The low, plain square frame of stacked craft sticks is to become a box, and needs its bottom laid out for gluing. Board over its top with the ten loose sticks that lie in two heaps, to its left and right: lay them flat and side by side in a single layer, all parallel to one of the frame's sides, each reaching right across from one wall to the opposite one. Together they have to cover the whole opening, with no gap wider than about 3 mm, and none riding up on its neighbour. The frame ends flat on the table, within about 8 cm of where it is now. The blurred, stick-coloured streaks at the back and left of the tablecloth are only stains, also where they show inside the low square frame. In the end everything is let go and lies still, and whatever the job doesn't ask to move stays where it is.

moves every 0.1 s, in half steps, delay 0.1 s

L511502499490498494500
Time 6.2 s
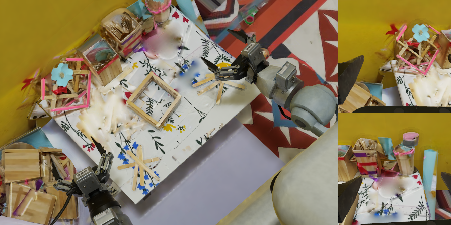C575 R529752361431529566569500572102e652726254 L444749295450524583586501552102e528729154

L524502497479498488500
L536488501475498484500e472510505
L540486500472498481500e460522519
L544484504472500481500
L543484502472500481500
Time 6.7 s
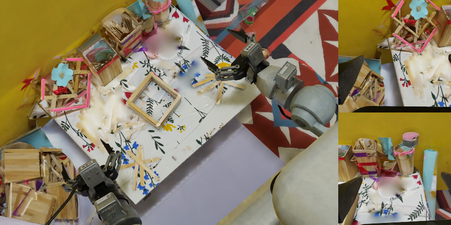C575 R529752361431529566569500572102e652726254 L450752293452547574584501554102e524730156

L545496499466502484500e201442519
L552506494462502480500e241450566
L549512489459500481500e301470596
L544514488460500482500e354490613
L539514494465500483500e380486613
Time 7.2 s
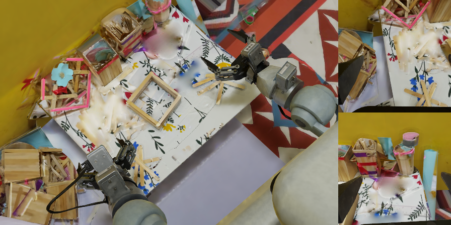C575 R529752361431529566569500572102e652726254 L461754292463573557582498557102e471722165

L530514502472500484500
L519520503475498486500
L507524495472496489500e364354602
L511530496473496488500e414394592
L506528500476494488500
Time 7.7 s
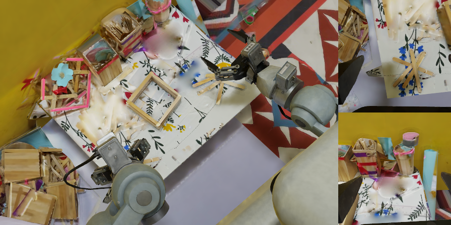C575 R529752361431529566569500572102e652726254 L471760291477591535581499558102e439703190

L513530500478494486500
L514530502480492486500e479470558
L514532499480492486500
L514534499480490486500
L517534499482490487500e494490544
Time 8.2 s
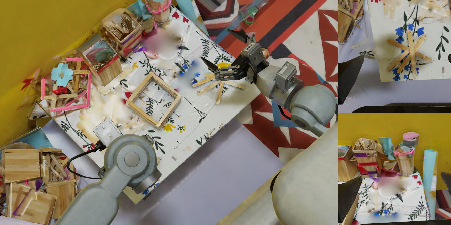C575 R529752361431529566569500572102e652726254 L476768289488598515578499563102e432694205

L516532500485490490500e492482540
L507520501491494495500
L506518500494494495500
L510516498494492495500e493478520
L513518498492492494500e492470525
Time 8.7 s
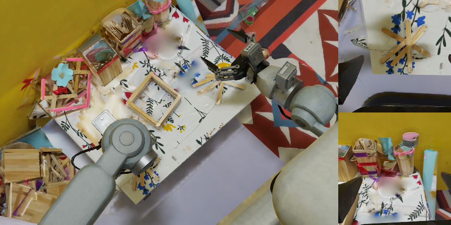C575 R529752361431529566569500572102e652726254 L480774289496600505573500569102e431692212

L506514500495496496500
L500510500
L504508498497496497500
L508512499495494496500e494478519
L510514498495492496500e495476522
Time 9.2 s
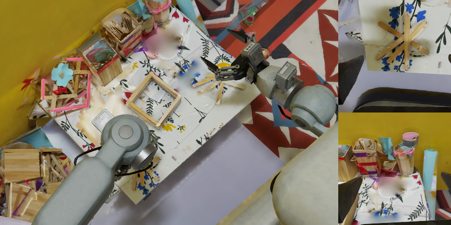C575 R529752361431529566569500572102e652726254 L482777289499600501570499572102e430689215

L500508500
L500504500
hold
hold
hold
L505512497500500500460
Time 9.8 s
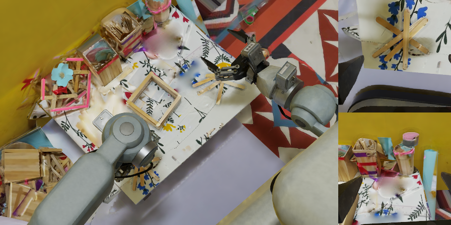C575 R529752361431529566569500572102e652726254 L482779289500600500568500573102e429687218

L511524493501500498460
L516530487501500498460
L517532486501500498460
L517530486500500497460e500500500
L517532483500500497467e500500503
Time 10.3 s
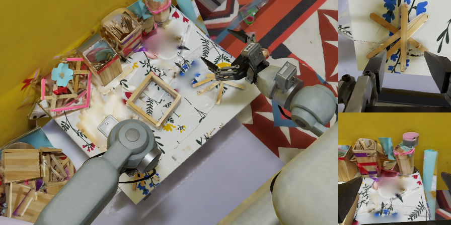C575 R529752361431529566569500572102e652726254 L485784288501600502568498574041e430689217

L513530488501500498483
L515530489501500498493
L516528487
L513524488
L511520491
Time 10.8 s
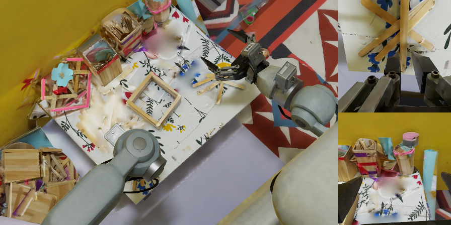C575 R529752361431529566569500572102e652726254 L489791285502600503568496574016e430690217

L506518492
L504518495
L503518497
L503516497
L501514498
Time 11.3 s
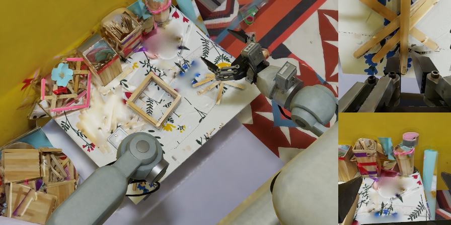C575 R529752361431529566569500572102e652726254 L490795285502600503568496574016e431692218

L501510498
L501506498e497492503
L503504497501500498491e496490502
L500502497501500498491
L498502496500500500495
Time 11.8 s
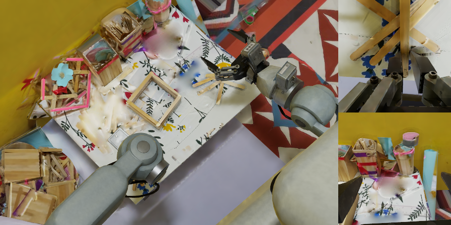C575 R529752361431529566569500572102e652726254 L490796285503600503567496574011e431692218

L498502496
L498502496
L498502496
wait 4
L500490497
L500478497
L501440508
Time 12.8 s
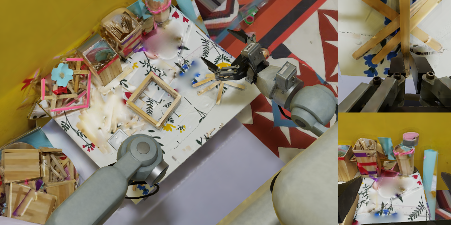C575 R529752361431529566569500572102e652726254 L490796284502600503568496574009e431691219

L502408520500498500500
L503424552502496501500
L505456575
L503476571
L499486572502498501500
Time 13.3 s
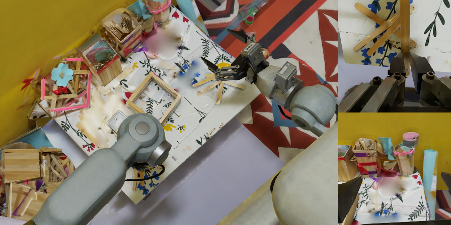C575 R529752361431529566569500572102e652726254 L491783290502600501566498575009e430687224

L501494577500496503500
L502496575
L499496572
L500496565500496500500
L500496558
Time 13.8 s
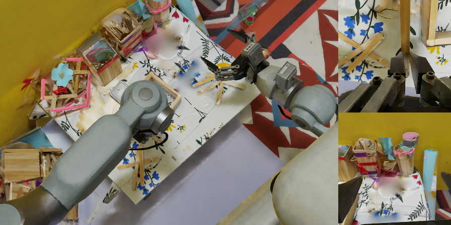C575 R529752361431529566569500572102e652726254 L491782308501600501565499576009e434688239

L501496548
L500496534
L502494528
L502494525
L502494525500498500500e511512515
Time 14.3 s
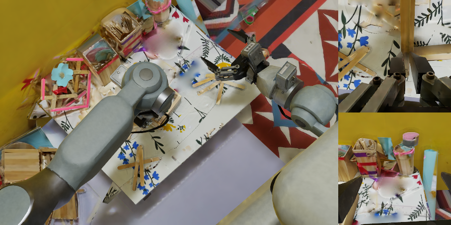C575 R529752361431529566569500572102e652726254 L491782316500600500564500577009e437688246

L502494523e510512513
L506498521
L506498518
L506498518
L504498514
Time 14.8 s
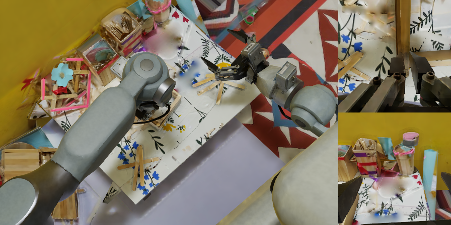C575 R529752361431529566569500572102e652726254 L491781321500600500563500578009e439690249

L504498508
L503496505
L505496504
L505496504
L505496504
L505496504
L505496504
L503498503
hold
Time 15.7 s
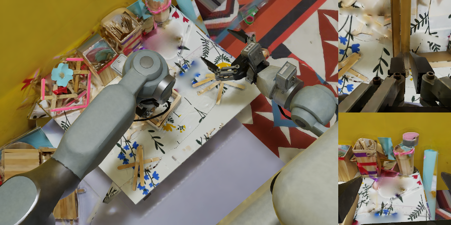C575 R529752361431529566569500572102e652726254 L491781322500600500563500578009e439690250

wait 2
L501508496
L501518490
L497526485499498502500
L494528482
L495520488
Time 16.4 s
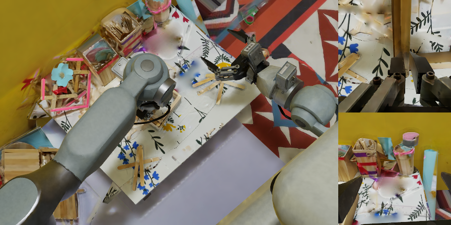C575 R529752361431529566569500572102e652726254 L492784321500600500563500578009e440691249

L495512493
L497506497
L497506497
L498504496500498500504
L498504496
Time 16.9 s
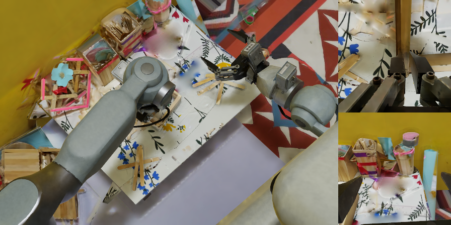C575 R529752361431529566569500572102e652726254 L491786320500600500562500578009e440692248

L497502497
L497502497
L497502497
L497502497
L497498497
L497494497
L498486499
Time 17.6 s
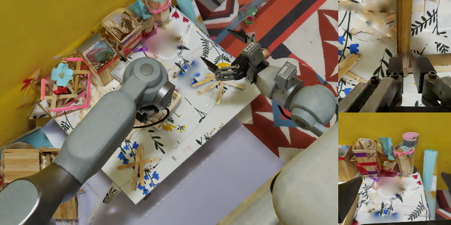C575 R529752361431529566569500572102e652726254 L491786320500600500562500578012e439692248

L499480502
L494480482499512502521
L490484460497522503521
L487492444496530505515
L488496440498536506500
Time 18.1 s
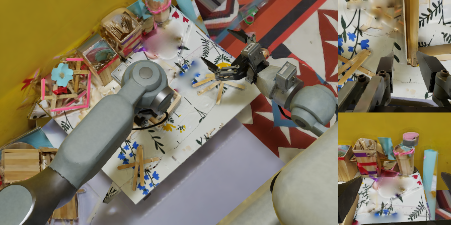C575 R529752361431529566569500572102e652726254 L490782315499600499570501572031e437690245

L488498440498536506500
L491500440496536505500
L491504443497536503500
L490508441499536504500e483462477
L490512441498536506500e485456484
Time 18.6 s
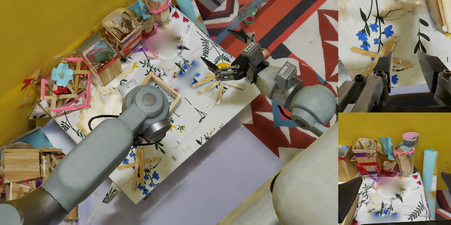C575 R529752361431529566569500572102e652726254 L488783302495600497587505549033e433686238

L488514446498536506500
L491512464497522503500
L495512469497516503500e496472502
L495512475500518503500e496466507
L492512472499520504500
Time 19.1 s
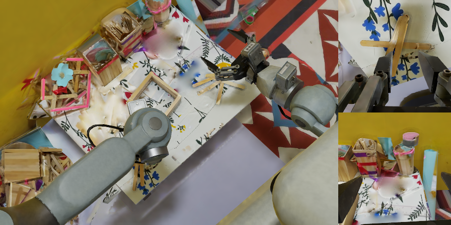C575 R529752361431529566569500572102e652726254 L486786291492600498597509525033e431679235

L494510476497516503500
L496508486499510502500
L496506489500508503500e500470513
L496508486500510503500e500466516
L493506486500512503500
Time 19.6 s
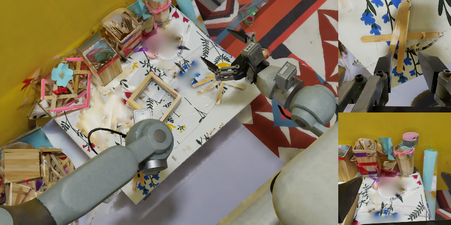C575 R529752361431529566569500572102e652726254 L485789287490599498598510515033e430675235

L495508485499512502500
L496506486499510502500
L496504492e502482510
L498502496e501482511
L497498500
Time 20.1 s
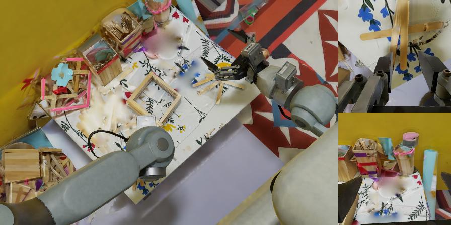C575 R529752361431529566569500572102e652726254 L485791284489599499599511506033e430672237

hold
hold
L497508497501500498482
L498518496501500498482
L498518493498498499487
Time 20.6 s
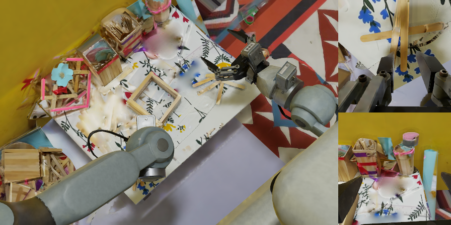C575 R529752361431529566569500572102e652726254 L485791285489599500599511506023e430671237

L500518494e504490514
L498516499e504486520
L493512499
L494510500
L499510502
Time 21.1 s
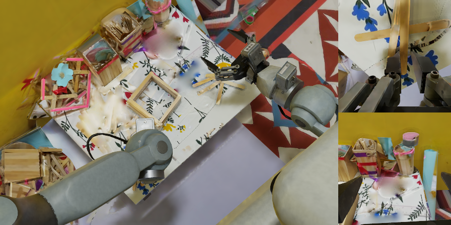C575 R529752361431529566569500572102e652726254 L484795284490599499599510506016e431671239

L500510500e504488514
L498508499e504484517
L494504500
L494504500
L494504500502500501492
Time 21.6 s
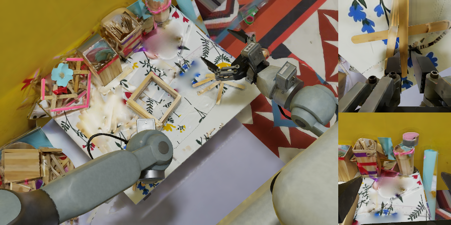C575 R529752361431529566569500572102e652726254 L485796284490600499599510506015e432669242

L494504500502500501492e504486511
L493504499500500500495e504486511
L494504498
L494504498
L494502498
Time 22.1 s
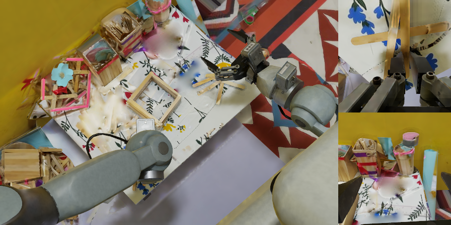C575 R529752361431529566569500572102e652726254 L485796284491600500599509506009e432667243

L494502498
L494504498
L494504498
L494502498
L494490498
L494480498
L496452502500488500500
L500432506501476498500
L503436537504470498500
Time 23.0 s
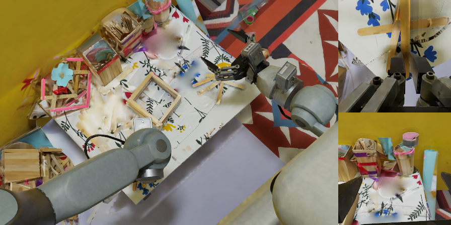C575 R529752361431529566569500572102e652726254 L485791283491600497599509512009e432664242

L509450555503466497500
L510472574504464498500
L508488583505464497500e509534523
L504498551504478498500e502542504
L507502548503476497500
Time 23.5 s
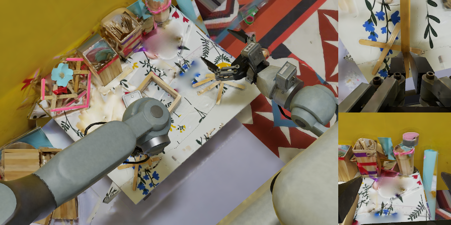C575 R529752361431529566569500572102e652726254 L487782295494600497592507538009e433663244

L512502560501468496500
L506500552501478498500e508540512
L503500549503478500500e508552506
L512502554503470497500
L510500547503478497500
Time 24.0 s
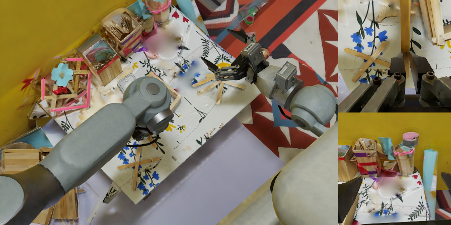C575 R529752361431529566569500572102e652726254 L489782308497600498581504559009e435673248

L505502541501482498500e511542509
L506506536501480498500e512552505
L512506539503480497500
L505504531501484498500
L503502521501490498500e507532501
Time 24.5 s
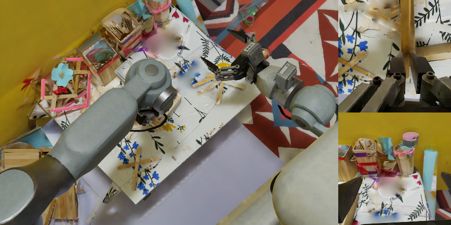C575 R529752361431529566569500572102e652726254 L491783318498600499569502572009e438681251

L501504517501492498500e507538495
L504506514500490497500
L501506514500488500500
L503506515501490498500
L502508513501490498500e508532496
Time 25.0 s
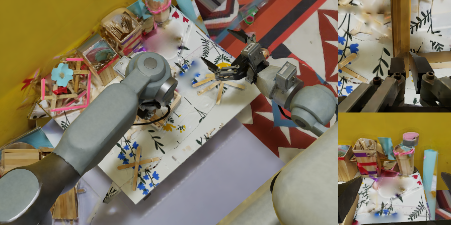C575 R529752361431529566569500572102e652726254 L492784322499600500563501577009e439686252

L502506513501490498500e510534495
L505504507
L502500504
hold
hold
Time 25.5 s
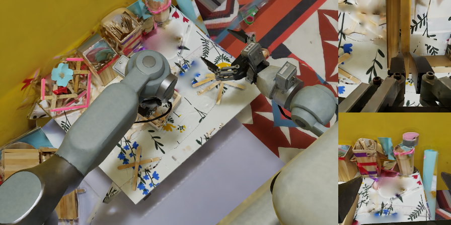C575 R529752361431529566569500572102e652726254 L492784324500600500559500580009e441690252

hold
L497504497499502502500
L495508493499504502500
L497510495
L498510496
L497508497e502516491
L497506497e502516491
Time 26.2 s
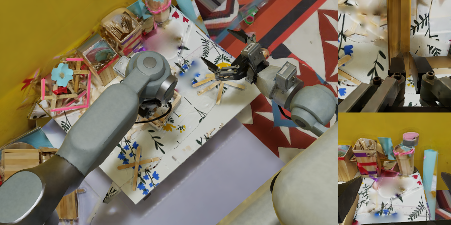C575 R529752361431529566569500572102e652726254 L492785323500600500561500580009e441691252

L500502497501500498504
hold
hold
hold
hold
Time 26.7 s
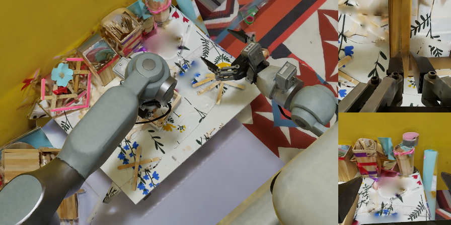C575 R529752361431529566569500572102e652726254 L492786323500600500561500579012e441693250

hold
L500496500
L500492500
L500486500
L499480502
L493480484500510500521
L486484464500522500521
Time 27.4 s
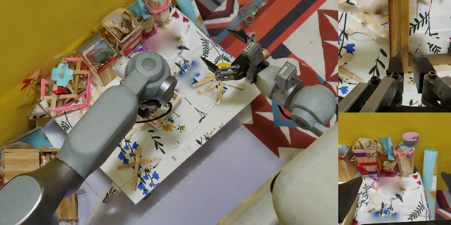C575 R529752361431529566569500572102e652726254 L492784322500600500562500578015e440692249

L482492450500532500515
L484496447500536500505
L486498446500536500500
L486498446501538498500
L486500446501538498500
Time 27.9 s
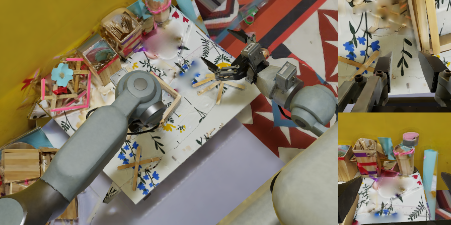C575 R529752361431529566569500572102e652726254 L488782310501600501582499557033e434688239

L484502445500536500500
L486506446500536500500e481462463
L484510447501536498500e482456466
L482514448500538500500
L483518449498534499500
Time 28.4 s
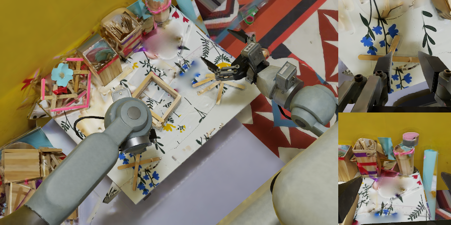C575 R529752361431529566569500572102e652726254 L484784298503600502596497527033e430681229

L494512466498520499500
L495514472498516499500e494470498
L496516473500520500500e494456508
L486514473499518502500
L491510477499514502500
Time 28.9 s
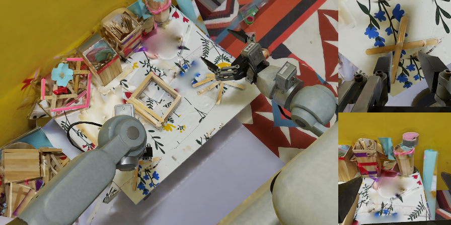C575 R529752361431529566569500572102e652726254 L482788290504600501600496507033e428675225

L490506487499510502500e499460517
L493506489499510502500e500458521
L491506492500512503500
L492508488500512500500
L495508485498512499500e501466514
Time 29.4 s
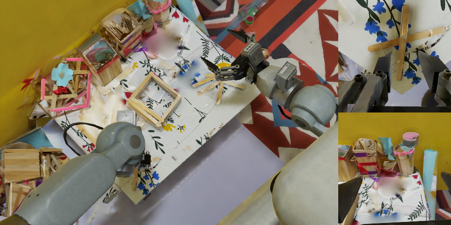C575 R529752361431529566569500572102e652726254 L481790287504600500600496496033e428669227

L492506488499508502500e503462521
L493502496
L496500499
hold
hold
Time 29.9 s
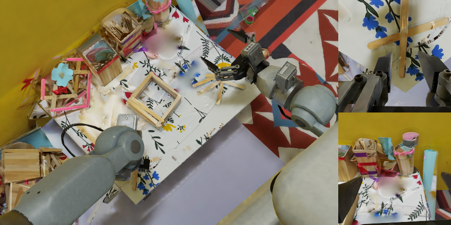C575 R529752361431529566569500572102e652726254 L481791285504600500600496492033e428664229

hold
L498510499500500500482
L498518499500500500482
L498518496500500500487e506482526
L501516496e509470536
L493514499
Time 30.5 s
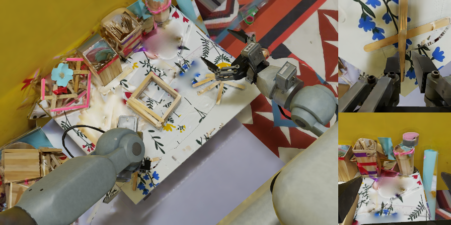C575 R529752361431529566569500572102e652726254 L481793285505600500600495492016e429663232

L494514498
L496512499e510478532
L500514497e515468541
L493508499
L493506499
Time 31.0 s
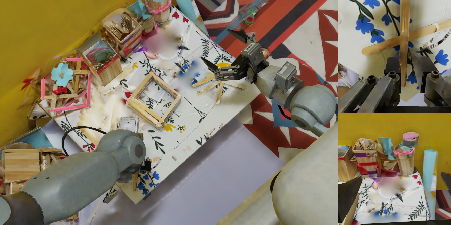C575 R529752361431529566569500572102e652726254 L481796285504600500600496491016e431657240

L497504500e512474529
L497504500e517468536
L496504499499500502491
L494504498499500502491
L497504497498500499495
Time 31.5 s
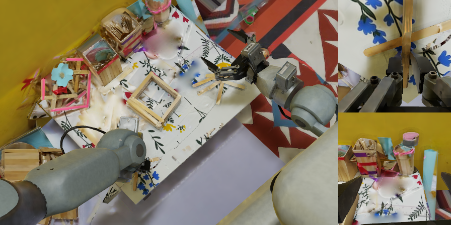C575 R529752361431529566569500572102e652726254 L481796285504600500600496491011e433653245

L500504497e507488514
L500504497e507488514
L500504497
L500502497
L500502497
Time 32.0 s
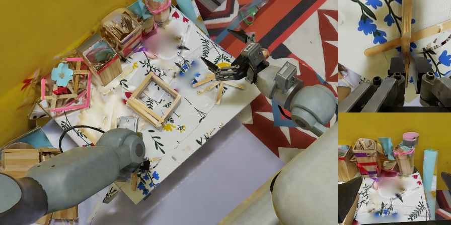C575 R529752361431529566569500572102e652726254 L480797285504600500599496491009e434651246

L500504497
L500504497
L500492497
L500478497
L500454500500488500500
L499436504502476501500e507442485
L505438528503468503500e515446504
L506450542500466503500
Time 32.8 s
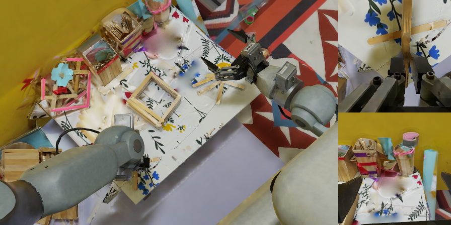C575 R529752361431529566569500572102e652726254 L481788285504600500600496503009e435645244

L515472560500464503500
L513486574502464504500
L516496577502464501500
L514500573502462501500e497550521
L513500574502462501500e482586503
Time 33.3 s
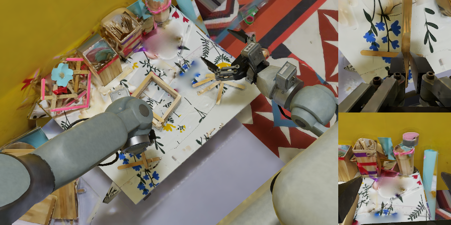C575 R529752361431529566569500572102e652726254 L484782300501600500594499535009e439644252

L522502573501462498500
L523502575501462498500
L525502569500462497500e496642492
L519502545500476497500e502598494
L513504537500480497500
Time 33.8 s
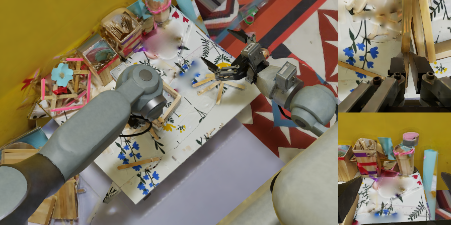C575 R529752361431529566569500572102e652726254 L488782316499600500578500562009e436670251

L511504536501480498500
L509504536500480500500e515550510
L508504528498484499500e513558503
L511506518500488497500
L505504515500490500500
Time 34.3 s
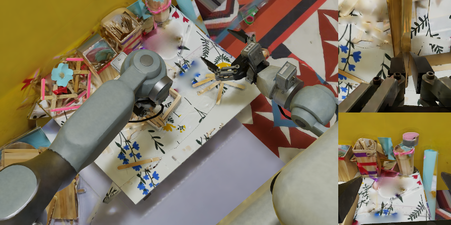C575 R529752361431529566569500572102e652726254 L490783323500600500568500573009e439682253

L502506513500490500500
L504508514498490499500e511542499
L505508512498488499500e514548496
L510508513500488497500
L505506512500492500500
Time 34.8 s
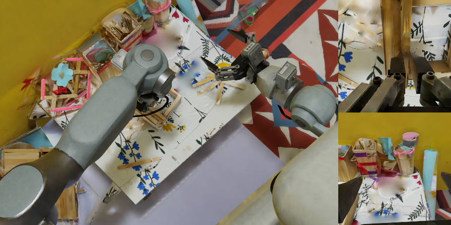C575 R529752361431529566569500572102e652726254 L491784327500600500562500579009e441689254

L500504506
Le503514497
Le501514493
hold
hold
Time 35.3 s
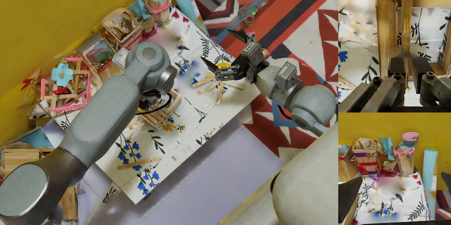C575 R529752361431529566569500572102e652726254 L491785328499600500560500580009e442691255

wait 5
L497504500500502500500
L494506500500504500500
L496508499
L498508499
L500508497e504518493
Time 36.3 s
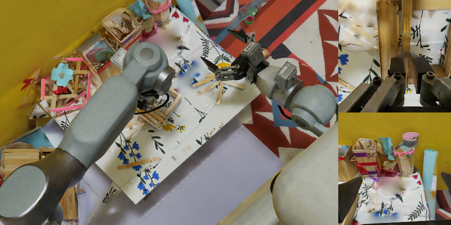C575 R529752361431529566569500572102e652726254 L490785328499600500561500579009e442691254

L501504498e504518493
L504502498500500497504
hold
hold
hold
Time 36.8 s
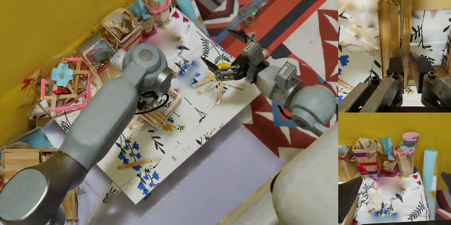C575 R529752361431529566569500572102e652726254 L490786328500600500561500579012e443694253

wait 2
L502496501
L502492501
L500484500
L499478502
L497480495502512501521
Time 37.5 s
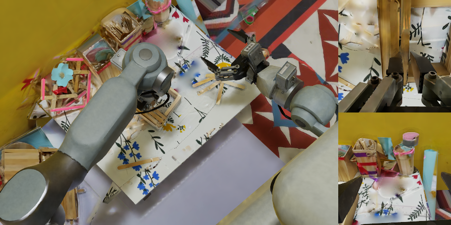C575 R529752361431529566569500572102e652726254 L491785327500600500561500579012e442693253

L495486485502524501521
L493492478502534501515
L492496475500540500500
L492496475500540500500
L492498475502540501500
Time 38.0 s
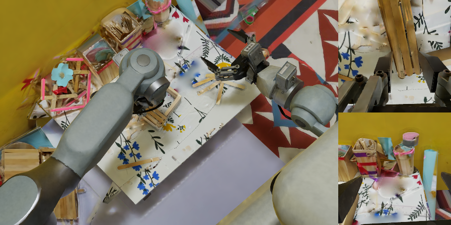C575 R529752361431529566569500572102e652726254 L490782323501600500579499561033e439690250

L492498475502540501500
L493498471500540500500
L492498472500540500500e484450494
L492498475500540500500e483442499
L485498474500540503500
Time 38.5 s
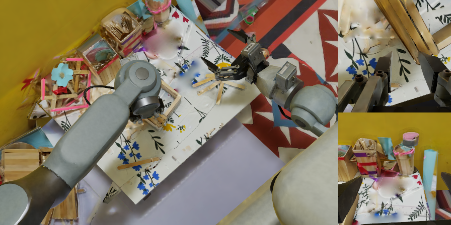C575 R529752361431529566569500572102e652726254 L489782317502600500596498529033e436683246

L488500471500540503500
L493500471500540500500e503356539
L485496471500542503500e519334555
L472498471499540507500
L478504468499540504500
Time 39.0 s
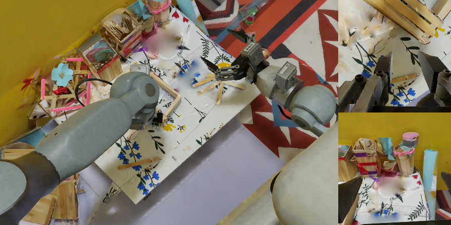C575 R529752361431529566569500572102e652726254 L488782311504600501600496493033e436659252

L485504469499540502500e531422529
L486504467497540503500e527436523
L485504471499540504500
L491508471499540502500
L493508471498538499500e518468513
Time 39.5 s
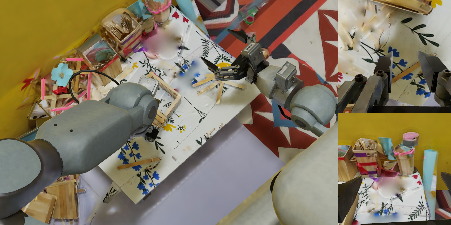C575 R529752361431529566569500572102e652726254 L486784304502600499591497458033e442644257

L489508472500538500500e526460519
L488508474500540503500
L489510472499540502500
L494512474497540500500e530472526
L491512474499540502500e534472528
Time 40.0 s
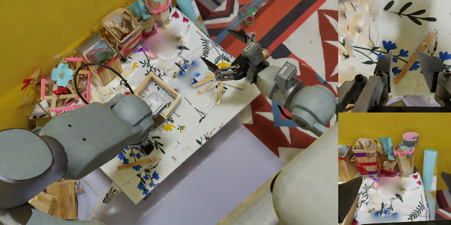C575 R529752361431529566569500572102e652726254 L484786298503600498570497429033e446638260

L489512475499540502500
L491514474497536500500
L493508484500522500500
L493506486500520500500
L495506488500522500500
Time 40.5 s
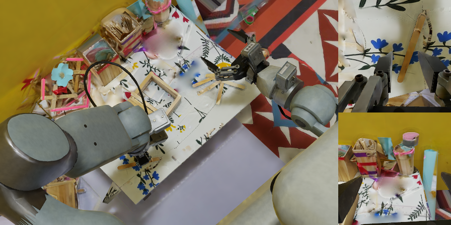C575 R529752361431529566569500572102e652726254 L483789294502600497546496412033e451634265

L495508485499524502500e493508496
L496504489499518502500e485512490
L502506488498518499500
L501506490500524500500
L498506487500518500500
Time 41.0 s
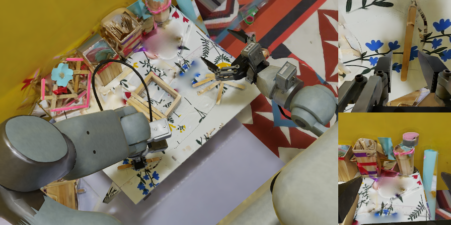C575 R529752361431529566569500572102e652726254 L482791291501600496529496404033e450635264

L498502493500506500500e486508488
Le485510487
hold
hold
hold
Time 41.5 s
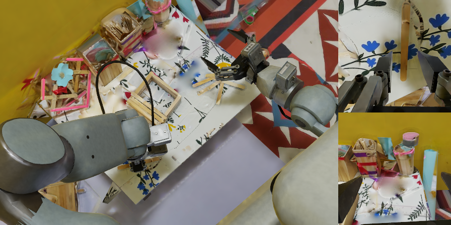C575 R529752361431529566569500572102e652726254 L482791290501600496524496403033e449637264

hold
L501508498498500499483
L501516498498500499483
L500512500500500500488
L499510502e487518494
L497514500e485522493
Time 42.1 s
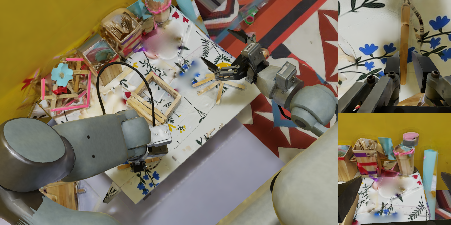C575 R529752361431529566569500572102e652726254 L482793290501600496524496403017e448638264

L500514500
L500512503
L499510504
L499508502
L497506503
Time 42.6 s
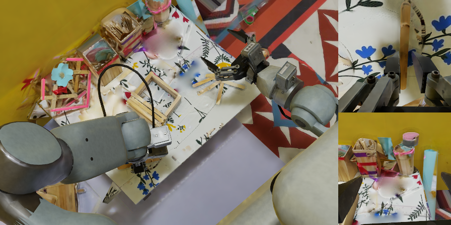C575 R529752361431529566569500572102e652726254 L482796290501600496524495403017e447642263

L497504503
L499504502e492510494
L499504502500502500491e492512494
L499506502500500500492
L498504499500500500495
L500504497
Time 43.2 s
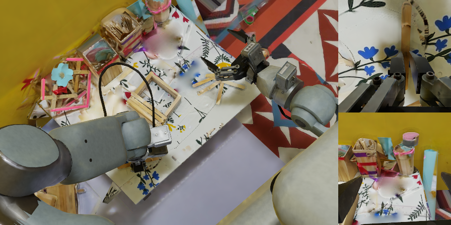C575 R529752361431529566569500572102e652726254 L482797291501600496523496403009e446643263

L500504497
L500504497
L500504497
L500504497
L500504497
L500504497
L500492497
L500480497
L498468499500486500500
L497464503502474501500
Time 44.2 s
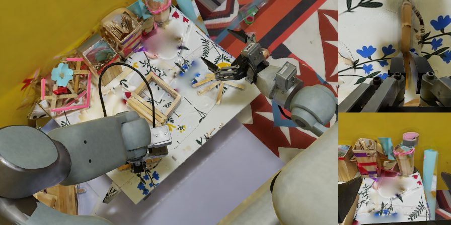C575 R529752361431529566569500572102e652726254 L482794290501600495525495403009e445642261

L499464504502466501500
L500464506503464500500
L502466513503462500500e500474487
L504468517502462501500e511468499
L499474526502464504500
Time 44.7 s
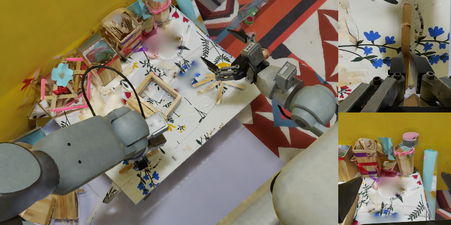C575 R529752361431529566569500572102e652726254 L483786291503600496555496416009e442638255

L502480528502462501500
L507486535503460500500e509492511
L506492536502460501500e520486522
L499494538502462504500
L499496538503462503500
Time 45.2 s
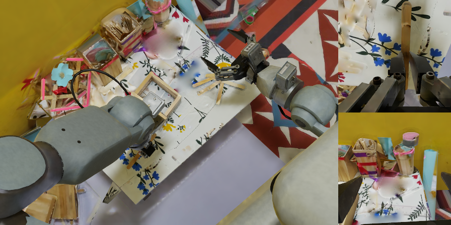C575 R529752361431529566569500572102e652726254 L485782297503600498581497441009e444636257

L504500535502462501500e525488529
L504500535500462500500e533482536
L496498539502462504500
L495500540502460504500
L504500538502462501500
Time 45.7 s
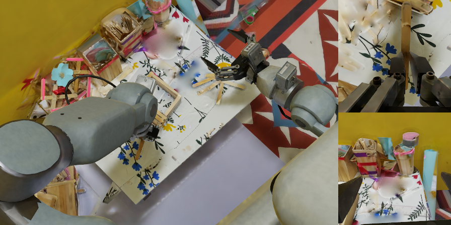C575 R529752361431529566569500572102e652726254 L486782305502600499596497473009e448636263

L504500538502462501500
L503500537502460501500
L504500538502460501500
L504500538500462503500e483540499
L506500539500462503500e475554492
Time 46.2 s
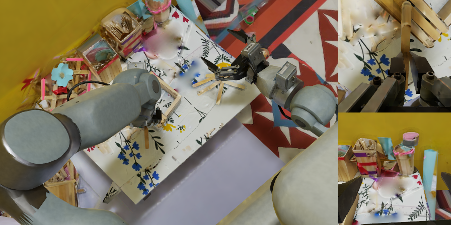C575 R529752361431529566569500572102e652726254 L487782313501600499600499509009e450639266

L512502539501460498500
L509500539503460500500
L504500538502460501500e448628459
L513502534501458498500e451658450
L518506534501458496500
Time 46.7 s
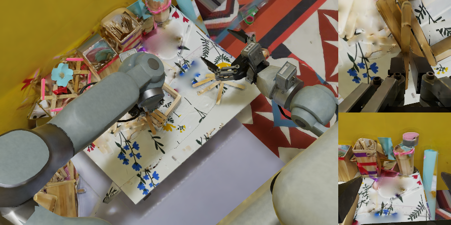C575 R529752361431529566569500572102e652726254 L488782321499600500592501539009e443655262

L518504534500462497500
L507502522500474500500e503572490
L509504518501480498500
L507504516500478497500
L503504518500478500500e510548498
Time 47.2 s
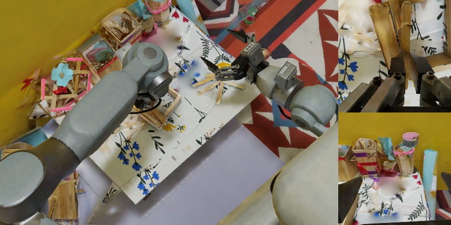C575 R529752361431529566569500572102e652726254 L491783328500600500576500565009e441679258

L504504517500482500500e510556495
L509508511500480497500
L504508514500478500500
L504506511499480502500e513536500
L503504505498490499500e510532498
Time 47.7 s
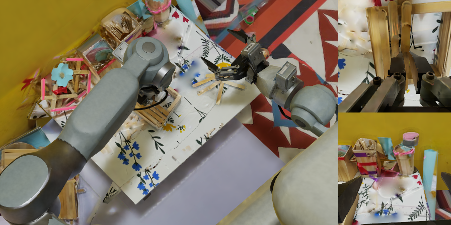C575 R529752361431529566569500572102e652726254 L491784331499600500564500577009e443686258

L504502501
hold
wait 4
L498504499
L497508495
L498510496
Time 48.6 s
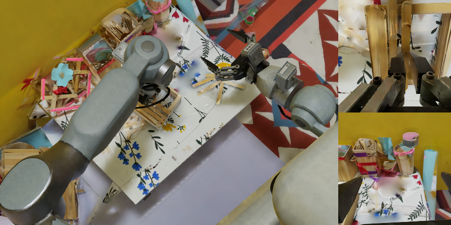C575 R529752361431529566569500572102e652726254 L492785331501600500561500579009e444690257

L498510496e505522494
L501506498e505524494
L504504498
L500500500500500500504
hold
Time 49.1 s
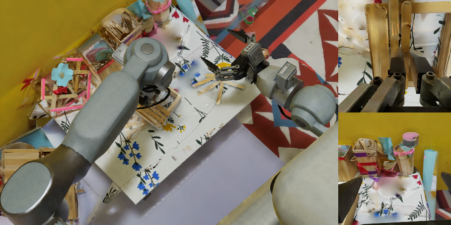C575 R529752361431529566569500572102e652726254 L492786331501600500561500579009e444693256

hold
hold
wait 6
R505500494494494492500 L500496500
R512502489486488486500 L500492500
R519496487484482479500 L500486500
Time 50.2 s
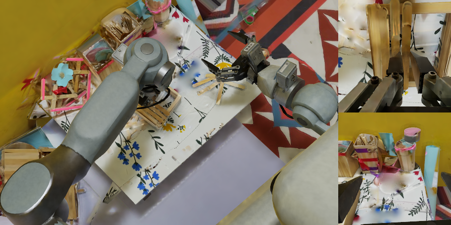C575 R530754360430534563567501574102e653725256 L491786331500600500561500579012e444693256

R520500486482480474500 L500480503
R516502490485482477500 L491458492502500501540
R510504495488484480500e535476585 L483438480502500501540
R508508496489486482500e536470591 L480434480502500501540e475482471
R507510498491486482500 L473460467503500500540e474492457
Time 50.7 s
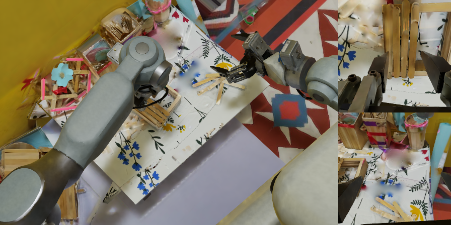C575 R533756356430556545555501584102e662719272 L489778327500600499561501579047e441690252

R507514498491488482500 L465484452501500498540
R506516500493488481500e543410641 L455498438500500500536
R506512500496490486500e528424606 L478498461500502500521
R504512498496490486500 L477500459500502500510
R507518495491488482500 L469500450
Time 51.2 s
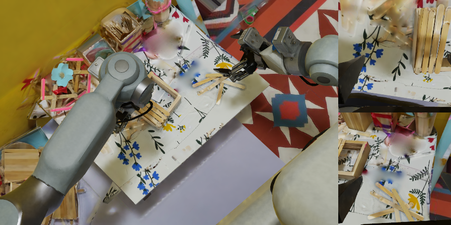C575 R535759355435569533546500589102e669704299 L480774317500600500561500579100e434688239

R506518500493486481500e495410617 L454502437
R505514504496492486500e493424586 L477500459
R506514502497492485500 L475502458
R505518497494488482500 L469502450e484476445
R504516501493486481500e466422589 L454502437e483472430
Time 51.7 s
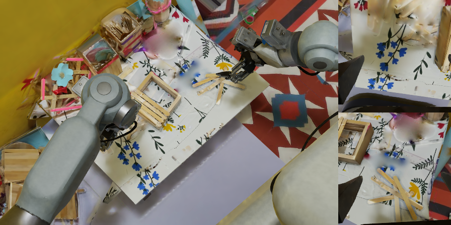C575 R536763354443579523537501593102e667689319 L471774305500600500561500579101e430686226

R506512505496492486500e474438565 L474498460
R506512508499492486500 L473498461
R505518497494488482500 L466498453
R507516504495486478500 L454500440
R508514506497490482500e454436558 L476500461
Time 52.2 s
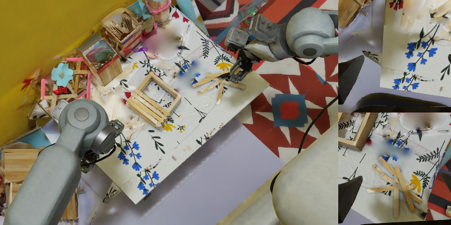C575 R536767353452586514529501596102e660676335 L461774293499600500561500579101e428681211

R513520506496488473500e431412575 L477500465
R518522510496484468500e406384586 L477500465
R522524514496482465500e395378587 L473502461e500478460
R536530523499478455500e359344595 L491502479e499480483
R547532535502476449500e336330589 L497498495
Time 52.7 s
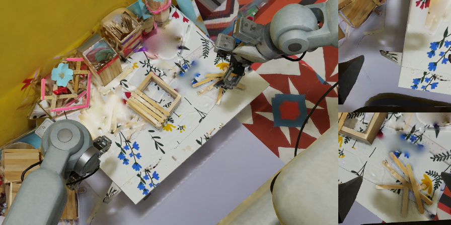C575 R533770348457590505521504598102e651669345 L455774284500600500561500579101e428678201

R554522548506482456500e356344564 L503498503
R553516561511486459500e374370540
R533512544507490470500
R512516510500490479500
R506514502500492484500e423460511
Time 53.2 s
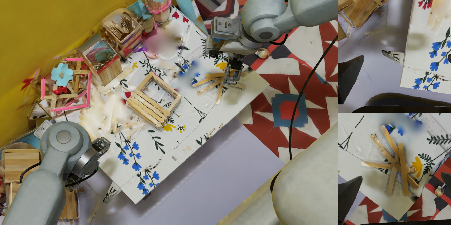C575 R539776351486599501506500600102e620643358 L454774283499600500561500579101e428676200

R506512505501490483500e411456506 Le498486506
R507512504501488480500 Le498484506
R503510505501490483500
R502506504501496493500e450476497
R502502504e477484496
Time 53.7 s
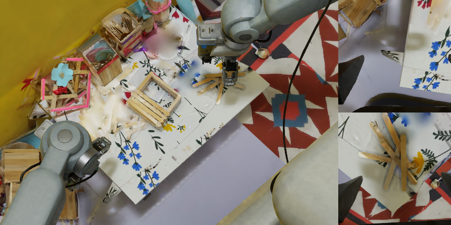C575 R540779351500600500498500600102e602636360 L455774284499600500561500579101e427675201

R503500505
R500500500
hold
R512510502500500500460
R523520504500500500460
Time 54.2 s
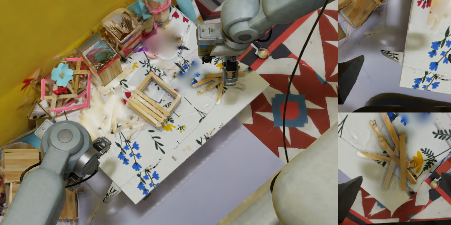C575 R540779352500600500498500600098e599634359 L455774284500600500561500579101e427674201

R533528502498502499460e479490497
R531530500498502499460e467484496
R532526506501500498460
R532526506501500498467
R531528503500500500482e473494498
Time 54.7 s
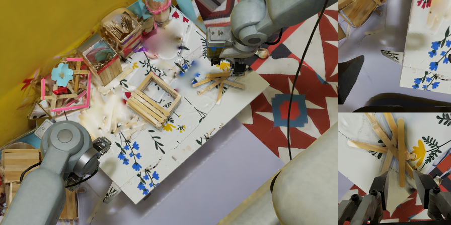C575 R547785352500600500498500600029e596633359 L455774284500600500561500579101e427674201

R531528503500500500494e464490496
R523516507
R517514504
R516516503e480500499
R520518504e477500499
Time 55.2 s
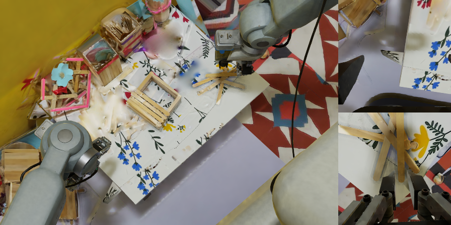C575 R552790353500600500498500600017e592633359 L455774284500600500561500579101e427674201

R516510503
R507510501
R500514500
R499516502e477510502
R497514503e479506500
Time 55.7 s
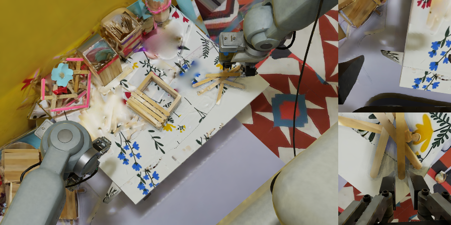C575 R554794353500600500498500600017e589634359 L455774284500600500561500579101e427674201

R502512501
R503508500
R502504501
R500504503500502500490
R500504500500502500490
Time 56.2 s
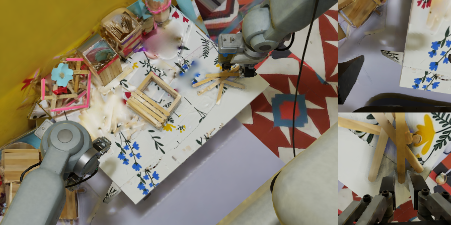C575 R554796353500600500498500600016e586635359 L455774284500600500561500579101e427674201

R500502500500500500493
hold
hold
hold
hold
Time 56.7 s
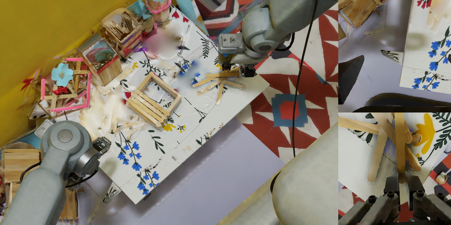C575 R554796353500600500499500600009e587635359 L455774284500600500561500579101e427674201

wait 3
R499488502
R500476500
R485442493500512500500
R473414482500522500500
R445436475502522501500
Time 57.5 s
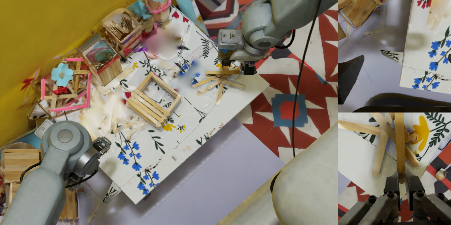C575 R553788353501600500505500600009e587630358 L455774284500600500561500579101e427674201

R435474466500520500500e455484488
R434494460497520500500e437498491
R456496478500512500500
R456500481502512501500
R444502473500518500500
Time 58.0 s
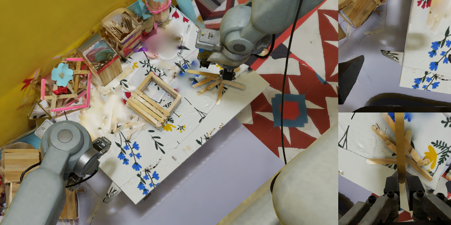C575 R539782346500600500522500598009e580625355 L455774284500600500561500579101e427674201

R432500466500520500500
R453498478500512500500
R453500478500512500500
R445502475500520500500e464516496
R429500466500520503500
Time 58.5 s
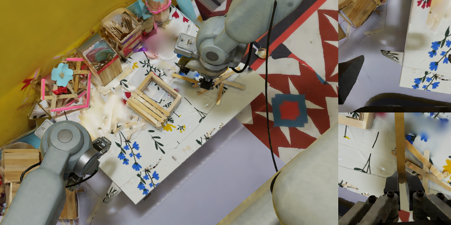C575 R528782340501600500535499594009e571628354 L455774284500600500561500579101e427674201

R453500478500514500500
R453500478500512500500e494534513
R448500477500516500500e502548520
R445500469499518502500
R454500477499514502500
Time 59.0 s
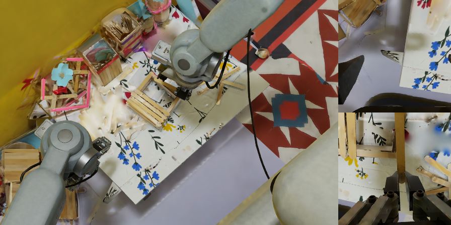C575 R513782333501600500550499587009e566635355 L455774284500600500561500579101e427674201

R470500485500508500500e511542518
R477502491500508500500e523554525
R479504485497510500500
R478502486499508502500
R482502493500506500500e515544516
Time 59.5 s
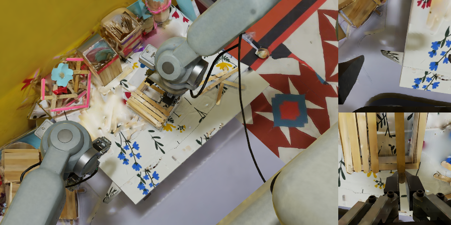C575 R506783330501600500557499582009e566644357 L455774284500600500561500579101e427674201

R488504492500506500500e524554521
R486504488497506500500
R485502490499506502500
R487500494e515542510
R495502496e518540510
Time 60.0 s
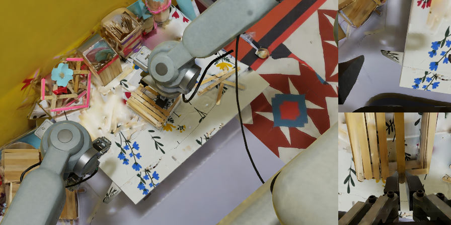C575 R502783328500600501561499579009e567651359 L455774284500600500561500579101e427674201

R498502493
hold
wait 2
R497504497
R495508496500502500500
R495512493e509542505
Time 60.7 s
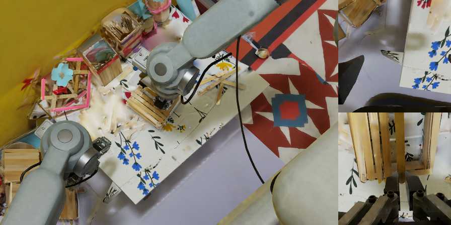C575 R502784327500600500561500579009e569656360 L455774284500600500561500579101e427674201

R495510493e515550507
R496510492
R497506497
R500504503e515532504
Re519538506
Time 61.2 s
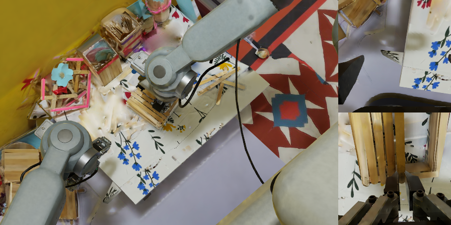C575 R501786327500600501562499579009e571663361 L455774284500600500561500579101e427674201

R501502496498502499505
R500500497498500499505
hold
hold
hold
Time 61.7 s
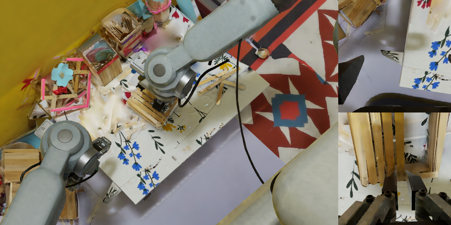C575 R501786327501600500562499579013e573667362 L455774284500600500561500579101e427674201

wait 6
R500496500
R500490500
R484492518502500501487
R472496536502500501487e506528500
R464500545502502501492e506536500
R469502539
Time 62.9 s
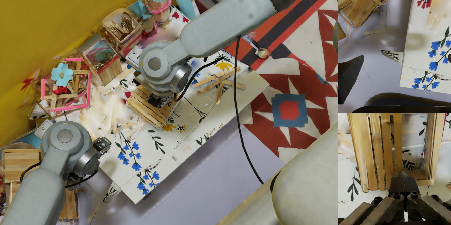C575 R499785329501600500561499579000e573668362 L455774284500600500561500579101e427674201

R476502532
R484506518
R495510506e501522498
R498510499e504524498
R500506497
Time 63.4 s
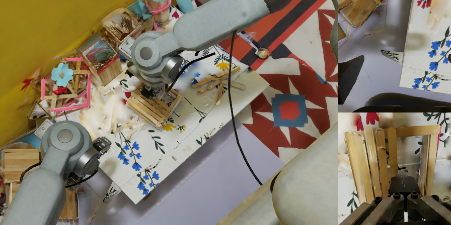C575 R494786335500600500562500578000e572673361 L455774284500600500561500579101e427674201

R497502500
R497500500
R494500498
R492500494
R491500492e497518497
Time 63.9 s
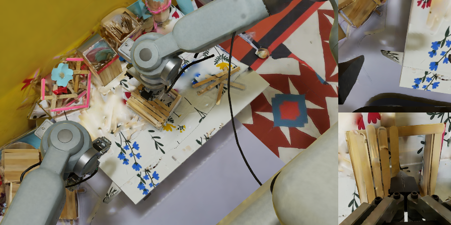C575 R493787334500600500562500578000e572675361 L455774284500600500561500579101e427674201

R492500491e498522496
R495500493
hold
R500492503
R500486503
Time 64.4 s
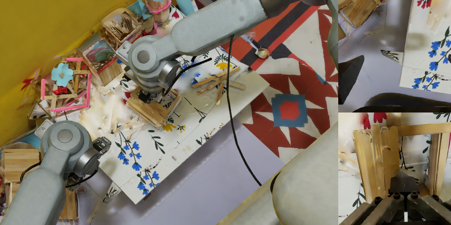C575 R492787333500600500562500578000e572677360 L455774284500600500561500579101e427674201

R500488503
R499494502e504506501
hold
hold
hold
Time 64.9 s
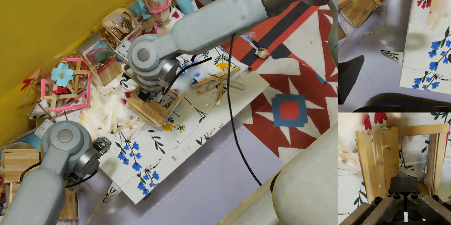C575 R492785333500600500562500578000e573677361 L455774284500600500561500579101e427674201

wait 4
R502488501
R502476501
R518480510500486500534
R538492517500474500534
R553500521500468500528
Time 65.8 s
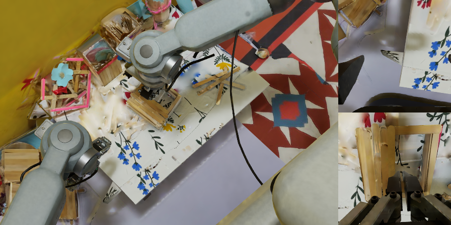C575 R493782334500600500559500581005e574676361 L455774284500600500561500579101e427674201

R551500517498462499510
R551500517498460499500
R555496531504460498500
R560498535505460497500
R560500528503460497500e481402479
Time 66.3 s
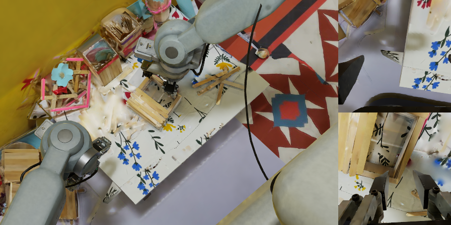C575 R506782339499600500526501597034e577653362 L455774284500600500561500579101e427674201

R558502528501460498500
R556506527501462498500
R556512521500462497500e508468494
R550514516498464499500e498466490
R534508513501478498500
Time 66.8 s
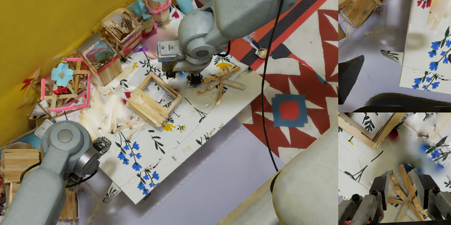C575 R519784345500600500490500599034e577640359 L455774284500600500561500579101e427674201

R528510511501482498500
R522512508500480500500e473474485
R523512509498482499500e463468479
R521508512501484498500
R515506510501490498500
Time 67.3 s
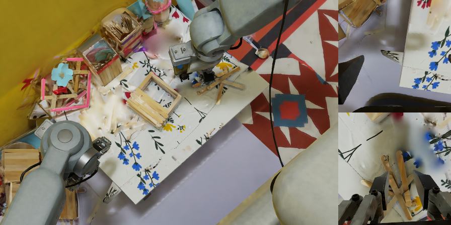C575 R525787347500600500472500596034e573634357 L455774284500600500561500579101e427674201

R512506505500490500500e470482483
R509506505500488500500e464478480
R515506510501488498500
R515508510500488500500
R510506506500490500500
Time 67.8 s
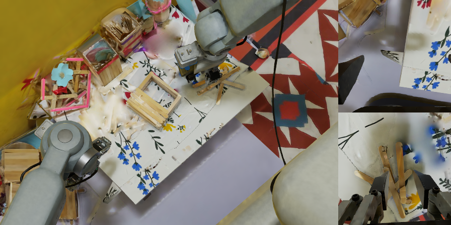C575 R528789348500600500462500592034e568631354 L455774284500600500561500579101e427674201

R505502504
hold
hold
hold
R494516500500500500483
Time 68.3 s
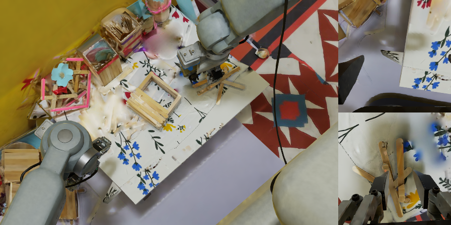C575 R529789349500600500459500591034e568632354 L455774284500600500561500579101e427674201

R491532498500498500483
R493534496500498500487
R496526499
R497518500
R497514500
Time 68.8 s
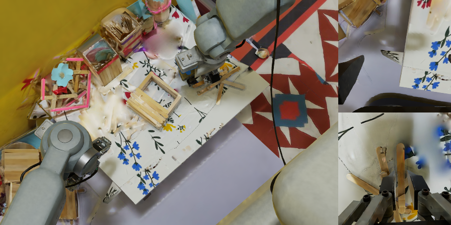C575 R528795348500600500458500591017e565636355 L455774284500600500561500579101e427674201

R497508500
R497504500
R497504500500500500491
R497504500500500500491
R498504499500500500494
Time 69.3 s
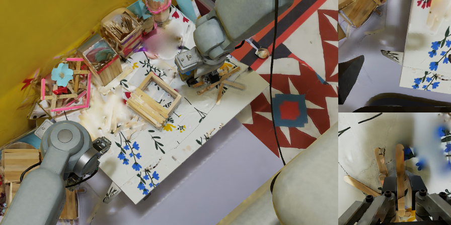C575 R528796349500600501458500591011e565637355 L455774284500600500561500579101e427674201

hold
R500492500
R500480500
R498456499500514500500
R500442497500526500500
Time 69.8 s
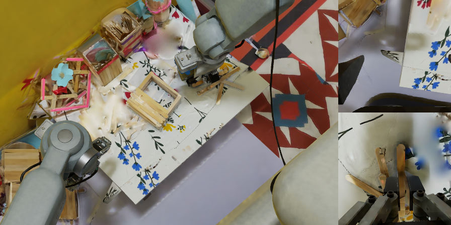C575 R528794349501600501460500592009e565636355 L455774284500600500561500579101e427674201

R480442493500534503500
R466450487499538502500
R450468481499538502500e474480481
R442484482502538501500e456490478
R438494487503538500500
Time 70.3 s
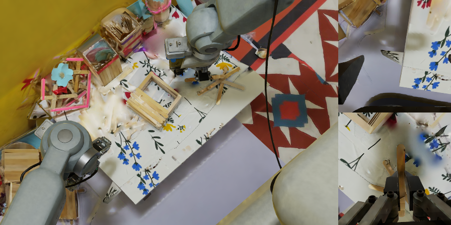C575 R521783345500600500492500600009e567629353 L455774284500600500561500579101e427674201

R439498485500538500500
R436500482502538501500
R437500481502538501500
R437500481500538500500
R441500486500536500500e488538508
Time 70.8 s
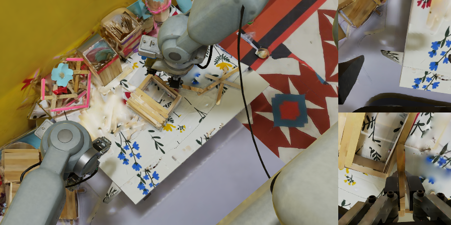C575 R506782341501600500528500596009e558632350 L455774284500600500561500579101e427674201

R458500493502522501500e509540521
R466504487499520502500
R469504487499522502500
R467504490499518502500e507542516
R474502494500516500500e520550525
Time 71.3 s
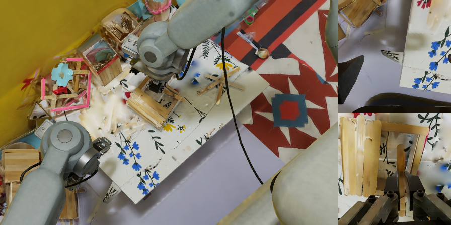C575 R497783338501600501548499588009e556639351 L455774284500600500561500579101e427674201

R482504490499512502500
R484502491499510502500
R488504495500512500500e515540516
R485506496500512500500e522552521
R484508491497512500500
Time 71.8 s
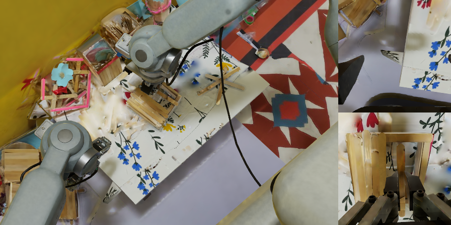C575 R493784337501600501557499582009e559648355 L455774284500600500561500579101e427674201

R482506493499512502500
R488504498500508500500e517540511
R497502497e518534513
hold
hold
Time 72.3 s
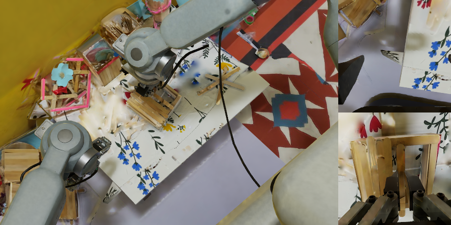C575 R491785336501600500562499578009e561656358 L455774284500600500561500579101e427674201

hold
hold
R496504502
R489506504
R490508502e515540507
R494506500e524548512
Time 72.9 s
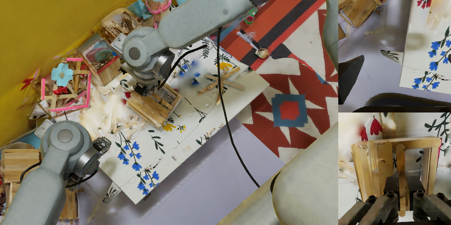C575 R490785337501600501562499579009e561657358 L455774284500600500561500579101e427674201

R500506494
R497502495
R498500499500500503504e512516505
Re512516505
R501502496
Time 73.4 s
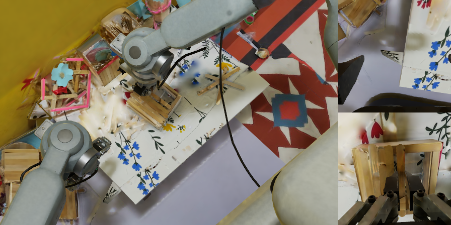C575 R489786337500600501562499578011e564664359 L455774284500600500561500579101e427674201

R498500496
R500500497
hold
R500496497
R500492497
R500486497
R500480500e516518506
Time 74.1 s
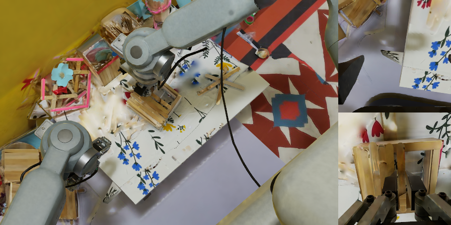C575 R489785337500600500562500578012e566665360 L455774284500600500561500579101e427674201

R523482507500488500522e539518512
R545490509497476500522
R562496511498468499516
R564496515500464500500
R566498512498462499500
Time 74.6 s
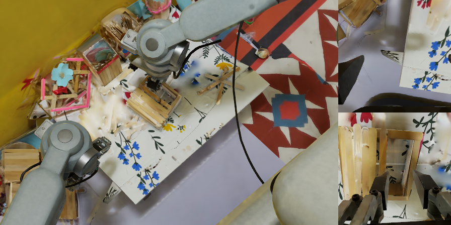C575 R498782341500600501547499588034e575663362 L455774284500600500561500579101e427674201

R566500512498464499500e489378488
R570496526504462498500
R573500525503462497500
R572502517500464497500e510438488
R570498520500464497500e518448491
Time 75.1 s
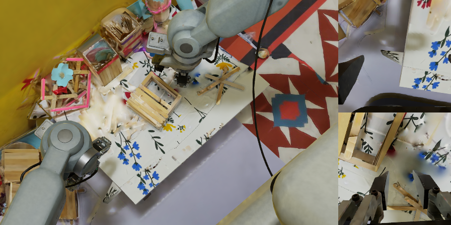C575 R513782345499600500515500599034e579645361 L455774284500600500561500579101e427674201

R570498520500464497500
R569500517500464497500
R569502514498464499500e519460490
R568502513498464499500e506452484
R570506520501464498500
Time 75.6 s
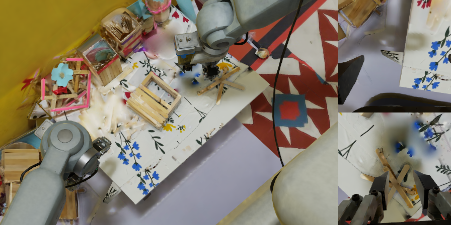C575 R529782350499600500481500598034e585635359 L455774284500600500561500579101e427674201

R564512515500466500500
R543510505498480499500e480472486
R533510504498484499500e466472484
R531510510501480498500
R538514508500484497500
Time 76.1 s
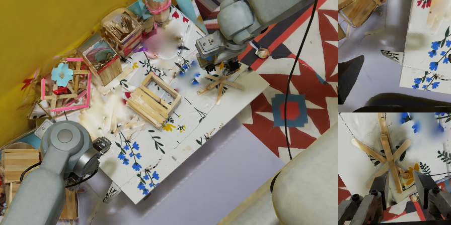C575 R540785353499600501458499591034e583629357 L455774284500600500561500579101e427674201

R527510502498486499500
R517508501498490499500
R514506502500492500500e487496497
R512508502500490500500e487496497
R516508503501490498500
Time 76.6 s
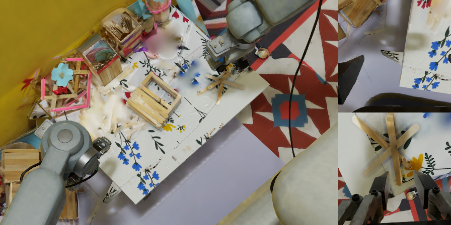C575 R545787355499600501449499586034e582628356 L455774284500600500561500579101e427674201

R514508502498490499500
R514510502498490499500
R512508502500492500500
R507504501
hold
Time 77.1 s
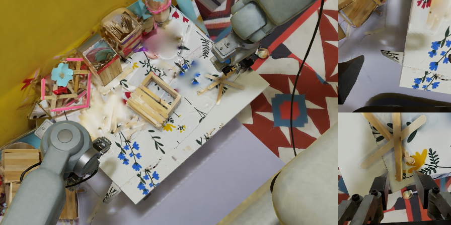C575 R548789356500600501442499582034e581629356 L455774284500600500561500579101e427674201

hold
hold
hold
R506516500500500500483
R510532503500498500483
R509534505498498499487
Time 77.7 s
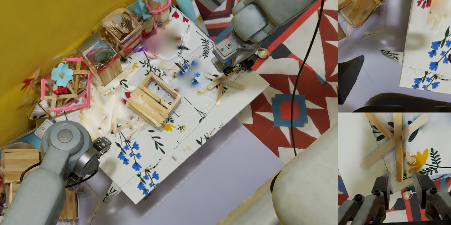C575 R549791356499600501442499581025e581630357 L455774284500600500561500579101e427674201

R503528505
R499518504
R499514502
R496508502
R496504502
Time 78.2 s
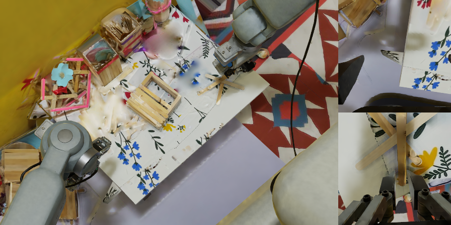C575 R550796356500600500441500581017e579634358 L455774284500600500561500579101e427674201

R497504500502500501491
R497504500502500501492
R498504499500500500495
hold
R498492499
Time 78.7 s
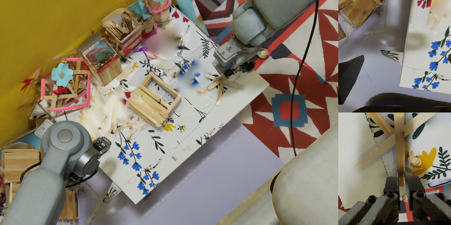C575 R550796356500600500441500581009e580634358 L455774284500600500561500579101e427674201

R498480499
R498456499500512500500
R500440500500524500500
R481442492500532500500e539466491
R463452482500534500500e522476493
R445470472500536503500
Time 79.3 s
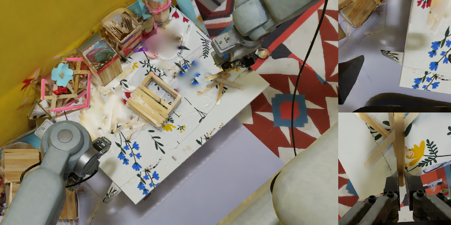C575 R548785355501600500457500590009e585627356 L455774284500600500561500579101e427674201

R444484471502536501500
R442496466500534500500e453502494
R440500465499534502500e437498488
R440500472500534500500
R442500472500536500500
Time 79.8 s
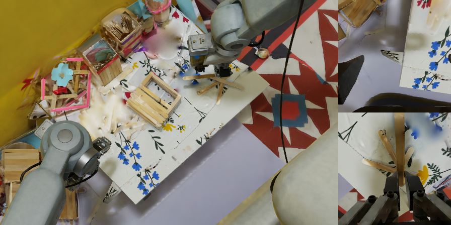C575 R534782348500600500490500599009e578627355 L455774284500600500561500579101e427674201

R438500471500536500500e444504486
R441500471500536500500e442502482
R438500474503534500500
R440500472502536501500
R437500470500536503500
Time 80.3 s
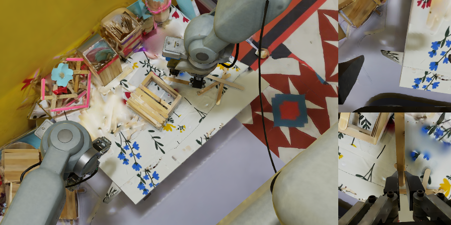C575 R520782340501600500524500597009e567629352 L455774284500600500561500579101e427674201

R443500475500532500500
R462502483500520500500e503536515
R466502487502516501500e518544526
R472506481499520502500
R466504479499518502500
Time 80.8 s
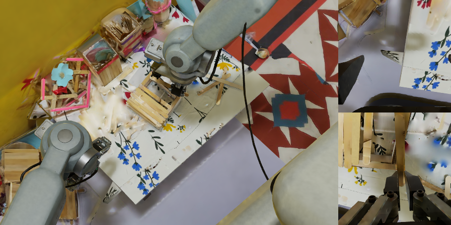C575 R510783336501600501546499589009e564636354 L455774284500600500561500579101e427674201

R473502488500514500500e511542518
R481502492500508500500e526548525
R483504489496510502500
R485504490499510502500
R485506496500512500500e515542516
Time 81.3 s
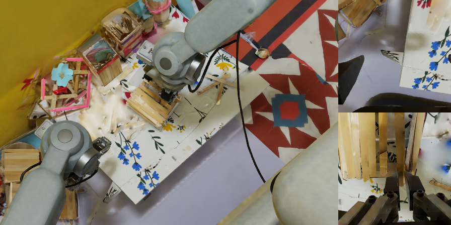C575 R505783333500600500555500583009e565644357 L455774284500600500561500579101e427674201

R487506491500510500500e521556518
R483508489497512500500
R487504491499508502500
R493502499e512526508
Re515524507
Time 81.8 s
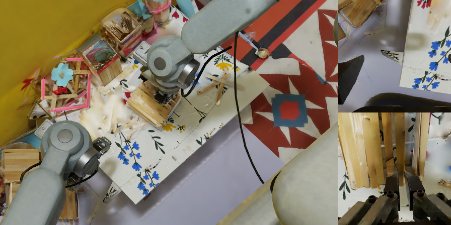C575 R502785332500600501562499579009e567651359 L455774284500600500561500579101e427674201

R500500494
R498498496
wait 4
R500504497
R500508497
R498508499e515534507
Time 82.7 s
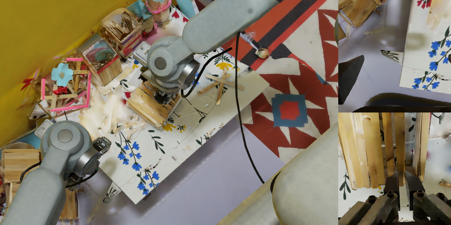C575 R502785331500600500562500578009e569654360 L455774284500600500561500579101e427674201

R499508502e521540510
R498506499
hold
R499500502500498500504
Re509516502
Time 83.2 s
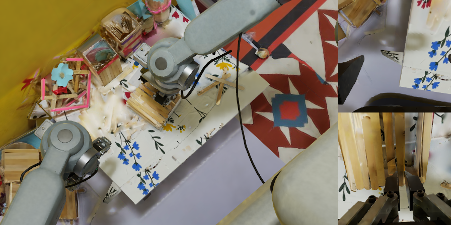C575 R502786331500600500562500579010e571659361 L455774284500600500561500579101e427674201

Re509516502
hold
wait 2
R500498500
R500494500
R500486500
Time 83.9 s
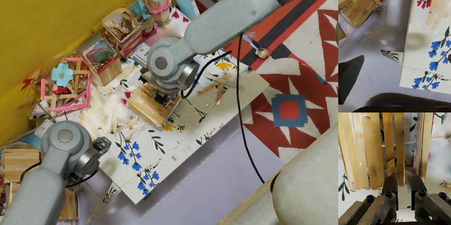C575 R502786331500600500561500579013e573661362 L455774284500600500561500579101e427674201

R498480499e522516505
R526482509500496500522e551520511
R555490515499492502522
R562494516498490499516
R562496513498488499500
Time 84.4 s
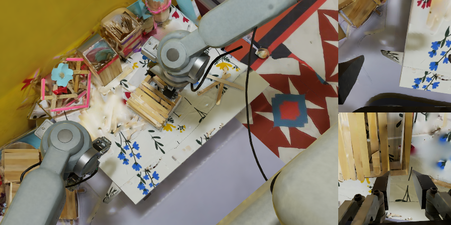C575 R509783335500600501559499581032e583662364 L455774284500600500561500579101e427674201

R564498518500488500500
R567500520500488500500
R567502517498486499500
R568502519498486499500
R564504518498488499500
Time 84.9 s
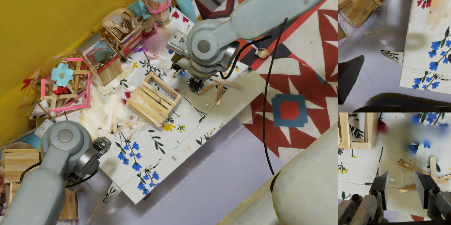C575 R524783341500600501549499587034e598660365 L455774284500600500561500579101e427674201

R560510516499490502500
R554516514499490502500e531472495
R550518509498492499500e514466496
R539512512500492497500
R526508506
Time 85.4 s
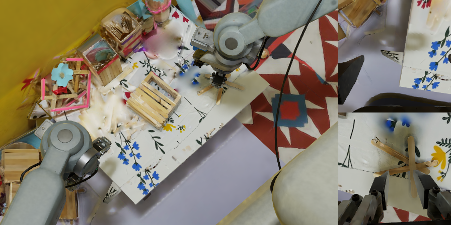C575 R538786345500600500541500591034e608655363 L455774284500600500561500579101e427674201

R519510506500496500500e493476499
R516510506500494500500e482468500
R519510506
R515508504500496500500
R513508503e480474499
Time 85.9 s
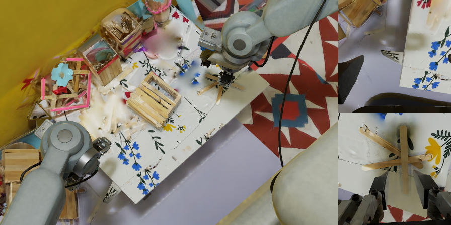C575 R542788347500600500537500593034e608652363 L455774284500600500561500579101e427674201

R514510502500498500500e470466498
R515506507501496498500
R510506503
R504502501e480482499
Re480482499
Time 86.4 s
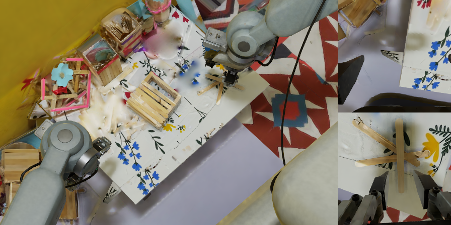C575 R544790347500600500535500594034e605648363 L455774284500600500561500579101e427674201

hold
hold
hold
hold
R501514498500500500483
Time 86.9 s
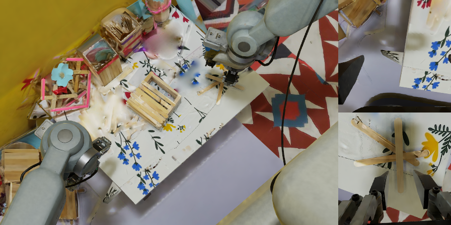C575 R545790348500600500535500594034e603646363 L455774284500600500561500579101e427674201

R503526497500500500483
R504530498500500500487e462500502
R503526500e455492501
R503518505
R503514503
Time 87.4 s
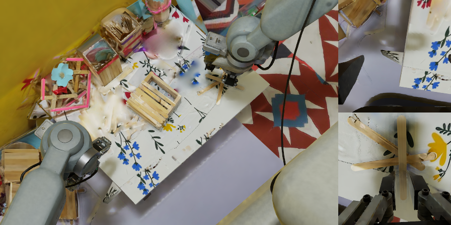C575 R545795347500600500535500594017e597646363 L455774284500600500561500579101e427674201

R502508501
R502504501e470486495
R502504501500498500490e464482496
R502504501500498500490
R501504498498500499494
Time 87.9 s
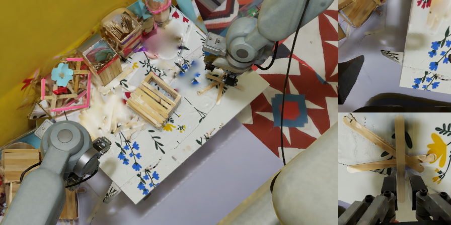C575 R545796347500600500534500594012e592644362 L455774284500600500561500579101e427674201

R503504500
R503492500
R503480500
R487440497500506500500e502448486
R471408494500512500500e503426479
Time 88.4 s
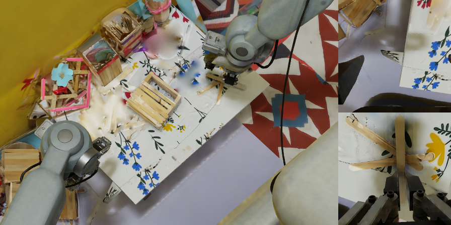C575 R545793347501600499536500593009e591641362 L455774284500600500561500579101e427674201

R444432492502512501500
R432472487502510501500
R426494485502510501500
R448496493502506501500
R448500493500506500500e450500491
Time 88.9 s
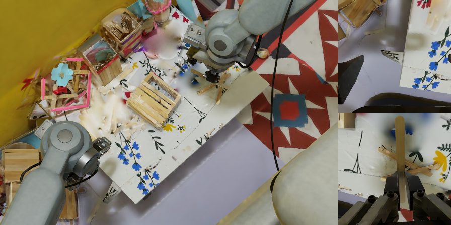C575 R531782344500600500545500589010e584634359 L455774284500600500561500579101e427674201

R438502489500510500500e442506490
R421500491502512501500
R447500494502508501500
R446500493502506501500
R442502490500510500500e473534504
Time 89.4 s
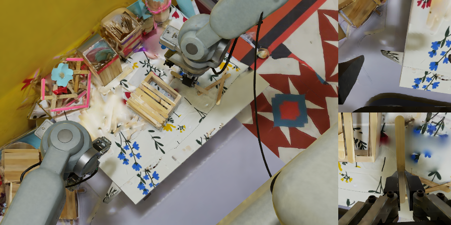C575 R517782342500600500552500585010e572635357 L455774284500600500561500579101e427674201

R435502490500508500500e481542507
R450502491500508500500
R465502494
R474504496500504500500e502534510
R477508496500506500500e510544513
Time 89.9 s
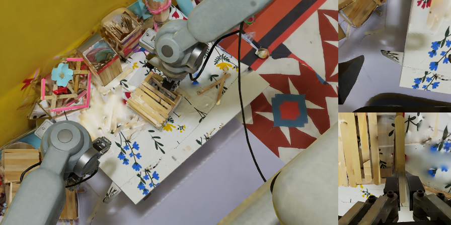C575 R506782340501600501557499582010e567642357 L455774284500600500561500579101e427674201

R475508492499506502500
R481504494
R484504497500504500500e508532509
R486506498e514540512
R484506494499504502500
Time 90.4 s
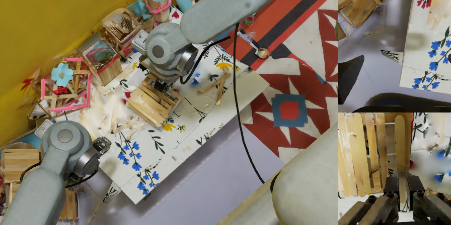C575 R502784339501600501560499580010e568649359 L455774284500600500561500579101e427674201

R484504497
R490502499e505520504
Re509518505
hold
hold
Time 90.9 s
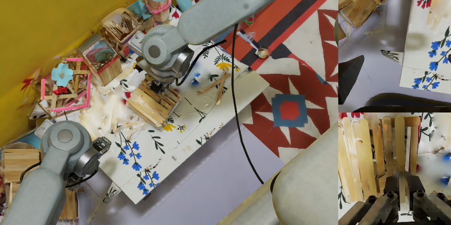C575 R499785338500600500562500579010e569654360 L455774284500600500561500579101e427674201

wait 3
R498504499
R497508497
R497508497
R498506499e513530506
R498504499e519534508
R498504496
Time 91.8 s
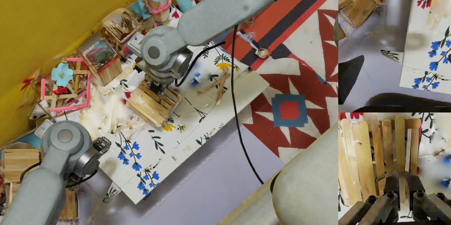C575 R499786338501600501561499579010e569657361 L455774284500600500561500579101e427674201

R497500497499500502504
hold
hold
hold
hold
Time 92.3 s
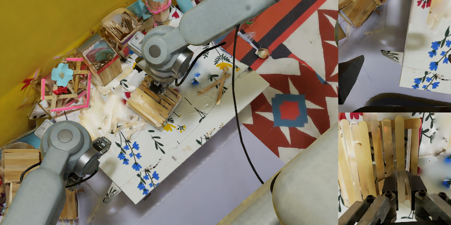C575 R499786338500600500562500579013e571659361 L455774284500600500561500579101e427674201

hold
R501496498
R500492500
R500486500e513510503
R500480500e516514506
R517484499498510499522
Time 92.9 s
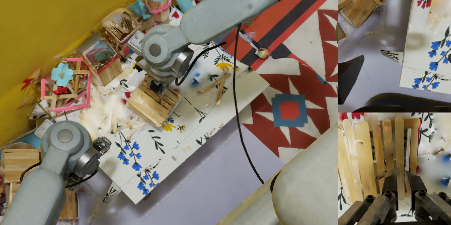C575 R499785338500600501562500579013e572660362 L455774284500600500561500579101e427674201

R534488503498522499522
R547494506500532500516e562526513
R552498507500536500500e573542512
R552502497497536500500
R549500497497536500500
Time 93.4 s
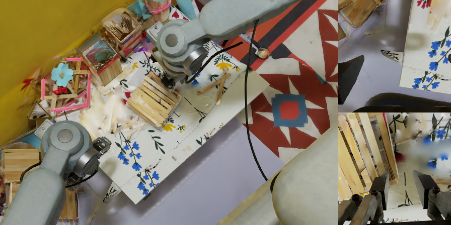C575 R509782340500600501579499562034e586665364 L455774284500600500561500579101e427674201

R550500500500536500500e570542501
R553500503500536500500e576554497
R551504496497538500500
R547504500497538500500
R548508502498536499500e563538488
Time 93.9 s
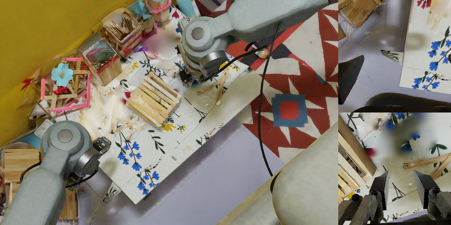C575 R521783342500600500595500532034e603673364 L455774284500600500561500579101e427674201

R550512503500536500500e567548483
R547518498497538500500
R544518501498534499500
R528512501500520500500
R523512498500518500500e534534484
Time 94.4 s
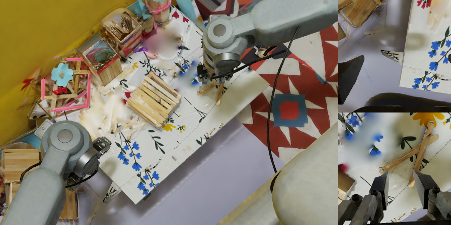C575 R533786344501600500600499502034e616679361 L455774284500600500561500579101e427674201

R521514500500520500500e534540482
R522516495497518500500
R517510499497514500500
R511506499500510500500
R510506501500510500500e516524487
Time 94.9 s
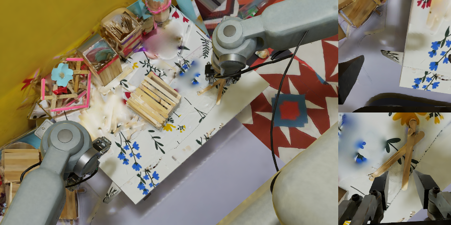C575 R537789344500600500599500488034e622684358 L455774284500600500561500579101e427674201

R511508499500512500500e520530486
R514510499498514499500
R513510500498514499500
R508506499500510500500
R506504500e509514492
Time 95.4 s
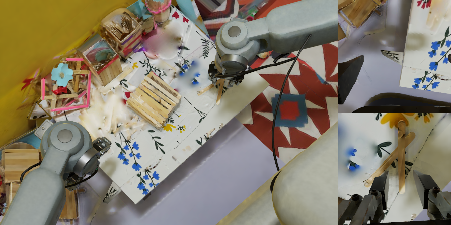C575 R540790344500600500598499478034e625688356 L455774284500600500561500579101e427674201

Re506512492
hold
hold
hold
R501510498498500499483
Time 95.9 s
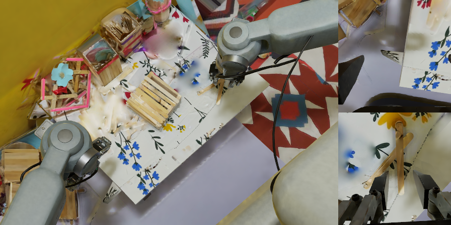C575 R540791344500600500597500476034e626690355 L455774284500600500561500579101e427674201

R501518498498500499483
R498516499500500500487
R500514500e505520491
R500516500e503524490
R500516497
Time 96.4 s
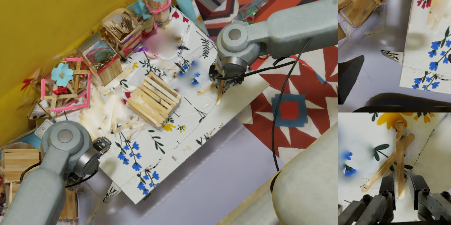C575 R540794344500600500597500477018e626692354 L455774284500600500561500579101e427674201

R498512499
R499510502
R499508502
R500508500
R500506500e504516493
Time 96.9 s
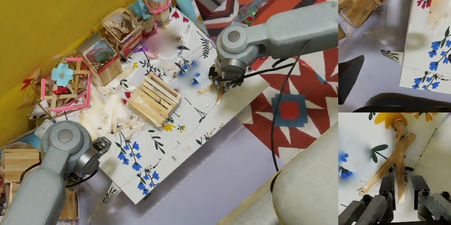C575 R540796344500600500597500476018e626694353 L455774284500600500561500579101e427674201

R500504500e505518491
R500506500500500500490
R500506500500500500490
R500506500500500500493
R501504498
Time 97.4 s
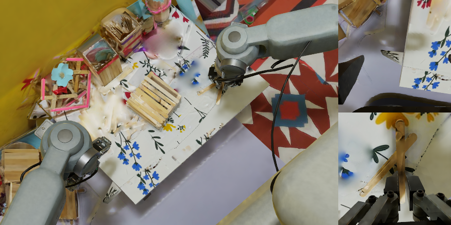C575 R540796344500600500597500477009e627696352 L455774284500600500561500579101e427674201

R501504498
R501504498
R501504498
R501504498
R501504498
R501504498
R501492498
R501480498
R498460499500488500500
R496448502499478502500
R484446500499470502500
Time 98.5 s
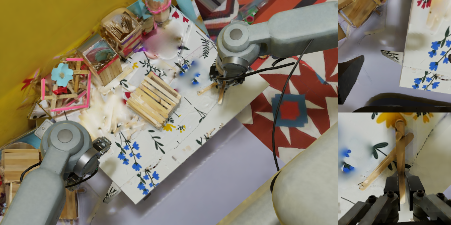C575 R541792344501600500598499482009e627694353 L455774284500600500561500579101e427674201

R476450501500464500500
R457464498502462501500
R447478497502464501500
R444490497500464500500
R445496500500464500500
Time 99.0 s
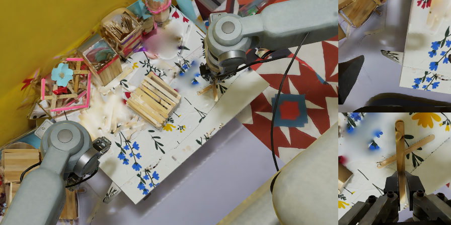C575 R533783343500600500599500511009e622692356 L455774284500600500561500579101e427674201

R445500500500464500500
R445502500500464500500
R446502502500464500500
R446500502501464498500e437480515
R443502502503464500500e435472515
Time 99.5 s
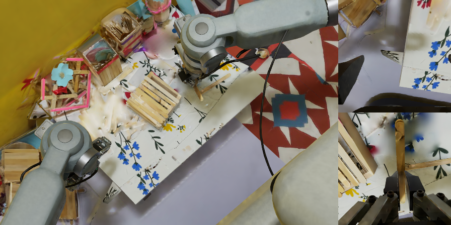C575 R518782342500600499589500546009e607693359 L455774284500600500561500579101e427674201

R448500503502466501500
R469502505500480500500
R473504504501484498500
R473506501501482498500e460468510
R472504499500482500500e458460512
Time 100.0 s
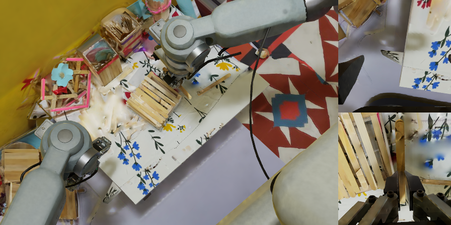C575 R508783341500600500575500566009e596690361 L455774284500600500561500579101e427674201

R481500507501486498500
R486502504501492498500
R487504500500492500500
R487506502500488500500e478472505
R486508501500488500500e474464506
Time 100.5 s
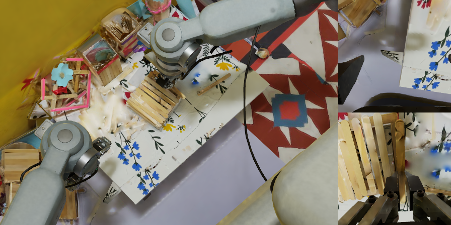C575 R503783341500600500567500574009e589685362 L455774284500600500561500579101e427674201

R488506505503488500500
R492506504501490498500
R494502500
R497500503e493488502
Re496488502
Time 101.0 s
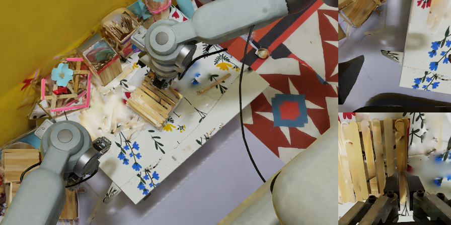C575 R501785341501600500561500579009e585681362 L455774284500600500561500579101e427674201

hold
hold
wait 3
R497504500
R494506500500502500500
R496508502
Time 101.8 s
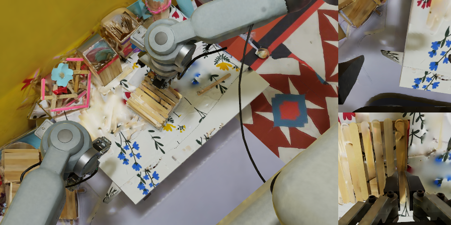C575 R501785341501600500561500579009e584680363 L455774284500600500561500579101e427674201

R500508500
R500506500e495486503
R500504500e493482502
R500500503502500501504
hold
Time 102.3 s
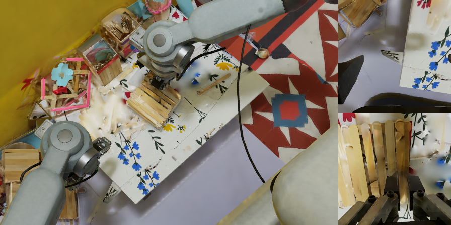C575 R500786341501600500562500578010e583679363 L455774284500600500561500579101e427674201

hold
hold
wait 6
R502496501
R502490501
R501492511500500500487
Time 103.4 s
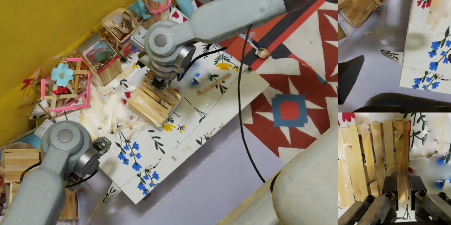C575 R501786341500600500562500578013e583678363 L455774284500600500561500579101e427674201

R499496520500500500488
R499502517500500500493
R497504510e492486501
R497506503e489486501
R499504502
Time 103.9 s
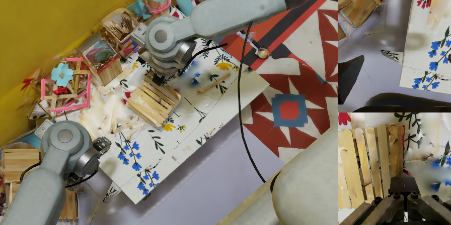C575 R501786343500600500562500579000e583677363 L455774284500600500561500579101e427674201

R496502499
R494500498
R494500495
R494500495
R494500492e486488498
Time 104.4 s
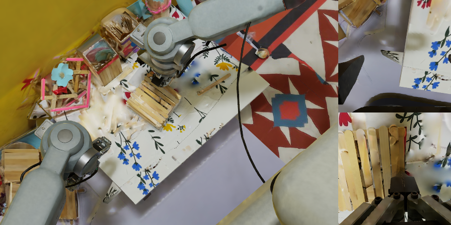C575 R500787343500600500562500579000e582676363 L455774284500600500561500579101e427674201

R494500492e484486500
R494500492
R495500493
R495498496
hold
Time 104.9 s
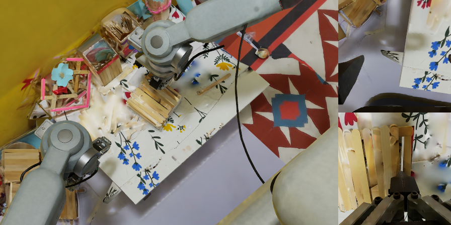C575 R499787341500600500562500579000e580674363 L455774284500600500561500579101e427674201

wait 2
R499492502
R500488503
R500490500
R500496500
hold
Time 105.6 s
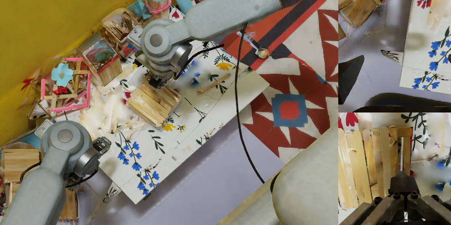C575 R499785342500600500562500579000e580673363 L455774284500600500561500579101e427674201

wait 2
R500486500
R500474500
R514480502500488500534
R531492503500476500534
R543502505500470500528
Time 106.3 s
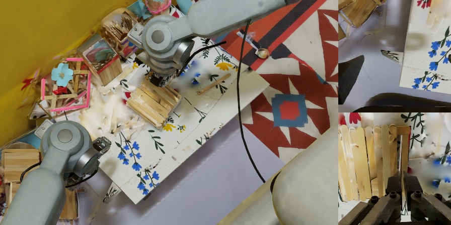C575 R500782342500600500557500582015e581670363 L455774284500600500561500579101e427674201

R543500502500466500510
R541500501498464499500e467368496
R545496512503462497500e455362485
R550500519505464497500
R551502511503464497500
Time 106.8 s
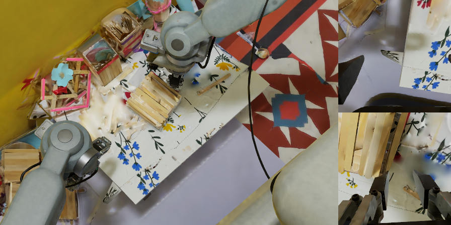C575 R508782342499600499533501595034e580652363 L455774284500600500561500579101e427674201

R549506505501464498500e490444487
R546506508501464498500
R547510503500464497500
R543510502498464499500e501472493
R543514502498464499500e489466488
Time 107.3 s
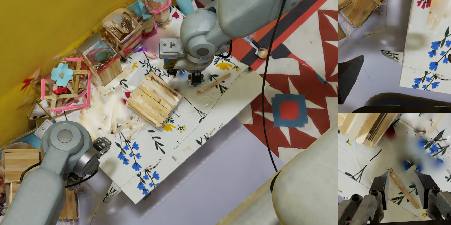C575 R520784345500600500497500600034e580641360 L455774284500600500561500579101e427674201

R542516507501464498500
R541520504501466498500
R537518500500468500500e473474485
R527512499498480499500e462468480
R525510505500482497500
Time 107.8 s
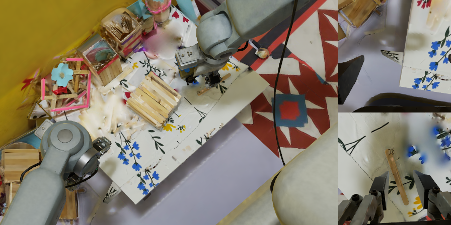C575 R528788345499600500468500595034e577635358 L455774284500600500561500579101e427674201

R519512506501480498500
R519512506500482500500e472486487
R516510500500484500500e469484484
R515504504501490498500
R513506500500490500500
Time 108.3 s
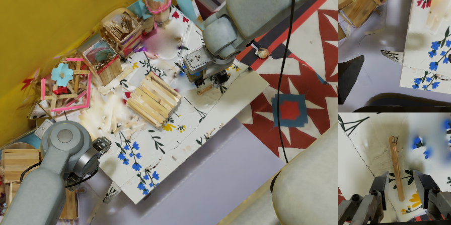C575 R532790346500600500454500589034e570632355 L455774284500600500561500579101e427674201

R511506499500486500500
R517508499500484497500
R511506499498488499500
R506504500
hold
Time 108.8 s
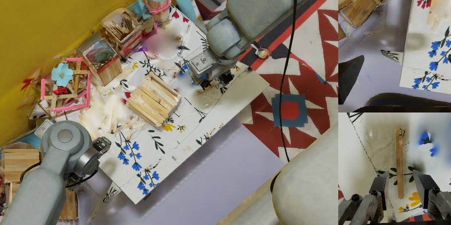C575 R535791346500600500445500584034e569632355 L455774284500600500561500579101e427674201

hold
hold
R502508501500500500483
R502516501500500500483
R502518501500500500487
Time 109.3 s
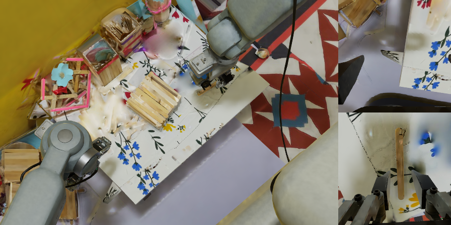C575 R535792346500600500445500584025e569632355 L455774284500600500561500579101e427674201

R500516500
R500512500
R498512499
R497510500
R497508500
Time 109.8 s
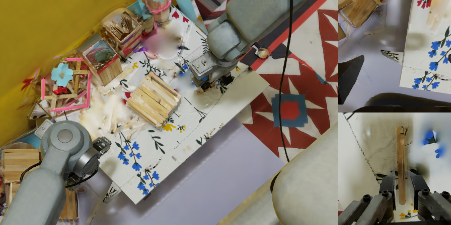C575 R535796346500600500445500584017e568635356 L455774284500600500561500579101e427674201

R497504500
R497504500
R498504499
R498506499502498501491
R498506499502498501491
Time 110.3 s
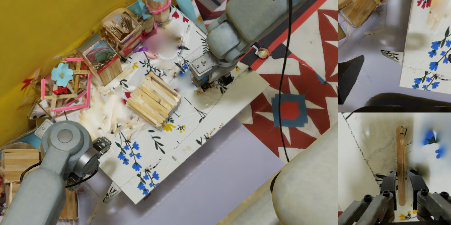C575 R535796347500600500445500584014e568636356 L455774284500600500561500579101e427674201

R500506497500500500495
R500504497
R500504497
R500504497
R500504497
R500504497
R500504497
R500504497
R500492497
R500480497
R498464499500510500500
R500456500500522500500
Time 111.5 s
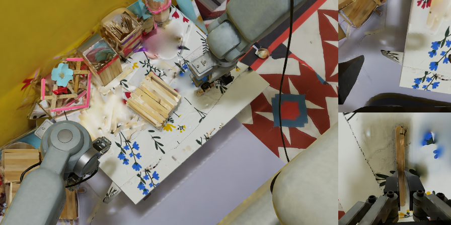C575 R535794347500600500446500584009e569634355 L455774284500600500561500579101e427674201

R493454496500530500500
R487454497500534500500
R473462495500536500500
R463472495502536501500e480478483
R453482494500534503500e462484480
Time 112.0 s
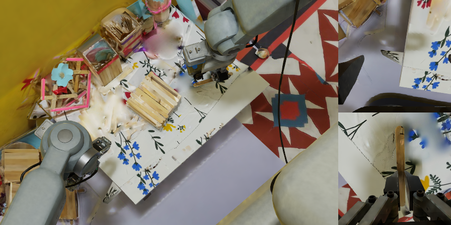C575 R532784346501600500474500596009e574628355 L455774284500600500561500579101e427674201

R452490501502532501500
R452496501503534500500
R451498495500536500500
R451500495500534500500
R452500498502534501500e467508490
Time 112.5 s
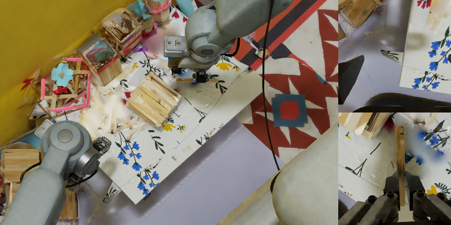C575 R521782345501600500506500600010e567628352 L455774284500600500561500579101e427674201

R451500495500534500500e467508490
R452498498500534500500
R450500497502534501500
R453502497502532501500
R469502497500520500500e507530516
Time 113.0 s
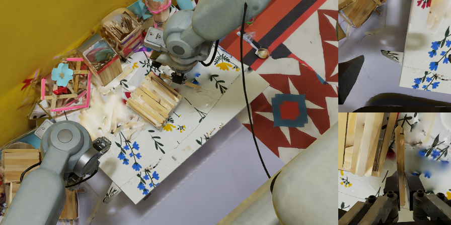C575 R510782344500600500537500593010e560631351 L455774284500600500561500579101e427674201

R474502499500516500500e519538524
R475504495499520502500
R472502492499518502500
R479502497500514500500e513534516
R486502498500508500500e525538524
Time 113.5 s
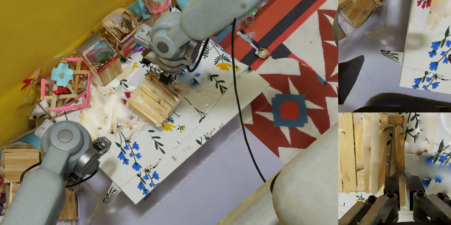C575 R504783344501600500552499586010e561637353 L455774284500600500561500579101e427674201

R487504494499510502500
R484504494500512500500
R484506497500514500500e514540514
R487506497500512500500e526548522
R491504495499508502500
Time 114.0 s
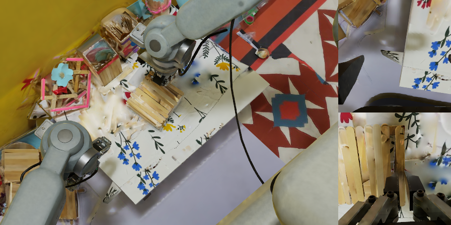C575 R501784344501600501560499580010e564644357 L455774284500600500561500579101e427674201

R492500494
hold
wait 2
R500502497
R500506494
R500508494e517532511
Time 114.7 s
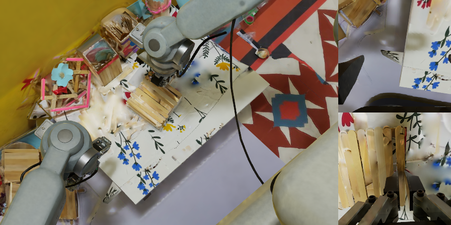C575 R500785343500600501562499579010e566648358 L455774284500600500561500579101e427674201

R498506496e522538514
R498504496
R497500497
R499500502500500500504
Re509512505
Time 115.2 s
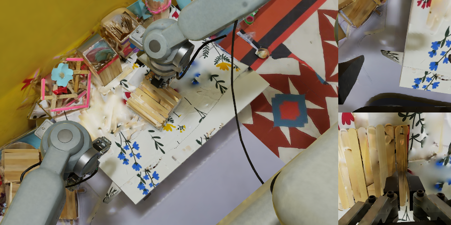C575 R500786342500600500562499578010e569653360 L455774284500600500561500579101e427674201

Re509512505
hold
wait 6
R500496500
R500490500
R505492507500500500487
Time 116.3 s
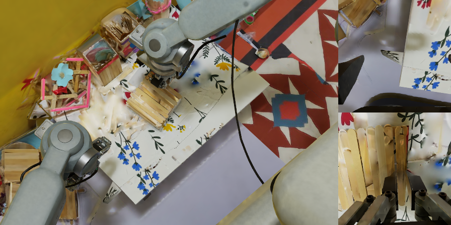C575 R500786343501600501562499578013e570655361 L455774284500600500561500579101e427674201

R508496512497500500487e526516509
R509500511498500499493e528522511
R503504505
R497506497
R498506499
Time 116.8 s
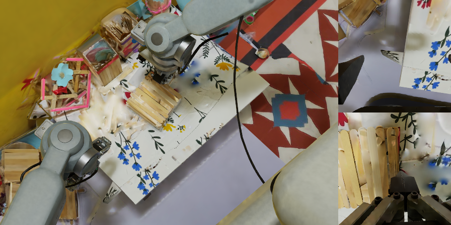C575 R501785345501600500562499578000e573657362 L455774284500600500561500579101e427674201

R498506496
R497504495e506514502
R497502495e507516504
R495502493
R495502493
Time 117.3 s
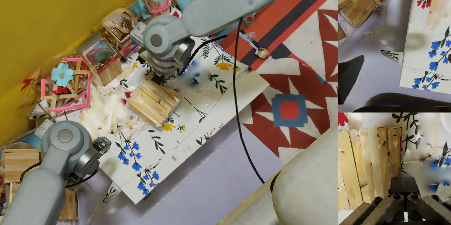C575 R501786344501600500562499578000e574660362 L455774284500600500561500579101e427674201

R495502493
R494500492
R495500493e506512502
R498500496e510514503
R500500497
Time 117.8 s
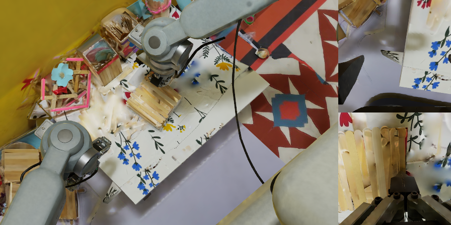C575 R500786343501600500562499579000e573661362 L455774284500600500561500579101e427674201

hold
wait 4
R501494498
R502488501
R489482485
R476482469
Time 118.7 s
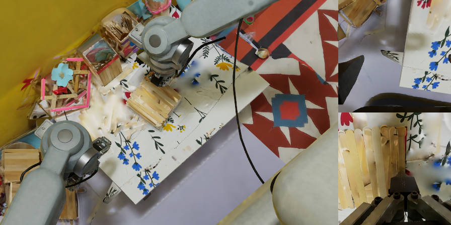C575 R500785343501600500562499578000e574662362 L455774284500600500561500579101e427674201

R461486451e477522493
R456492447e472536492
R463498450
R470500461
R475504471e487536494
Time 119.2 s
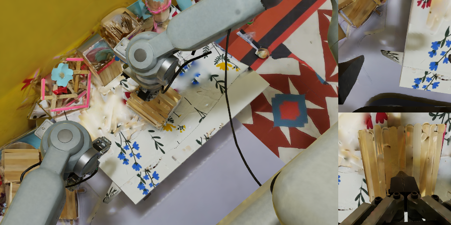C575 R491782332501600500562499579000e567666360 L455774284500600500561500579101e427674201

R476504469e492548494
R479506472
R483502480
R489504488e501530496
R491504489e505538497
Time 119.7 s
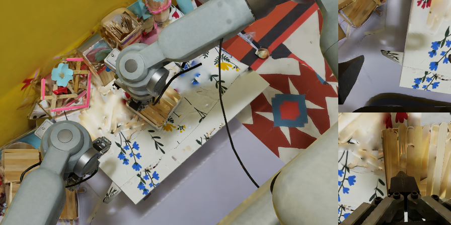C575 R487783326501600500562499579000e564672359 L455774284500600500561500579101e427674201

R490506484
R489506488
R489506488
R492504494e501524496
R495502496e507520498
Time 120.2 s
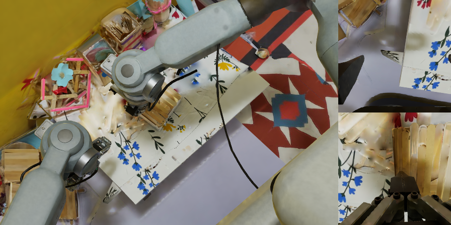C575 R485784324501600500562499579000e563678357 L455774284500600500561500579101e427674201

R498502496
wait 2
R500504503
R502508504
R503508503
R503508503
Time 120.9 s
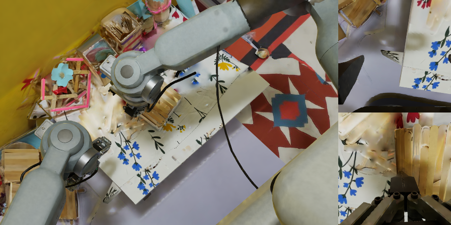C575 R484785323501600500562500578000e563681357 L455774284500600500561500579101e427674201

R502506501e508514499
R502504501e508514499
hold
R500502500
hold
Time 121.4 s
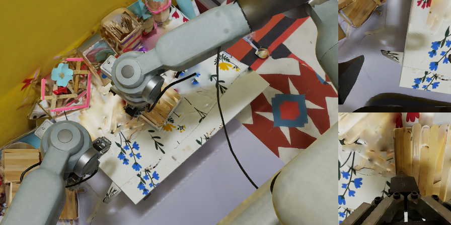C575 R484786323501600500562499578000e564683357 L455774284500600500561500579101e427674201

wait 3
R503500503
R503500505
R505500507
R505500504
R505500504
R505500504
R505500504
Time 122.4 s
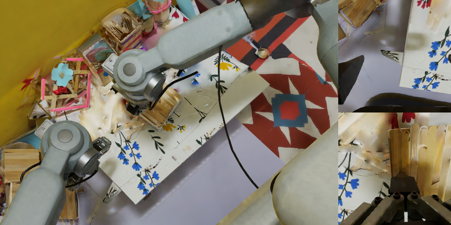C575 R485786325501600500562500578000e565683357 L455774284500600500561500579101e427674201

R505500504
hold
hold
hold
hold
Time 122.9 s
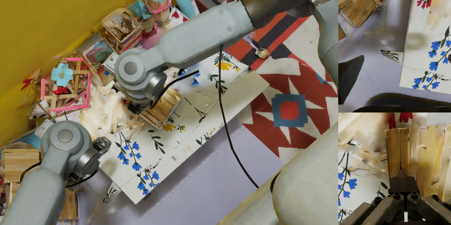C575 R486786325501600500562499578000e566682357 L455774284500600500561500579101e427674201

R500494500500498503500
R500490500
R498490487
R495492478
R495496478
R496500483
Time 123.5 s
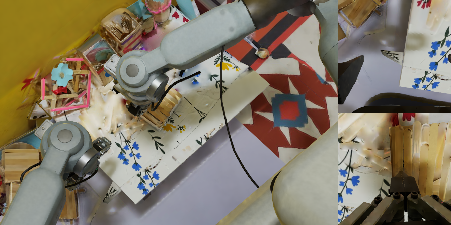C575 R486785324500600500562500579000e566682358 L455774284500600500561500579101e427674201

R496504483
R497504485
R499506492
R500508497
R500508497
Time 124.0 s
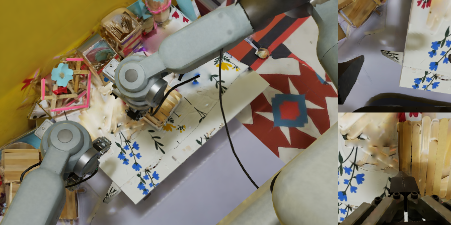C575 R485785321500600500561500579000e565683357 L455774284500600500561500579101e427674201

R501506498
R502502501
R503502503
R505502504
R505502504
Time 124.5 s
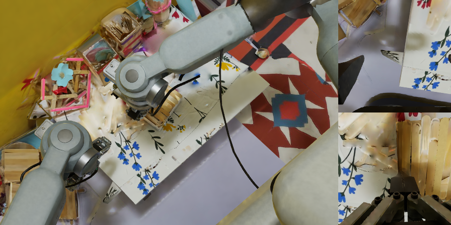C575 R485786322500600500562500579000e565683357 L455774284500600500561500579101e427674201

R502500501
hold
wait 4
R500494497
R500490497
R497480497
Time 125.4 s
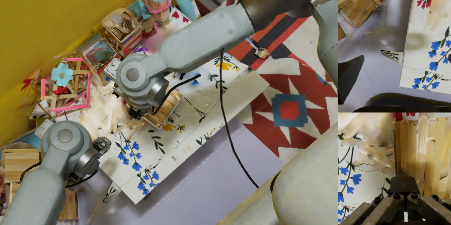C575 R486786322500600500561500579000e566682357 L455774284500600500561500579101e427674201

R498476499
R504452508500502500540
R511434518500502500540
R517448533502500501540
R523476535502498501540
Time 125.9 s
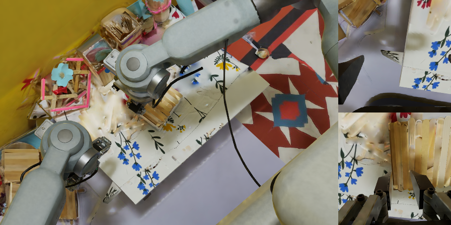C575 R487776324500600500562500578033e568678359 L455774284500600500561500579101e427674201

R525494532500500500540
R519494527500500500540
R511496518500500500536
R510498513500500500522
R510500513500500500511e509480505
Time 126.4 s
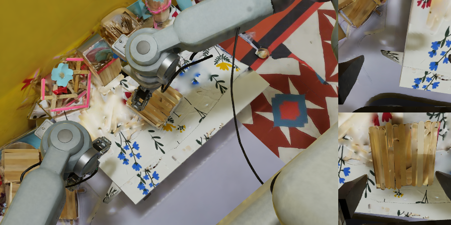C575 R492774331501600500562499579095e574675362 L455774284500600500561500579101e427674201

R510500516e509478505
R511500515
R511500512
R509500511
R505500510
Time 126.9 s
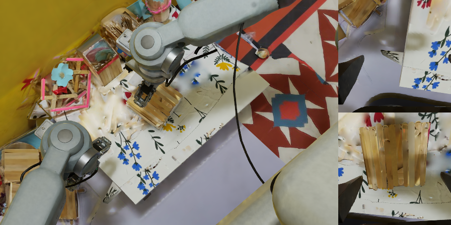C575 R494774334501600500562499579101e577672362 L455774284500600500561500579101e427674201

R503500505
hold
hold
hold
hold
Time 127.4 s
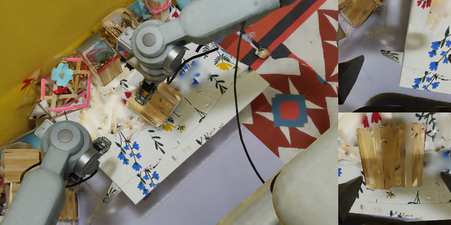C575 R495774335501600500562499579101e578672363 L455774284500600500561500579101e427674201

hold
hold
hold
hold
hold
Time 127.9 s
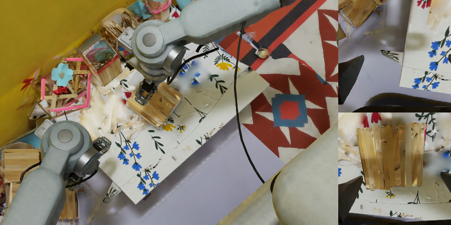C575 R495774335501600500562499579101e578672363 L455774284500600500561500579101e427674201

hold
hold
hold
hold
hold
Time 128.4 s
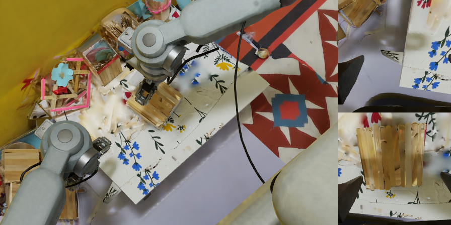C575 R495774335501600500562499579101e578672363 L455774284500600500561500579101e427674201

done
